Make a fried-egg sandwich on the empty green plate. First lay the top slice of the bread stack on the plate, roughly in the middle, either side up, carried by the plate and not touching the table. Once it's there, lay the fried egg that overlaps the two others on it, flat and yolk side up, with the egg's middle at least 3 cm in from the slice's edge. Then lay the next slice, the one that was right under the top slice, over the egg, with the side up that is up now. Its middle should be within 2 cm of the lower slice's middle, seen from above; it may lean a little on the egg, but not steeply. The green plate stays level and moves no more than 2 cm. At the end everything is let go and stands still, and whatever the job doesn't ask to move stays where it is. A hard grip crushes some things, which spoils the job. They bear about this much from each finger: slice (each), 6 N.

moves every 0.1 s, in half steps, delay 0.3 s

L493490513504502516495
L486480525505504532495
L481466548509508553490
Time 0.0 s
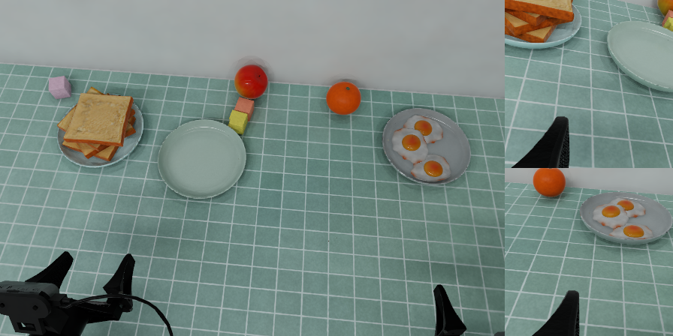C565 R581642267498535593600498503100 L441642279515540590598480493100

L478450566515512569493
L480448580517518577489
L484452586518522579492
L489464590514526579489
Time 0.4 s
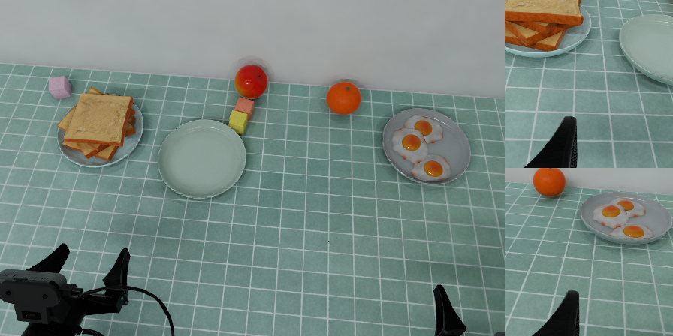C565 R581642267498535593600498503100 L439641282510543590599498490090

L489474592512526579492
L489486595512528577488
L487496598512526577492
L481510598512524577489
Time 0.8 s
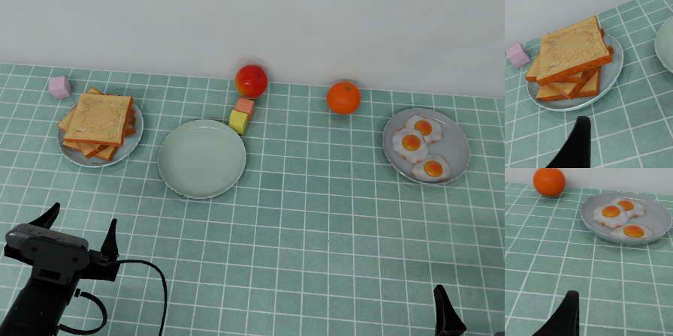C565 R581642267498535593600498503100 L436637295502541591589541479076

L477520599509524575492
L477534595509526575488
L479546592507528576492
L480560588507530574489
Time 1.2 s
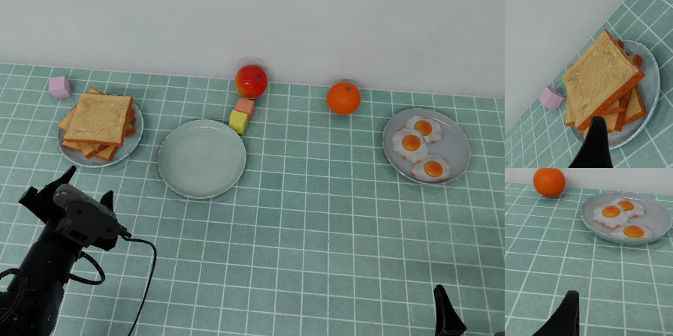C565 R581642267498535593600498503100 L434640310500540592558575467061

L480568584507530574492
L488558584507520550500
L494544585508512525500
L498520559507504507500
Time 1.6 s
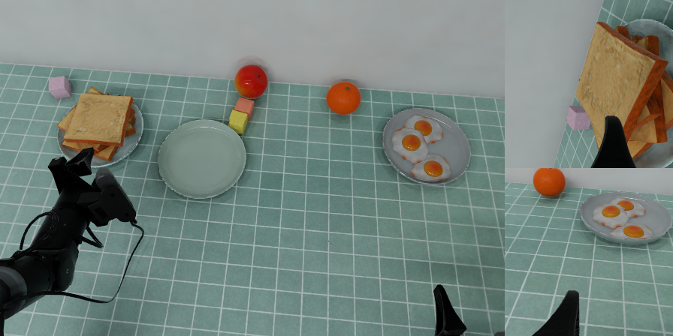C565 R581642267498535593600498503100 L430651324498540592517590461046

L497506532506500501500
L499498512
L501496508
L501494508
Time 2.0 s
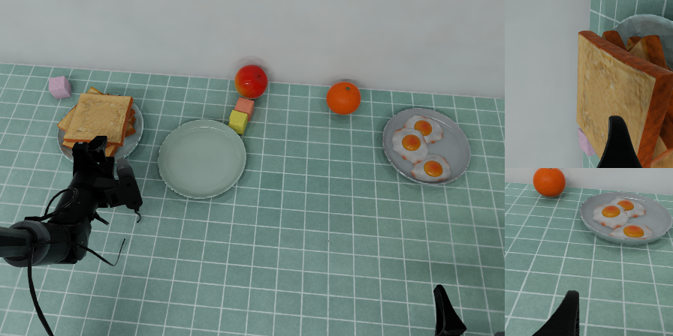C565 R581642267498535593600498503100 L429659334499539592500592461044

L499494508
L499496506
L498498504
hold
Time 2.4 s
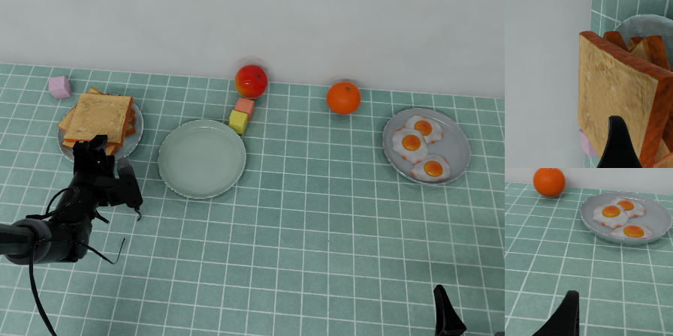C565 R581642267498535593600498503100 L429659335499538592499592462044

hold
hold
hold
L505502506
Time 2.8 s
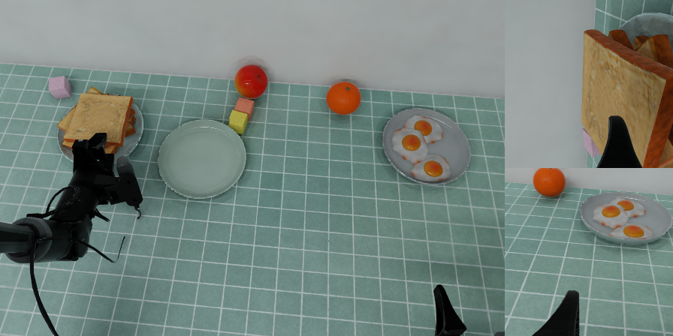C565 R581642267498535593600498503100 L429659336499537593500593463044

L507504511
L510506519
L512506523
L508506523
L506508522
L504510518
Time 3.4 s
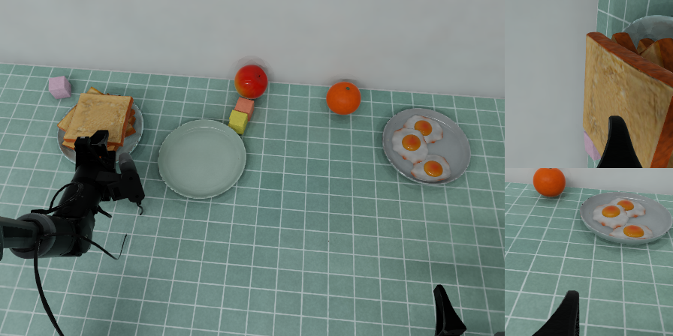C565 R581642267498535593600498503100 L429659338498536593500593464044

L504512518
L503510510
L502510504
L504508500496502500475
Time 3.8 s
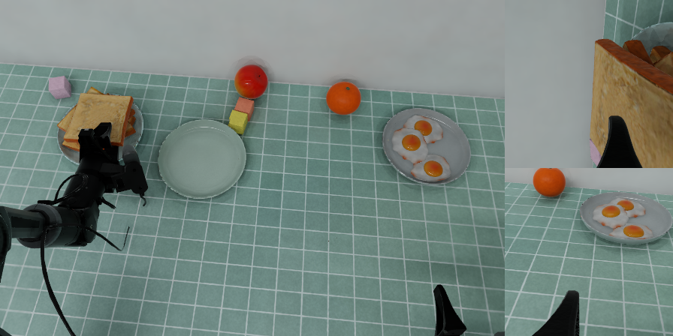C565 R581642267498535593600498503100 L430659342498535594500594465044

L504508498496502500475
L502506498496502500487
L504506498
L504504498
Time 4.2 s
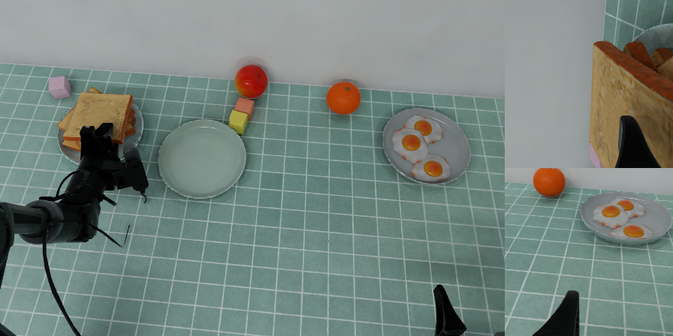C565 R581642267498535593600498503100 L430660343498536593500593464026

hold
hold
L502494500504502500500
L500488502508500501500
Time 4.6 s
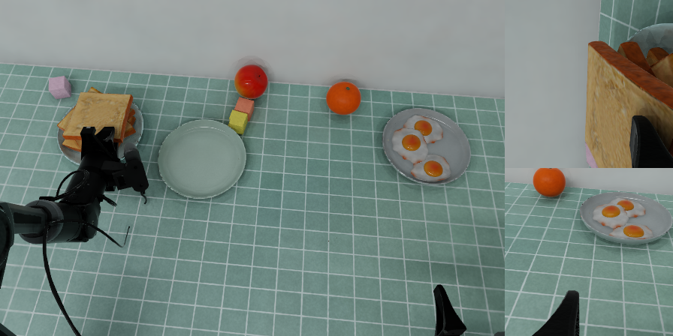C565 R581642267498535593600498503100 L430661343498537593500593463020

L500486502514500501494
L500486500516500502494
L500486498518500502500
L500486496516500502500
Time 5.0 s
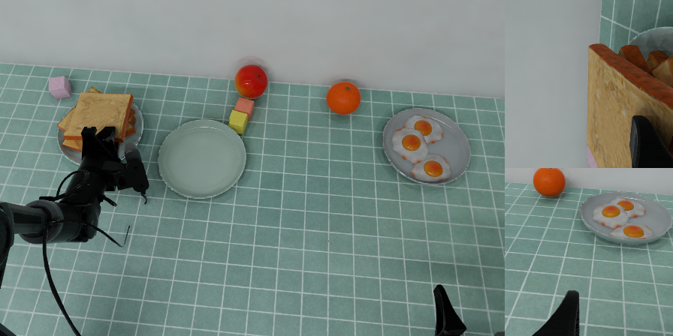C565 R581642267498535593600498503100 L430660344499536593499593464018

L498486496514500503500
L498488496512498501500
L497494494508498501500
L497500492
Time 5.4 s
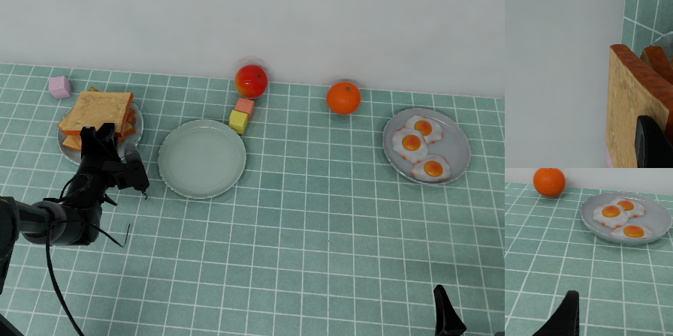C565 R581642267498535593600498503100 L430657345499527596498596473014

L497502492
L497504492
L497504492
L497502494
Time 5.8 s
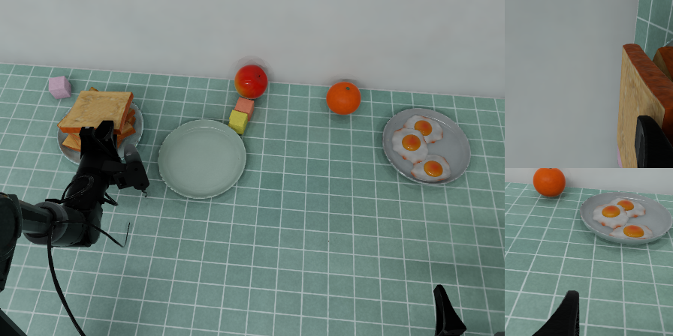C565 R581642267498535593600498503100 L431656345500523597497597477014

hold
hold
hold
hold
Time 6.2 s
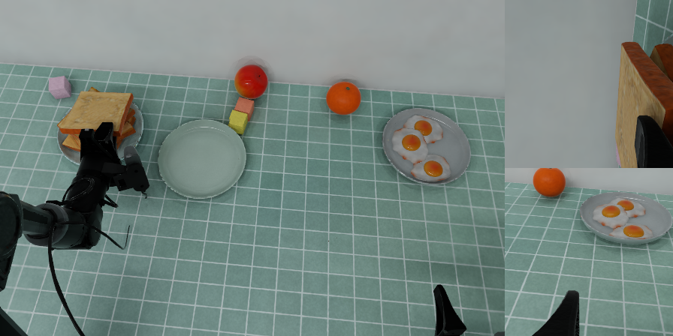C565 R581642267498535593600498503100 L430656344499523597497597477014

L500500500500500500495
L500500500500500500495
hold
hold
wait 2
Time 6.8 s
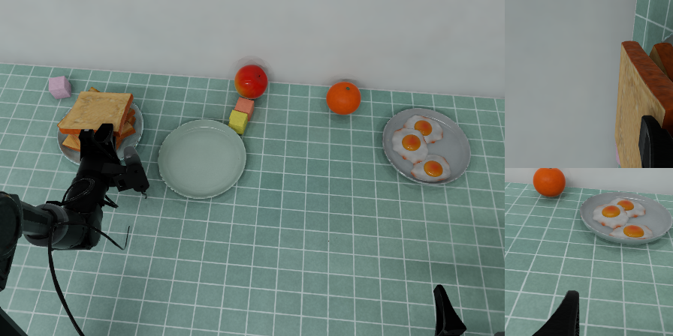C565 R581642267498535593600498503100 L430656344499523597497597477009

L510486497498502500500
L520470494
L541464486494514501500
L556462480490522503500
L572474475484534504500
L587486469478544504500
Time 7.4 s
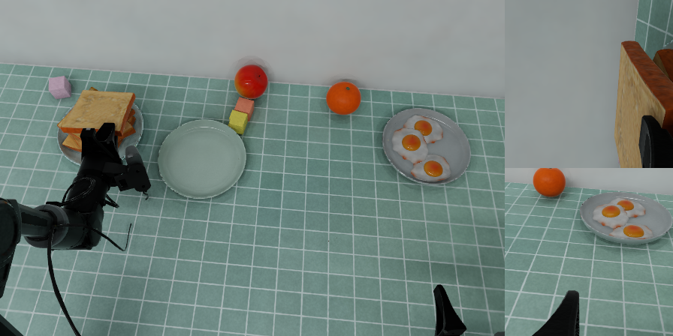C565 R581642267498535593600498503100 L432654343500523597497597477009

L591494467476550504500
L591496467476550504500
L587494469478550506500
L582490474480550506500
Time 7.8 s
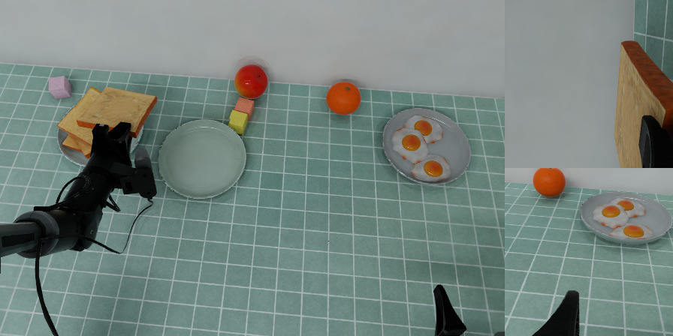C565 R581642267498535593600498503100 L443650339517531594491595470009

L590496471484540506500
L599500468486532505500
L605508466488526505500
L603512468490524503500
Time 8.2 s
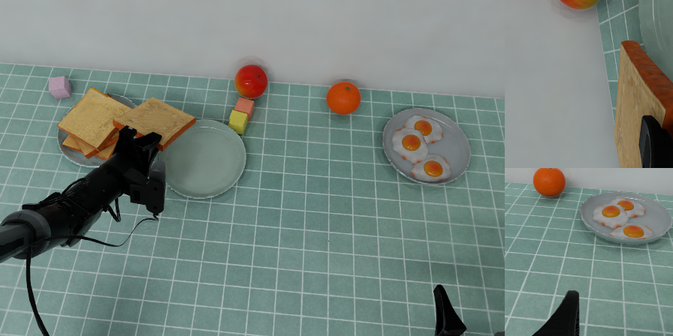C565 R581642267498535593600498503100 L458651334541543580479590463009

L567504483496514502500
L530500497
L505498508
L497498510
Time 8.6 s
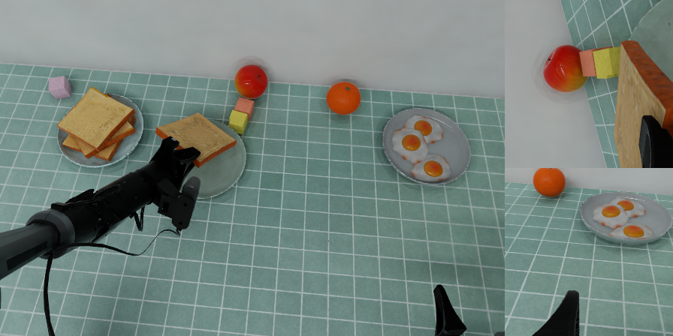C565 R581642267498535593600498503100 L476653327554549569470587461009

L495500511
L495498511
L497498506
L496500504
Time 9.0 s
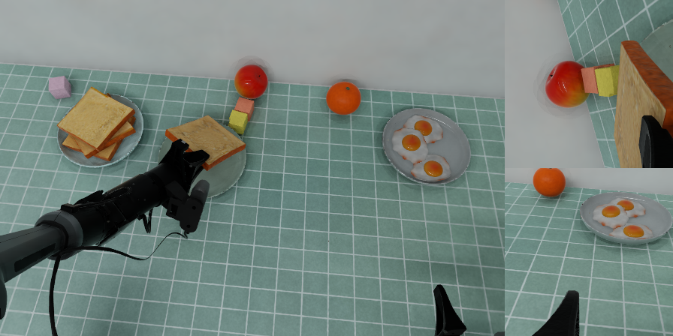C565 R581642267498535593600498503100 L478654326555549568470587461009

hold
hold
hold
hold
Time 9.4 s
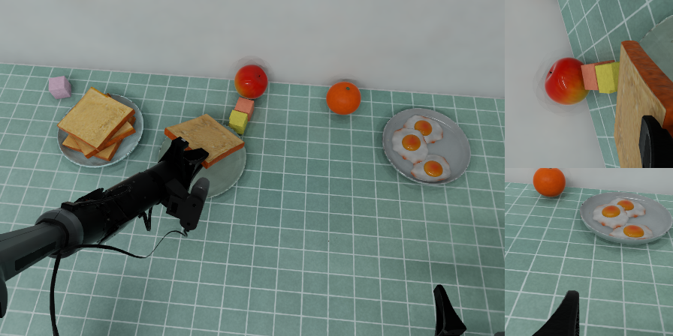C565 R581642267498535593600498503100 L478653327554550568469587461009

L498510500
L494520499
L496522498500500500505
L498518496500500498505
L499520494500500498508
L497522490500500498506
L495526488500500498510
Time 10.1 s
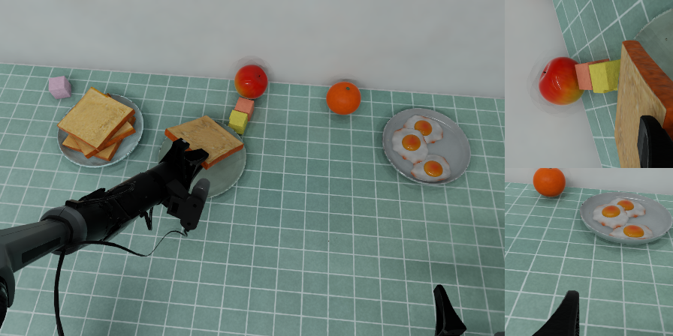C565 R581642267498535593600498503100 L477656328553550568468587461012

L492528485500500498508
L493530487500500498511
L495528486500500498508
L495526488500500498510
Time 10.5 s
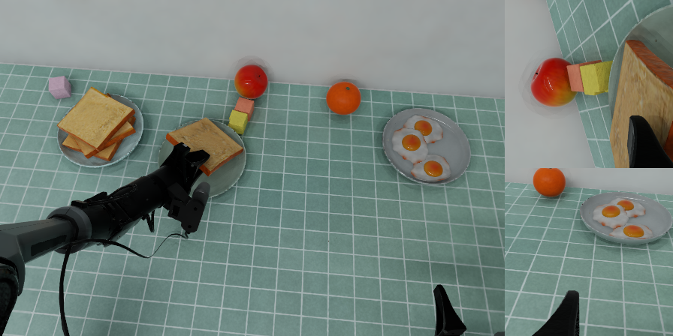C565 R581642267498535593600498503100 L477659327553550568468587461024

L497522490500500498507
L497518492487500509507
L499516494474500519500
L497512492463500528500
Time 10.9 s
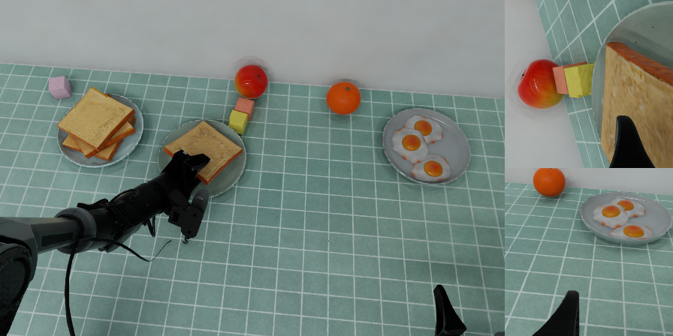C565 R581642267498535593600498503100 L476664326553550568468587461038

L499502490461500530500
L492492485468500525500
L486486483478500520500
L484476481489500511500
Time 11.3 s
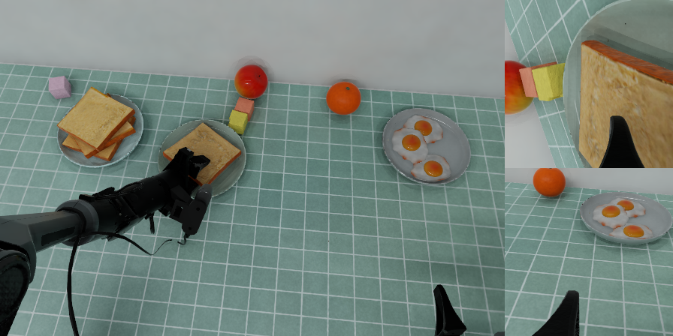C565 R581642267498535593600498503100 L475667326547565560461576449043

L486468479497500506500
L486466481
L486472483
L488486485
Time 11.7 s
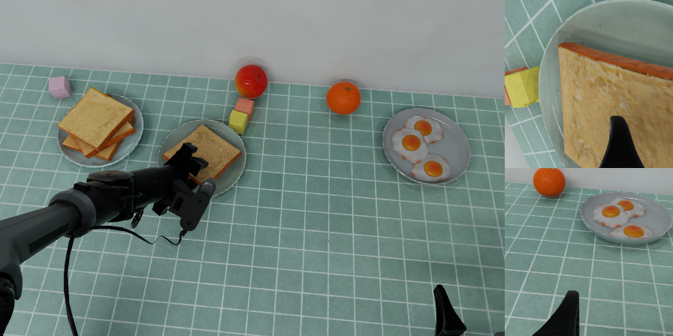C565 R581642267498535593600498503100 L474665323540576551453565440043

L493494487
L493498491
L493500493
L495500492
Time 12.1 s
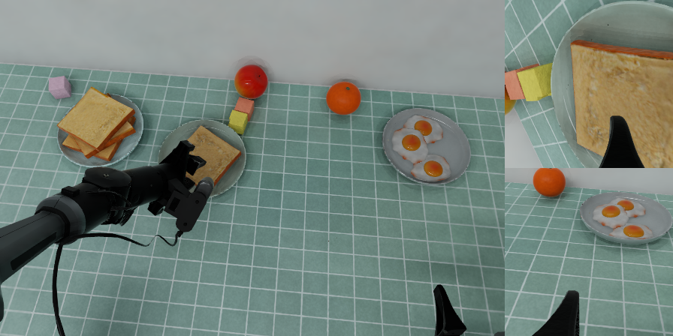C565 R581642267498535593600498503100 L473661322540576551452565441043

L495498492
L495498492
L496500496
hold
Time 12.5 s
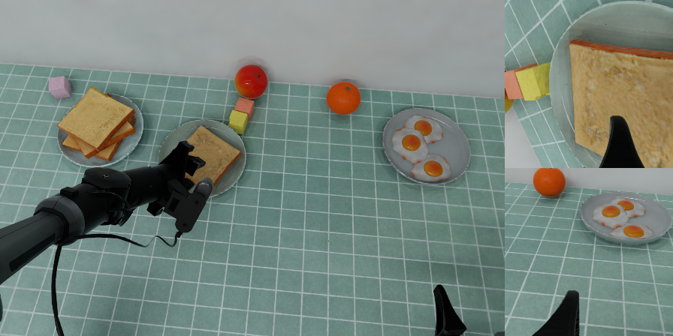C565 R581642267498535593600498503100 L473661322540576551452565441043

hold
hold
hold
R503474514490502503500 L502476504506500497500
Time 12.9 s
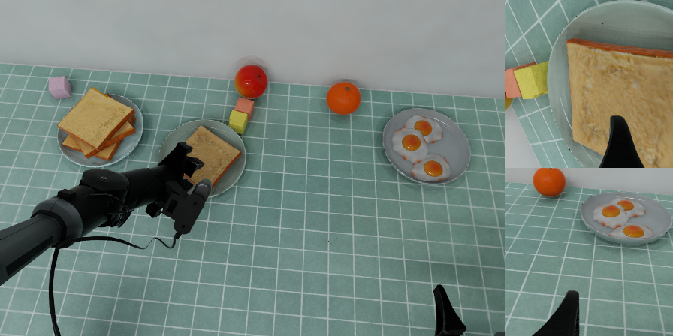C565 R581642267498535593600498503100 L473661321540576551453565441043

R507446527482504504500 L503452508514500495500
R510418565475508506500 L490448519506480481500
R513406597471510507500 L477456528495462468500
R515426629468512505500 L463472536486446457500
R514446645470514505500 L460476542481440452500
R509480654472512503500 L456476546483438447505
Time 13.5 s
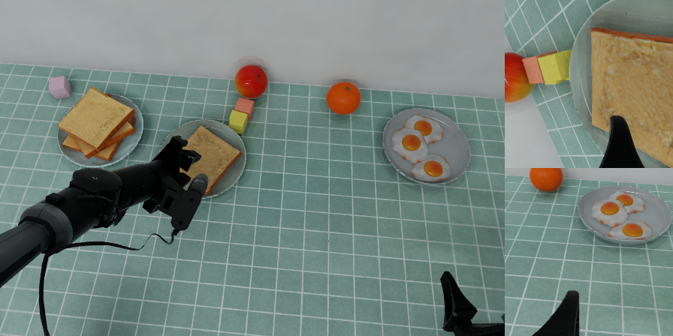C565 R582634273499547588600501501100 L471655323540572556459569441043

R505500656474510503500 L454476549483438445505
R501528653476508502495 L451482551485438445500
R498546649478508500495 L447486551487438445500
R497568639478508500500 L441490550489438445500
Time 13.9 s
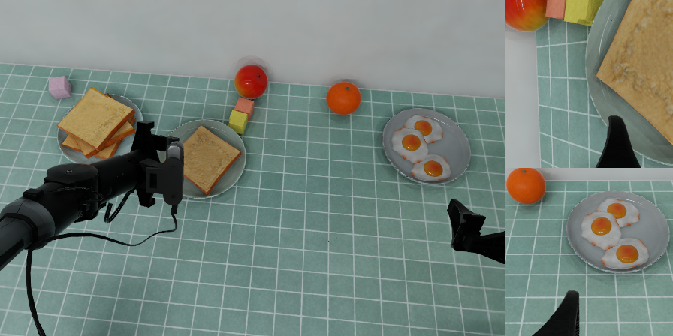C565 R584626296503563577600504492100 L463652329537568563498569427046

R497576635482508500500 L437490550491436445500
R496592625482506500500 L430490549492436442500
R493600617484506500500 L426490549494436442500
R492612607484506500500 L420492548499438444505
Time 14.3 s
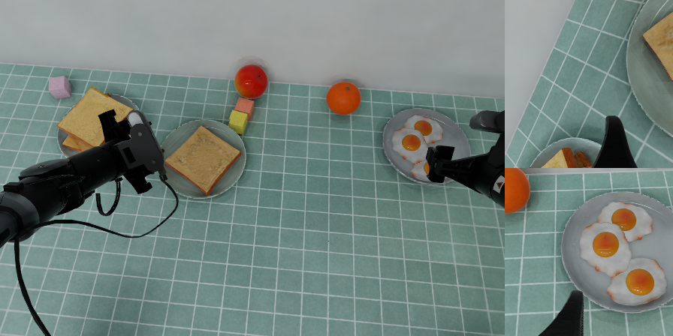C565 R584636320507575566599503487096 L453650335531563571542558430047

R492618599486506499500 L414494547501438444505
R494578565492502499500 L408496541503438445500
R497538532 L403496540505436445500
R497504514 L399496534509436445500
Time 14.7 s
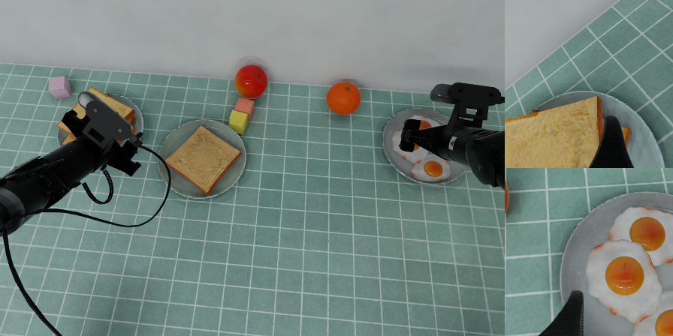C565 R584654338509582556598501482096 L440649342521558578578538451051

R497494510 L394496530511436447500
R497494510 L428496523510456463500
R497496508 L464494518508478479500
R499496506 L491494515507494491500
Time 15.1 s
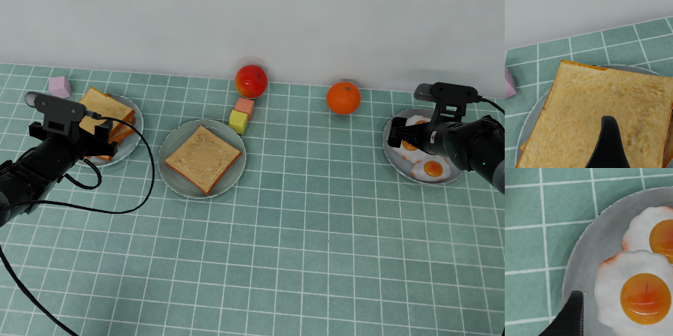C565 R583663343510585552598500481096 L423650346506554584598513484052

L501494514506500495500
L501494514
L501496512
L501496510
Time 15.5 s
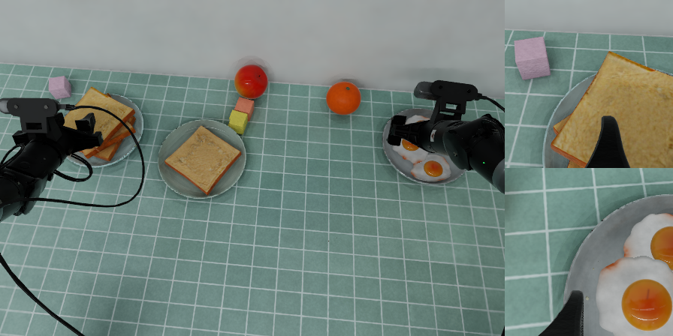C565 R583662344510584554598500482096 L416650347500551586600502499052

L501496506
hold
hold
hold
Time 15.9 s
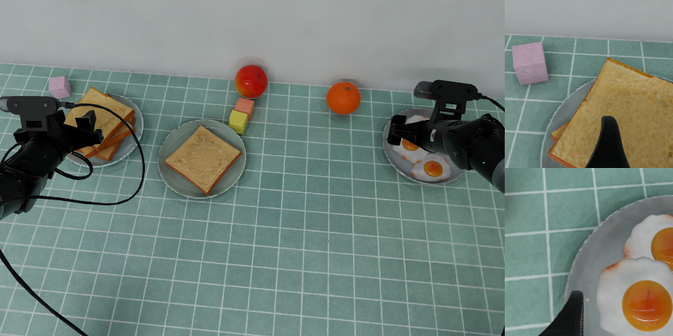C565 R583662344510584554598500482096 L416650348500550587600501499052

hold
R500506500500502500495
R500512500500502500495
R500516500500500502495
R502518500500500502495
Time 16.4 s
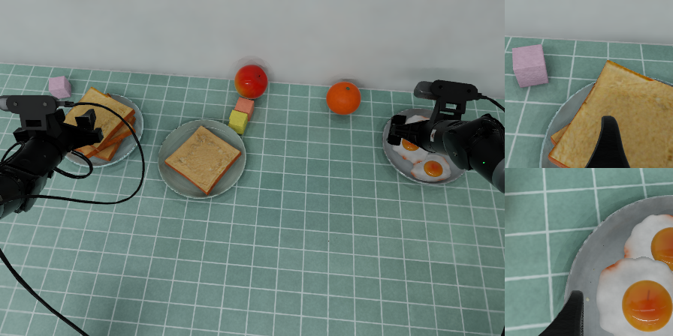C565 R583662344510584554598500482094 L416649348501550587600500499052

R502522498
R501524494
R503524492
R505524493
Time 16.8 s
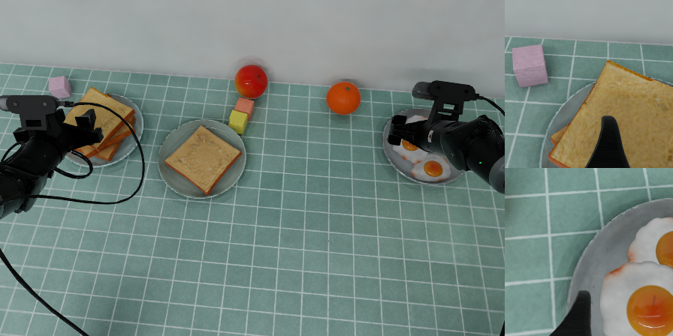C565 R583663345509583555598500482087 L416649348501550587600500499052

R505522493
R505524493
R505524493
R507522493
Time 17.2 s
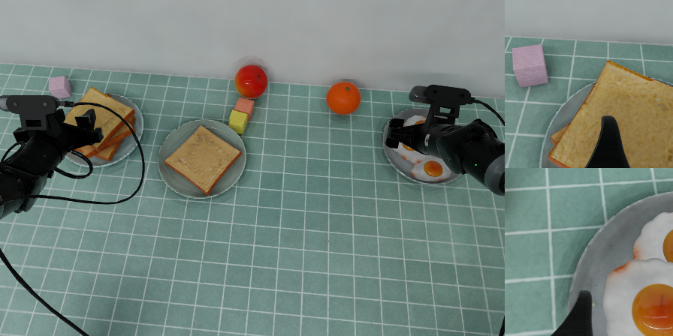C565 R582666345509583555599501483087 L416649348500550587600500499052

R507522493
R507524493
R507520493
R507522491
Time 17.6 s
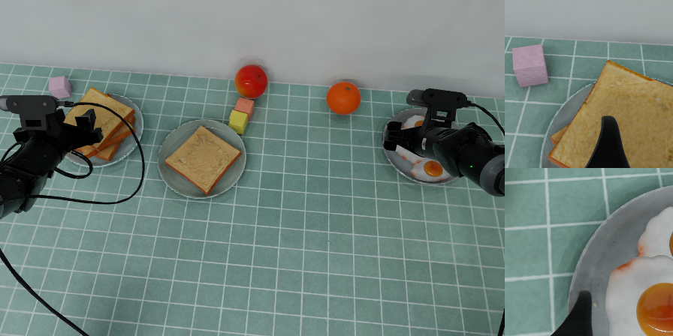C565 R582669345509583555599501483087 L416649348500550587600500499052

R507522491
R507520493
R507520493
R507522493
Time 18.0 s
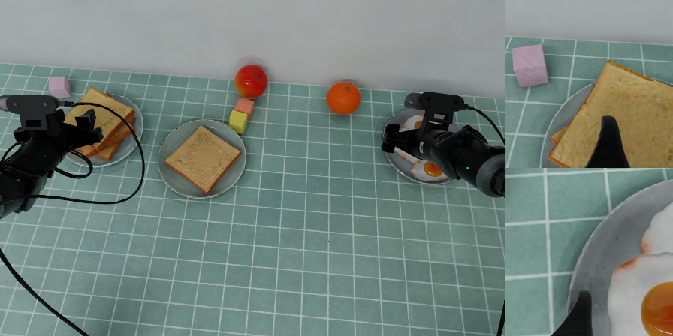C565 R582671345509583555599501483087 L416649348500550587600500499052

R507518491
R507518489
R507518487494502501500
R507516487494502499500
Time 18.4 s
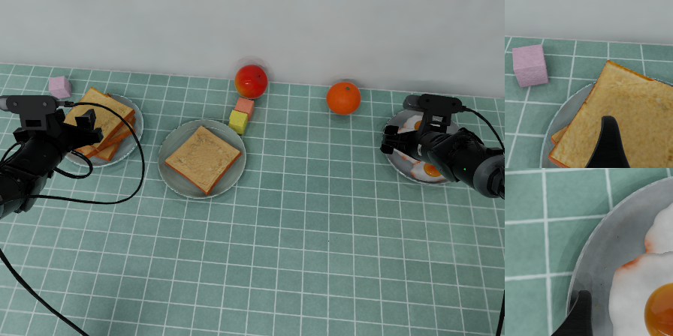C565 R582672346509582556599501483087 L416649348500550587600500499052

R507516487494502499500
R507516487494502501500
R505516489494502501500
R500500500500500500500
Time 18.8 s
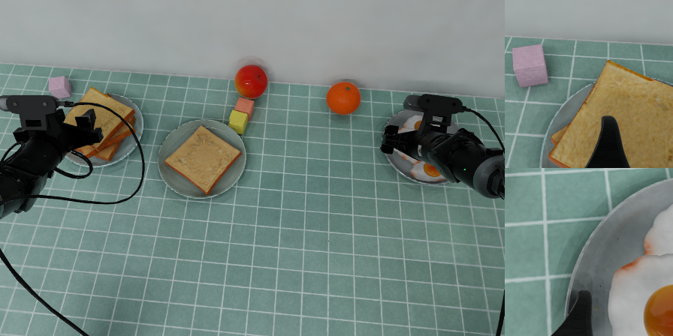C565 R583673346509582556599501483087 L416649348500550587600500499052

R500500500
hold
hold
R498500500500500500495
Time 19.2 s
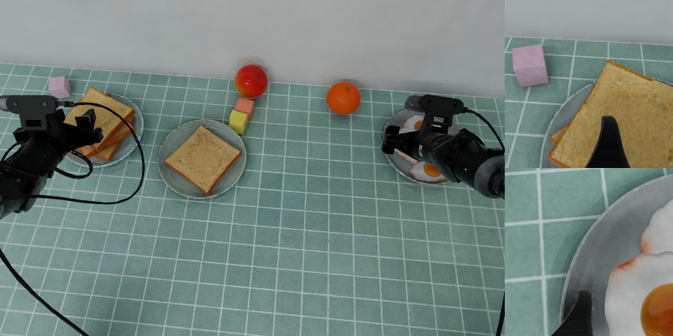C565 R583673345509582556598501482087 L416649348500550587600500499052

R498502500500500500495
R498502500500500500495
R500502500500500500495
R500502500500500500495
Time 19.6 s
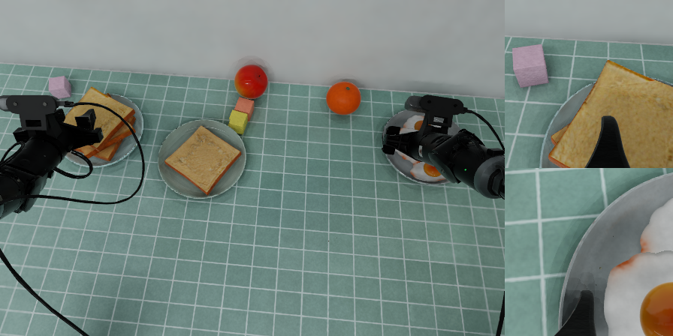C565 R583673345509583556598501482083 L416649348500550587600500499052

R500502502500500500495
R500502502500500500495
R500502500500500500495
R500502500500500500495
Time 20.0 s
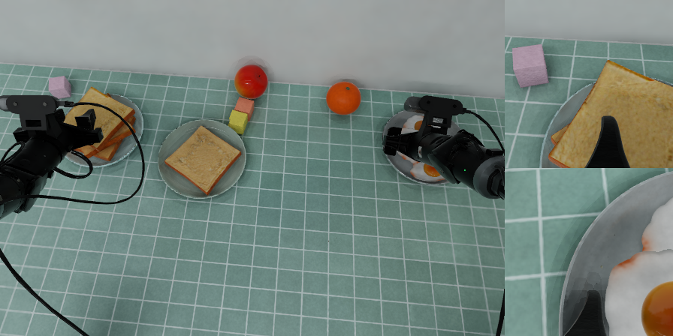C565 R583674345509583556598501482076 L416649348500550587600500499052

R502502500500500500495
R502502500500500500495
R500502500500500500495
R500502500500500500508
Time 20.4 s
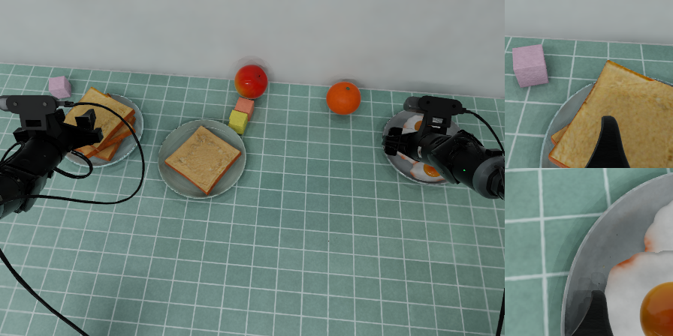C565 R583674345509582556598501483072 L416649348500550587600500499052

hold
hold
hold
R498482498 L502508524500502500500
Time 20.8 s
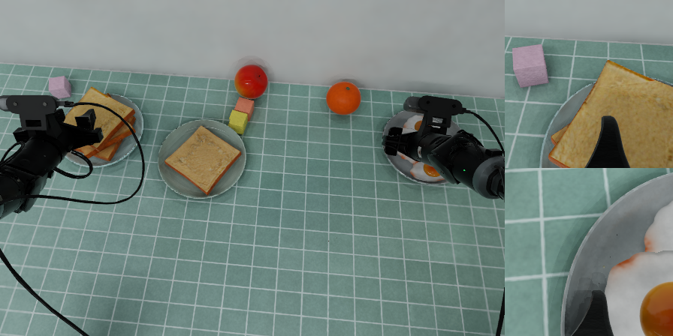C565 R583674346509582556598501483072 L416649348500550587600500499052

R494462499500498500500 L503514550500506500500
R478434498498492500500 L508524584500512500500
R462408498500490500500 L510532602498516500500
R418410500504484502500 L515538613498518502500
R377428500508478501500 L515540615496518502500
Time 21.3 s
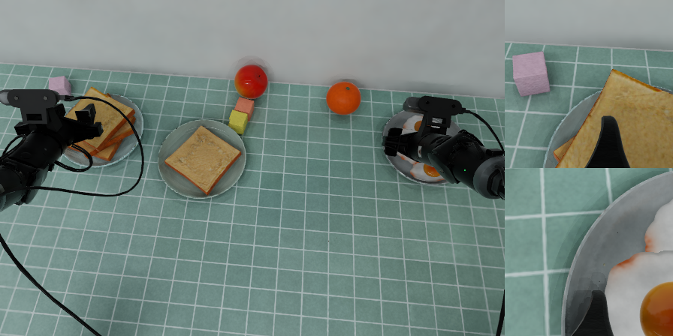C565 R583673345509583554599501484072 L415650354501549587600500498052

R353450494506474501500 L512546577496514502500
R347462493506474501500 L508550539496508500500
R349462495506476501500 L504544500
R349466495506478501500 L502532482
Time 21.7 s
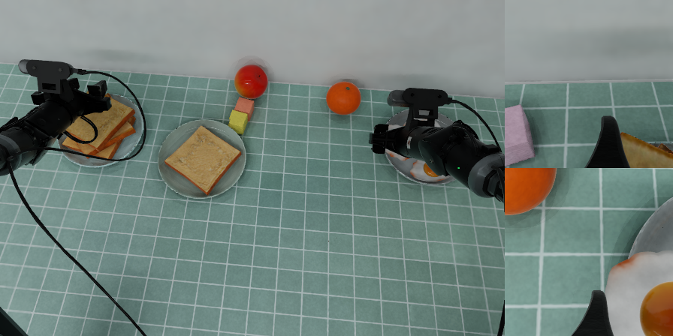C565 R570666343504585553600500493072 L416656372509549587599501489052

R351472492504478502500 L501514468
R350474490504478502500 L502508458
R350474488504476502500 L495504450
R348474489502476502500 L493500446
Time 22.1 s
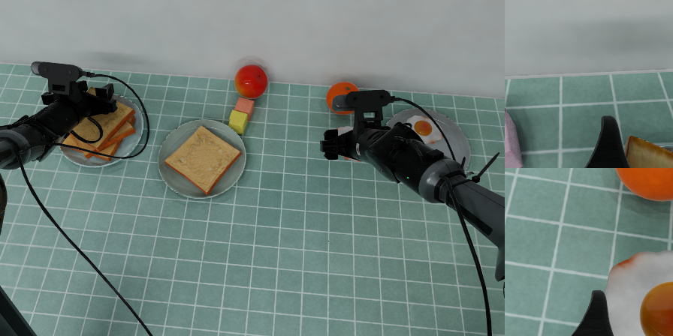C565 R545664341496584554600500508072 L417663374512550586599500486052

R348474489502476502500 L493500446
R348474487502478504500 L493500446
R348474485502476504500 L494500462
R348474483500476504500 L496500476
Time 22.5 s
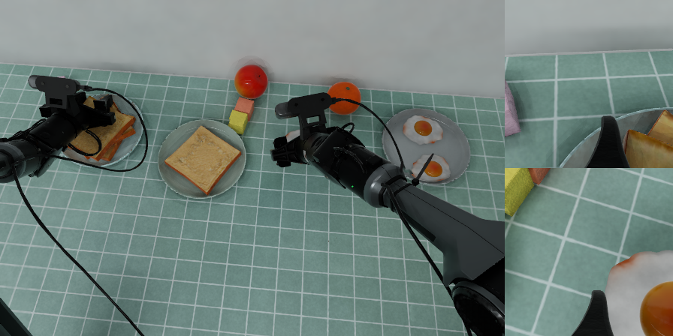C565 R521664339489584553597499523072 L417664367513550586599500485052

R350474482500476504500 L499484486
R351476480500476502500 L499468488
R362482481500478502500 L502456462499506526500
R370488481500480502500 L506454433497512549500
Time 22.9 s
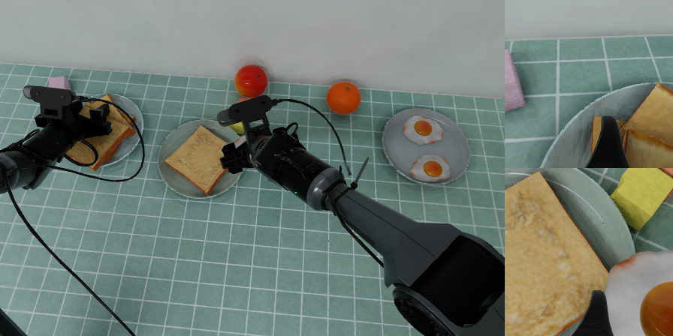C565 R496665337482584551594499535072 L416663362513550586599500485052

R416484484500488504500 L509462403495522577500
R458478486500494504500 L511470388495526591500
R483472492 L514474380494528599494
R492466501 L512476378494528603494
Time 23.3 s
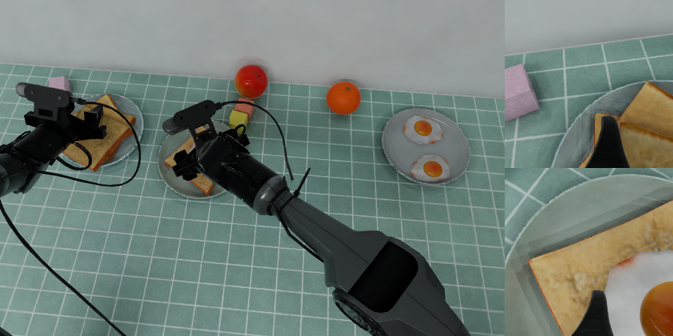C565 R474667335476585548589499546072 L416657356508551585597515481052

R492464503 L511488388494528599494
R492466503 L507498423495520569500
R494470501 L507510425493518569500
R496478500 L511532431495520575500
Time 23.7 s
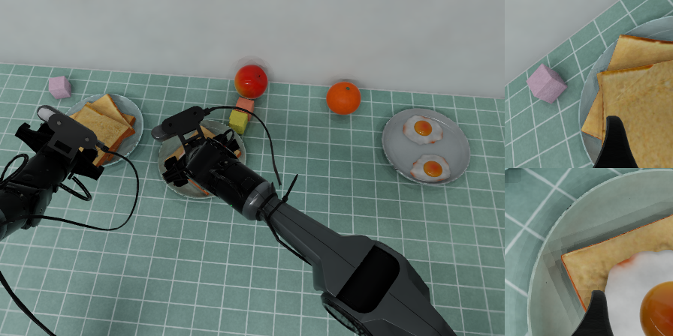C565 R471668333476585547588499548072 L418651338494554584571561466046

R498482500 L513554430496524587500
R498486500 L502564454498516566500
R500492500 L494566478498510544500
L495542492500504520500
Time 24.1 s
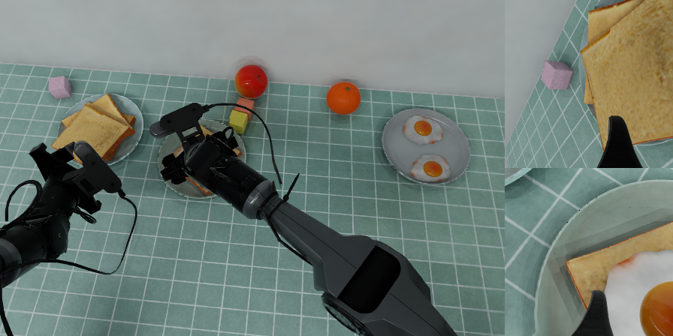C565 R471666333475585547588500548072 L421654326484552584536582456044

L499520494499502510500
L503508492
R500506500 L503508490
R500504500 L501508490
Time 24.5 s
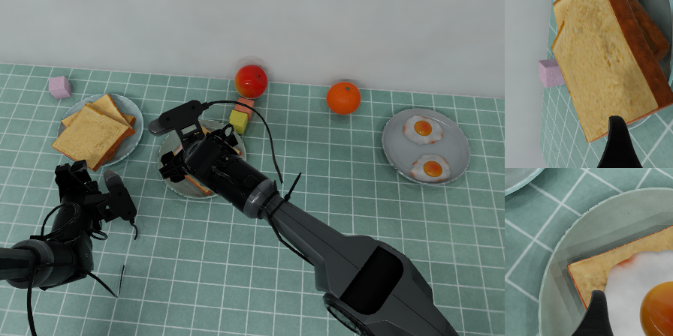C565 R470664333474584548588500548072 L420663323477547585513588454044

L501508490
L501506492
L499504494
L500502496
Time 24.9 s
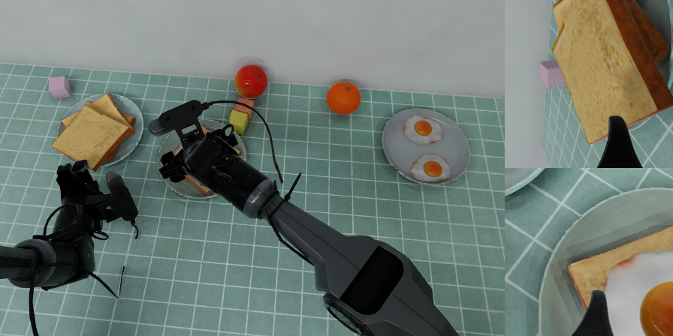C565 R470664333474584548588500548072 L420663323477547585512588454044

hold
hold
hold
hold
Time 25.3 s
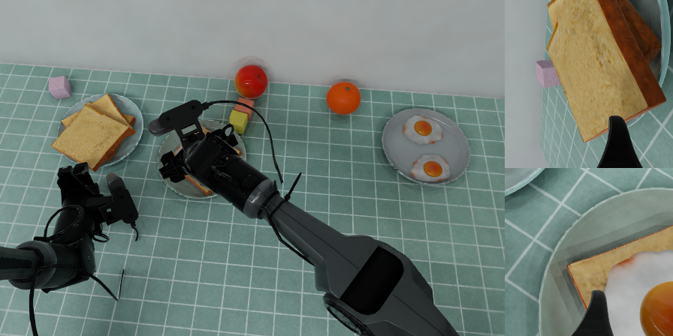C565 R470664333474584548588500548072 L421664322477548584511588453044

R502508498 L501500508502504498500
R504514498 L504498516502508498500
R508522495 L507498527502514498500
R506520495 L508494537504516498500
R502504502 L504498540502512498500
R499492506 L501502534500506496500
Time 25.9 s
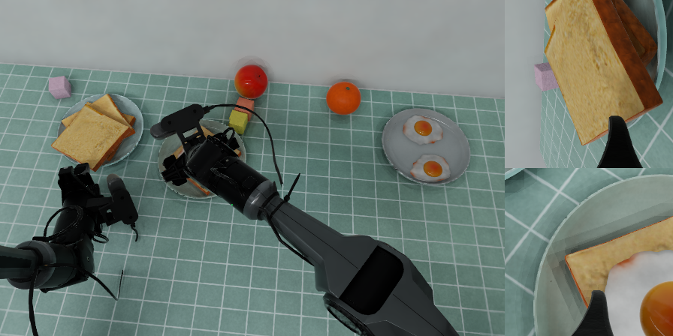C565 R471667332475585546588499548072 L421664322479548585510588453044

R499490506504500502520 L499506530
R501490506502500502520 L497506526
R502468504502500502511 L496504520
R502448500 L497502512
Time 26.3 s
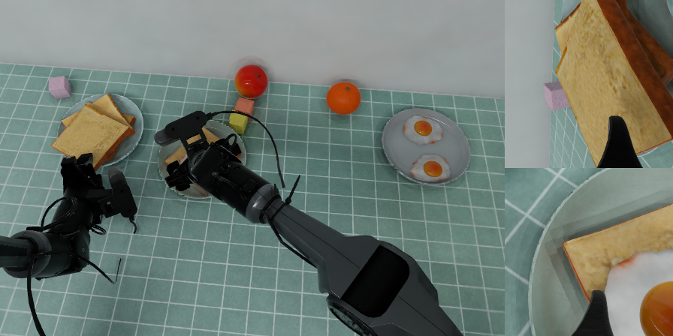C565 R472670331475585546588500548076 L422664327484547587507588453044

R513428489 L499500508500500498475
R522416478500498500500 L499500508500500498475
R522432476 L499500508500500498487
R536458460498494496500 L499494508504500500500
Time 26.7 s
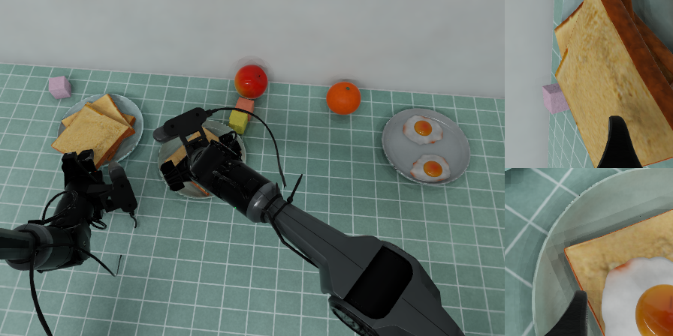C565 R472665331474584547588500548091 L421665329484548586508588453038

R551480447495492494500 L499488506508500499500
R560488438496490496500 L498482504510500501500
R538488458498492500500 L498484504510500501500
R536486460498492502500 L500484502512500501494
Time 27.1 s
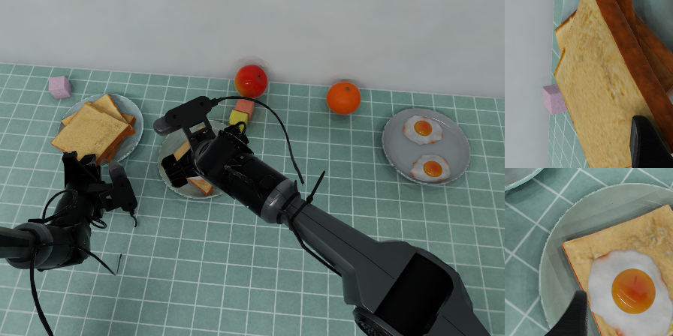C565 R477654327474585546587500550091 L421665330484548587508588453019

R544486456498492500500 L500482498514500501494
R557488444498490500500 L500480498514500501500
R541488462500494500500 L500486496510500501500
R540488460500494502500 L500484498510500501500
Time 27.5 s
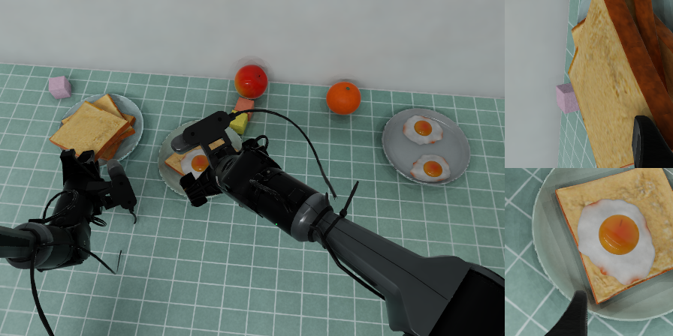C565 R485653318473586543584499554091 L421662331484542589507591458016

R546488455498492500500 L500482500512500503500
R557488444498490500500 L500478500514500503500
R540492460498492500500 L500484500512500501500
R540490460498492500500 L502486498510500501500
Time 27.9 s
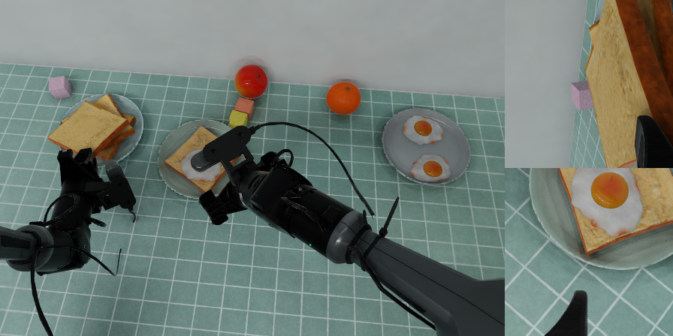C565 R493651310472587541582499557091 L421660332483537592506593464014

R546490453498492500500 L502488498508500501500
R557490444498492500500 L500486500508500501500
R540492460498494500500 L500490498506500501500
R540492460498494500500 L500494498
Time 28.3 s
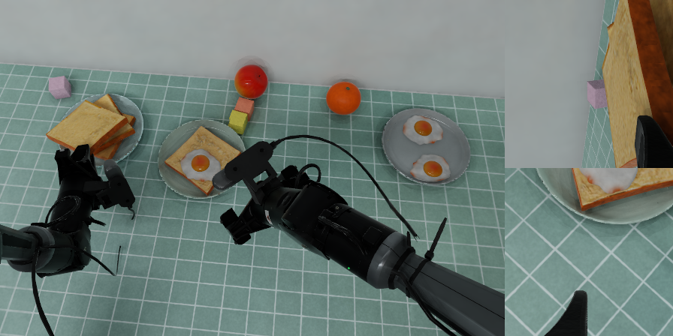C565 R501649302471588539579499561091 L420657332483531594505595470014

R546492453498492500500 L502498496
R553492445498490500500 L502500496
R540494458498492500500 L502498496
R533494467498494500500 L500498496
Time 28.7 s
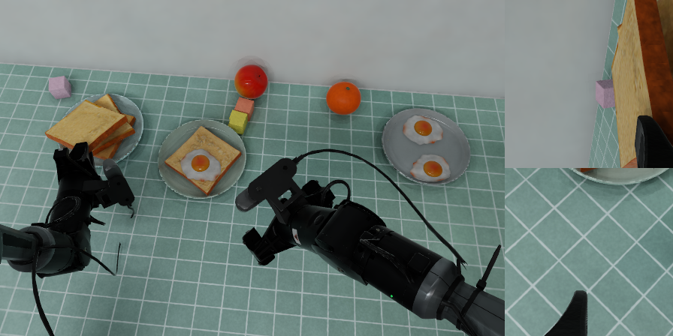C565 R509647294470588536576499565091 L420656333483528594504596472014

R529494471
R531496471498496498500
R528498473
R524502476
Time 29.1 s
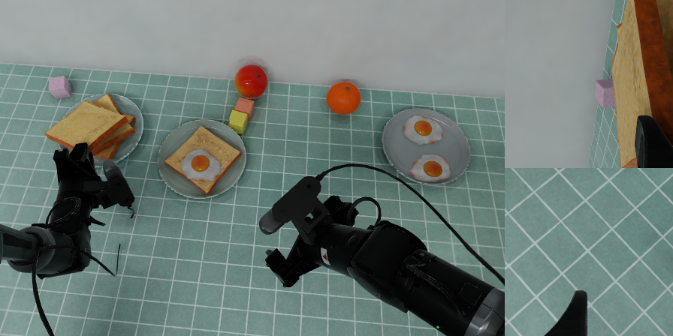C565 R516645287469589534573499568091 L420656332483528594504596472014

R522504478496498498500
R520504480496498498500
R518504482496498496500
R518504482496498496500
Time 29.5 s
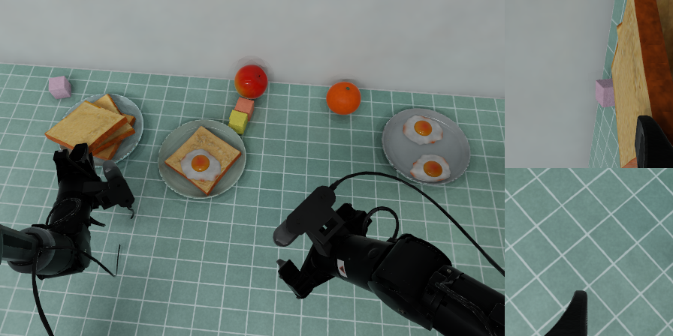C565 R520644284468588534572499569091 L420656332483528594504596472014

R518504482496498496500
R515504487
R509506489
R507506493
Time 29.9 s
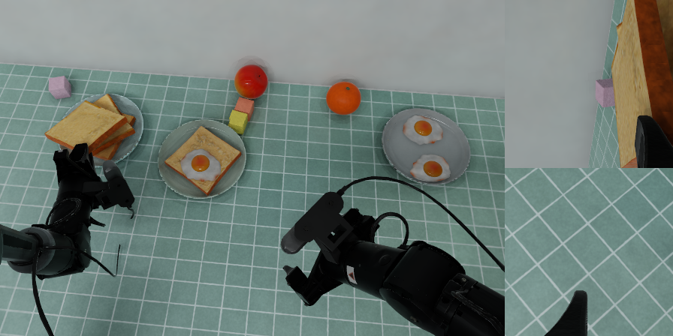C565 R522643281468588534571499570091 L420656332483528594504596472014

R505506493
R505506493
R505506493
R506504495
R504502498
hold
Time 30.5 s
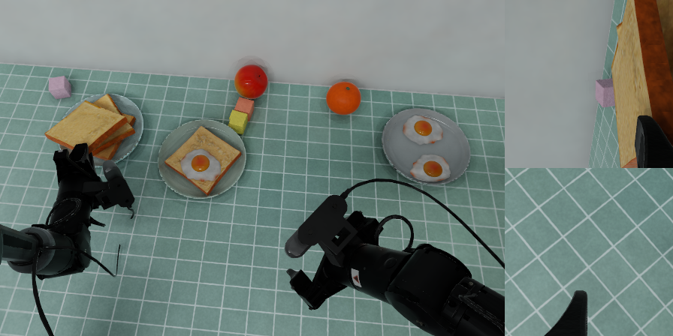C565 R523644280468589533571499571091 L420656332483528594504596472014

hold
hold
L500500500500500500495
L500500500500500500495
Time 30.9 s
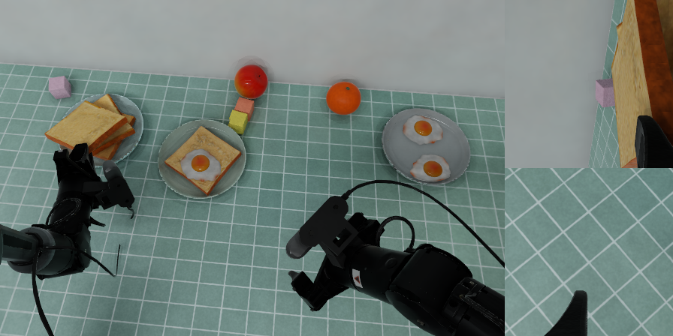C565 R523644280468589532571500571091 L420656332483528594504596472014

hold
hold
hold
hold
L510484497
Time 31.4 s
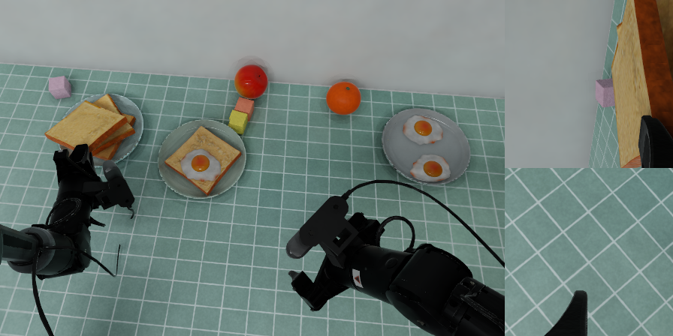C565 R523644280468589532571500571091 L420656332483528594504596472010

L522470496
L547468489498502500500
L565476484494504501500
L567484481494504501500
L570492479492504501500
L574496479492506501500
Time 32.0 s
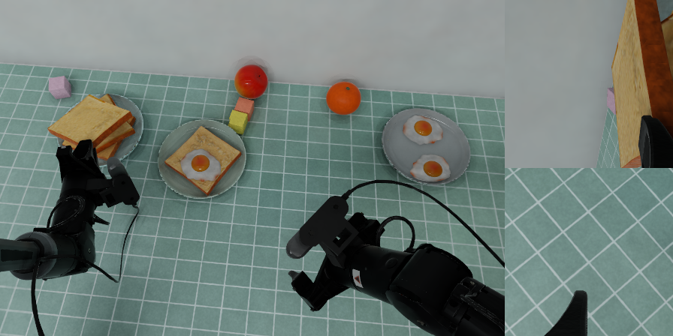C565 R523644280468589532571500571091 L426650332484526595504596474010

L580500478492506503500
L559502484494504503500
L561500486494504503500
L571496487496506500500
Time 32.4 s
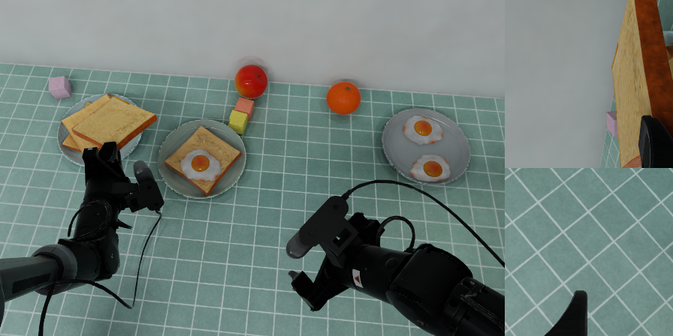C565 R523644280468589532571500571091 L439648328488528595503596472010

L583496488496508498500
L564496492496506498500
L565500492
L571504489498502500500
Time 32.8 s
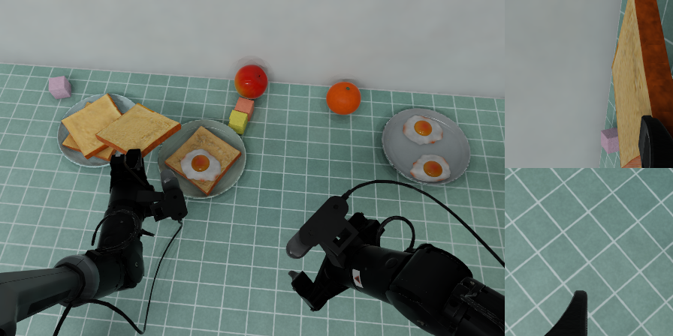C565 R523644280469589532571500571091 L450648325491531595501595469010

L575506489498502500500
L552508493
L542510496
L540510496498502504500
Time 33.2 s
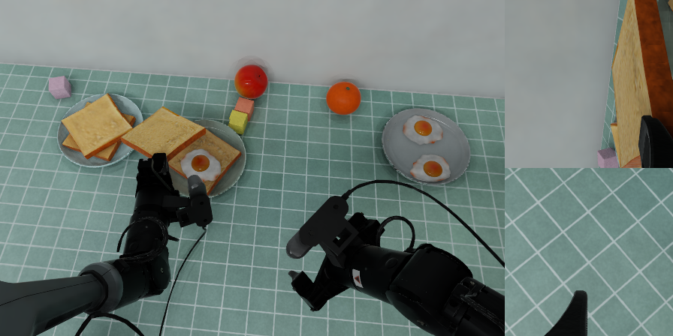C565 R523644280469589532571500571091 L461648323495532595501595468010

L540510498
L534510499
L530510499
L526508499
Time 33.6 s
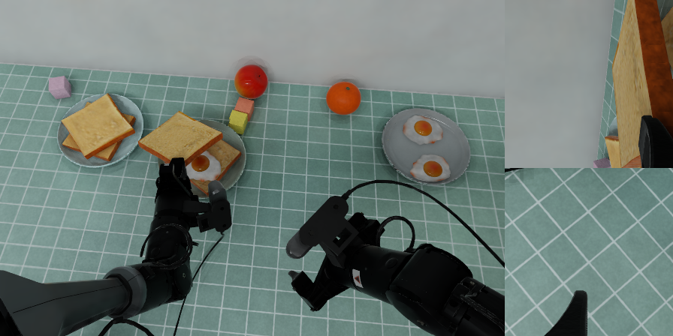C565 R523644280469589532571500571091 L468649321495532594501595468010

L524506500
L522506500
L522506500
L520508500
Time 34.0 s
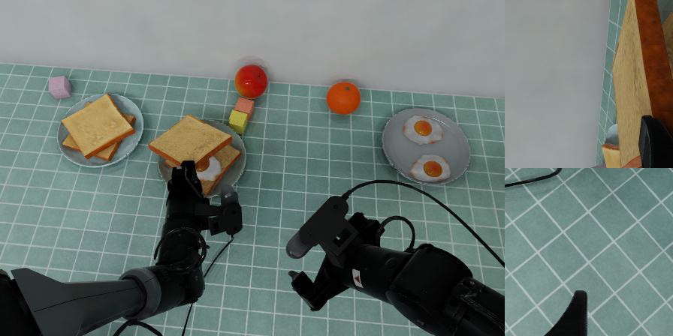C565 R523644280469589532571500571091 L472650320496533594500595467010

L514506503
L508504503
L506502503
L506502503
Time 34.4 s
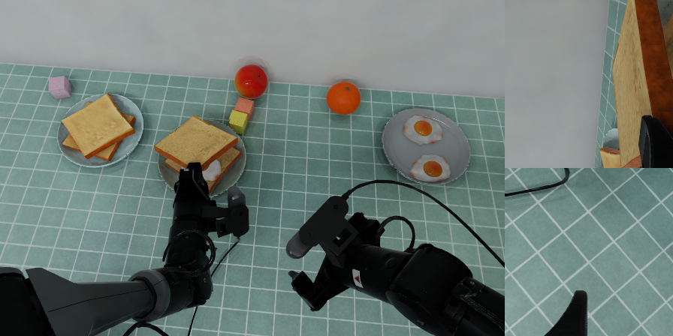C565 R523644280469589532571500571091 L475651320496533594500595467009

L506502503
L506502503
L504502502
hold
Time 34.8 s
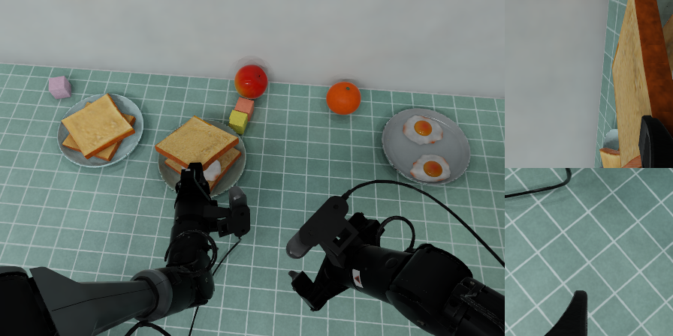C565 R523644280469589532571500571091 L475651320495533594500595467009

hold
hold
hold
L500504500498502498500
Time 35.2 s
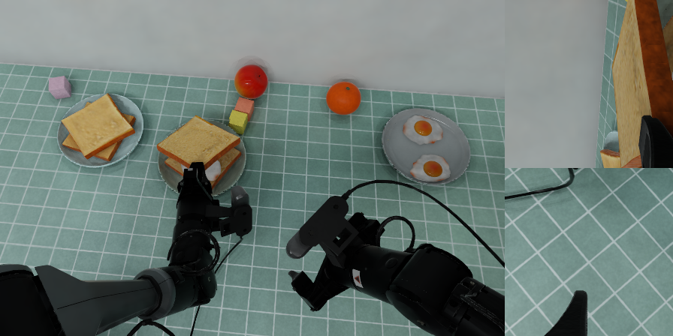C565 R523644280469589532571500571091 L476651320495533594499595467009

L502510500
L500514498498502498505
L500518498498502498505
L500520498498502498509
L498522496498502498506
L496516496
L495518494500502500510
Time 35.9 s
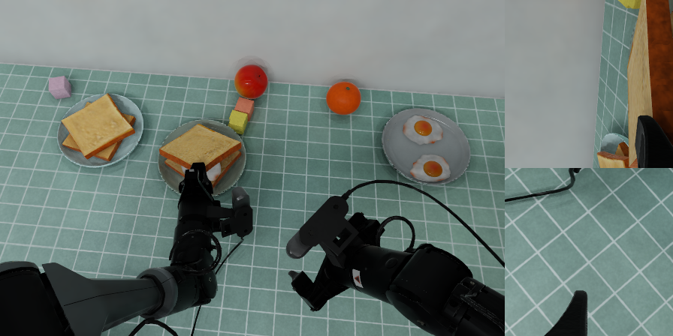C565 R523644280469589532571500571091 L476653320496533594500594467015

L495520494500500500510
L493516495500500500506
L495516492498500500511
L497518492498502500510
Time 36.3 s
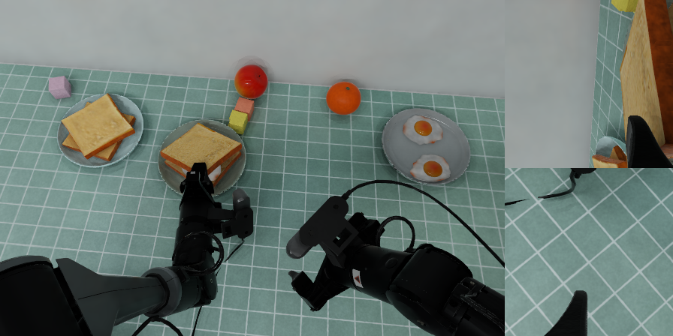C565 R523644280469589532571500571091 L477655320496533594500594467026

L497516492498502500505
L495512494
L495508494
L495506494
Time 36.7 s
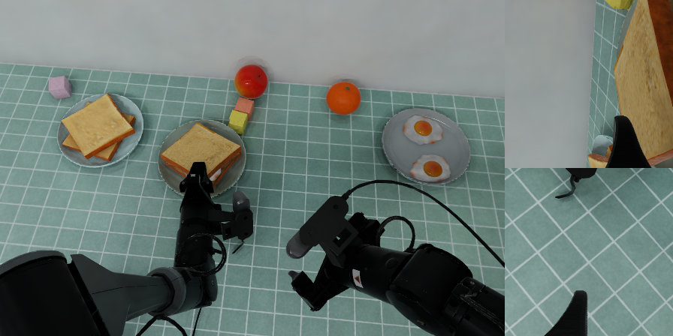C565 R523644280469589532571500571091 L476657320496533594500594467039

L495506494
L495506494
L498504496
hold
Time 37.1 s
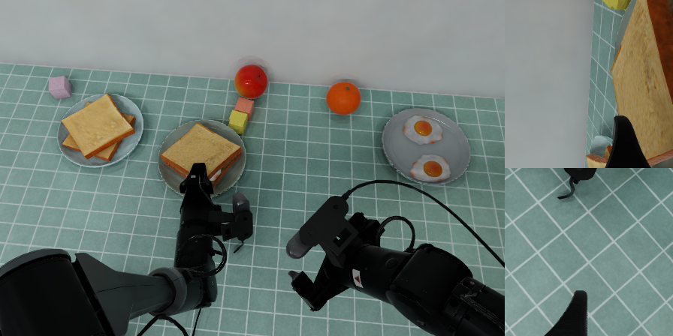C565 R523644280469589532571500571091 L476658320496533594500594467039

hold
hold
L499498490
L500494480
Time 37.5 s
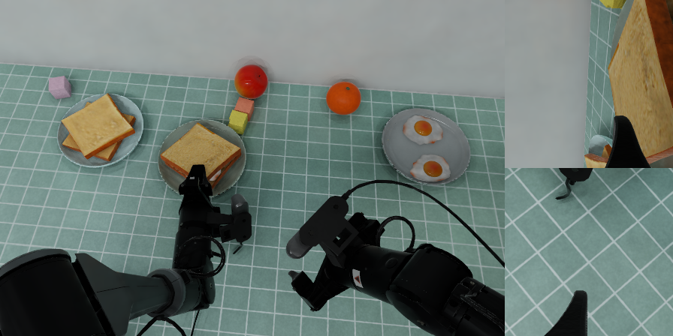C565 R523644280469589532571500571091 L476658319496533594500594467039

L501484466500500500505
L498474460502500498505
L490458459500516500500
L486450459498532500500
L486444459496546502500
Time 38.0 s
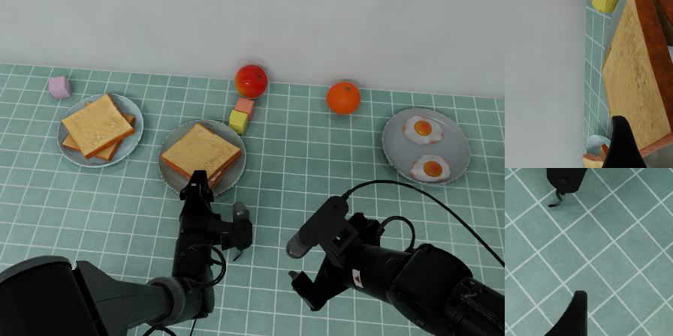C565 R523644280469589532571500571091 L477658316498534594499594466042

L490444461496554502500
L497464474496538502500
L503484486498522502500
L503496494498508502500
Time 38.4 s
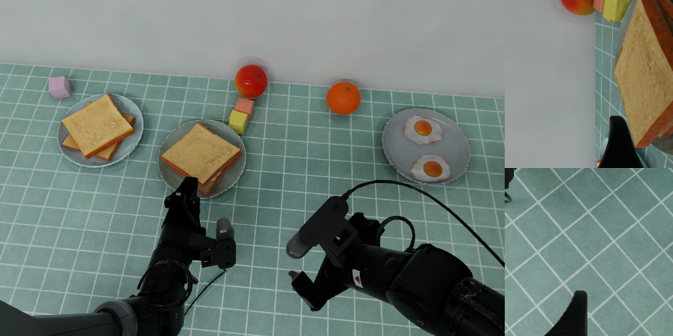C565 R523644280469589532571500571091 L474650309514534593494594466043

hold
L500496500
hold
hold
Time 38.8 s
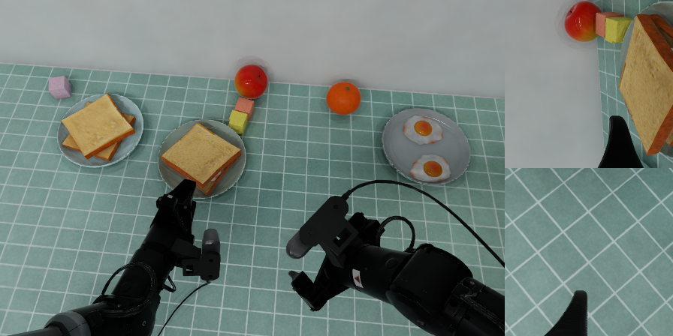C565 R523644280469589532571500571091 L474647306526536590489593466043

hold
hold
hold
hold
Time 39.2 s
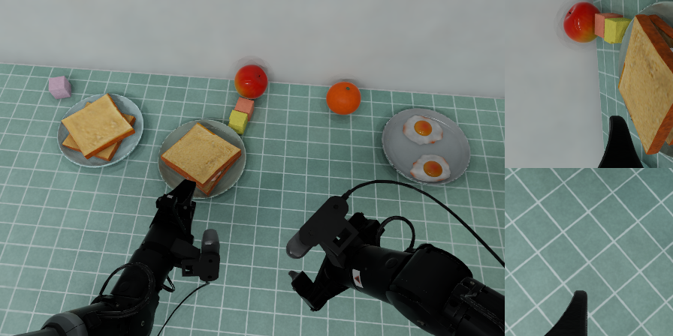C565 R523644280469589532571500571091 L474647306526536590488593466043

hold
hold
hold
hold
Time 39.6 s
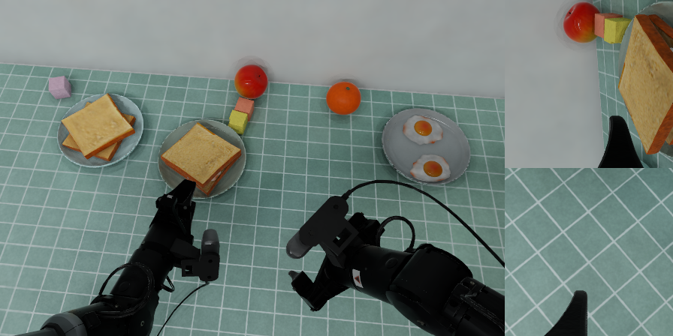C565 R523644280469589532571500571091 L474646306526536589488593466043

hold
hold
hold
hold
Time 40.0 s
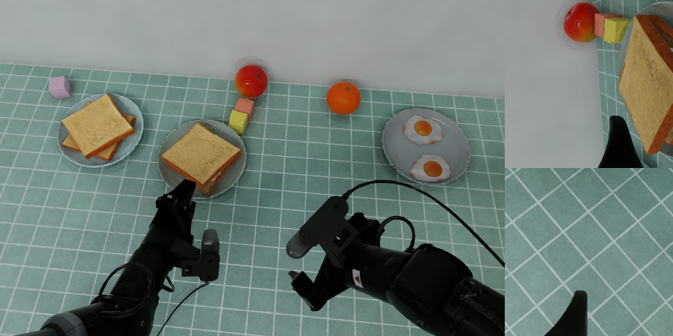C565 R523644280469589532571500571091 L474646306526536589488593466043

hold
hold
hold
hold
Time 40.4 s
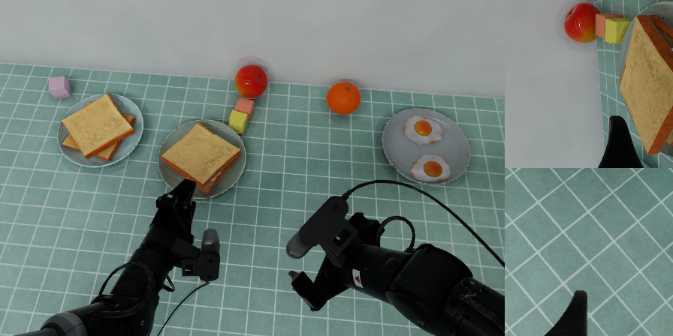C565 R523644280469589532571500571091 L474646306526536590488593466043

done
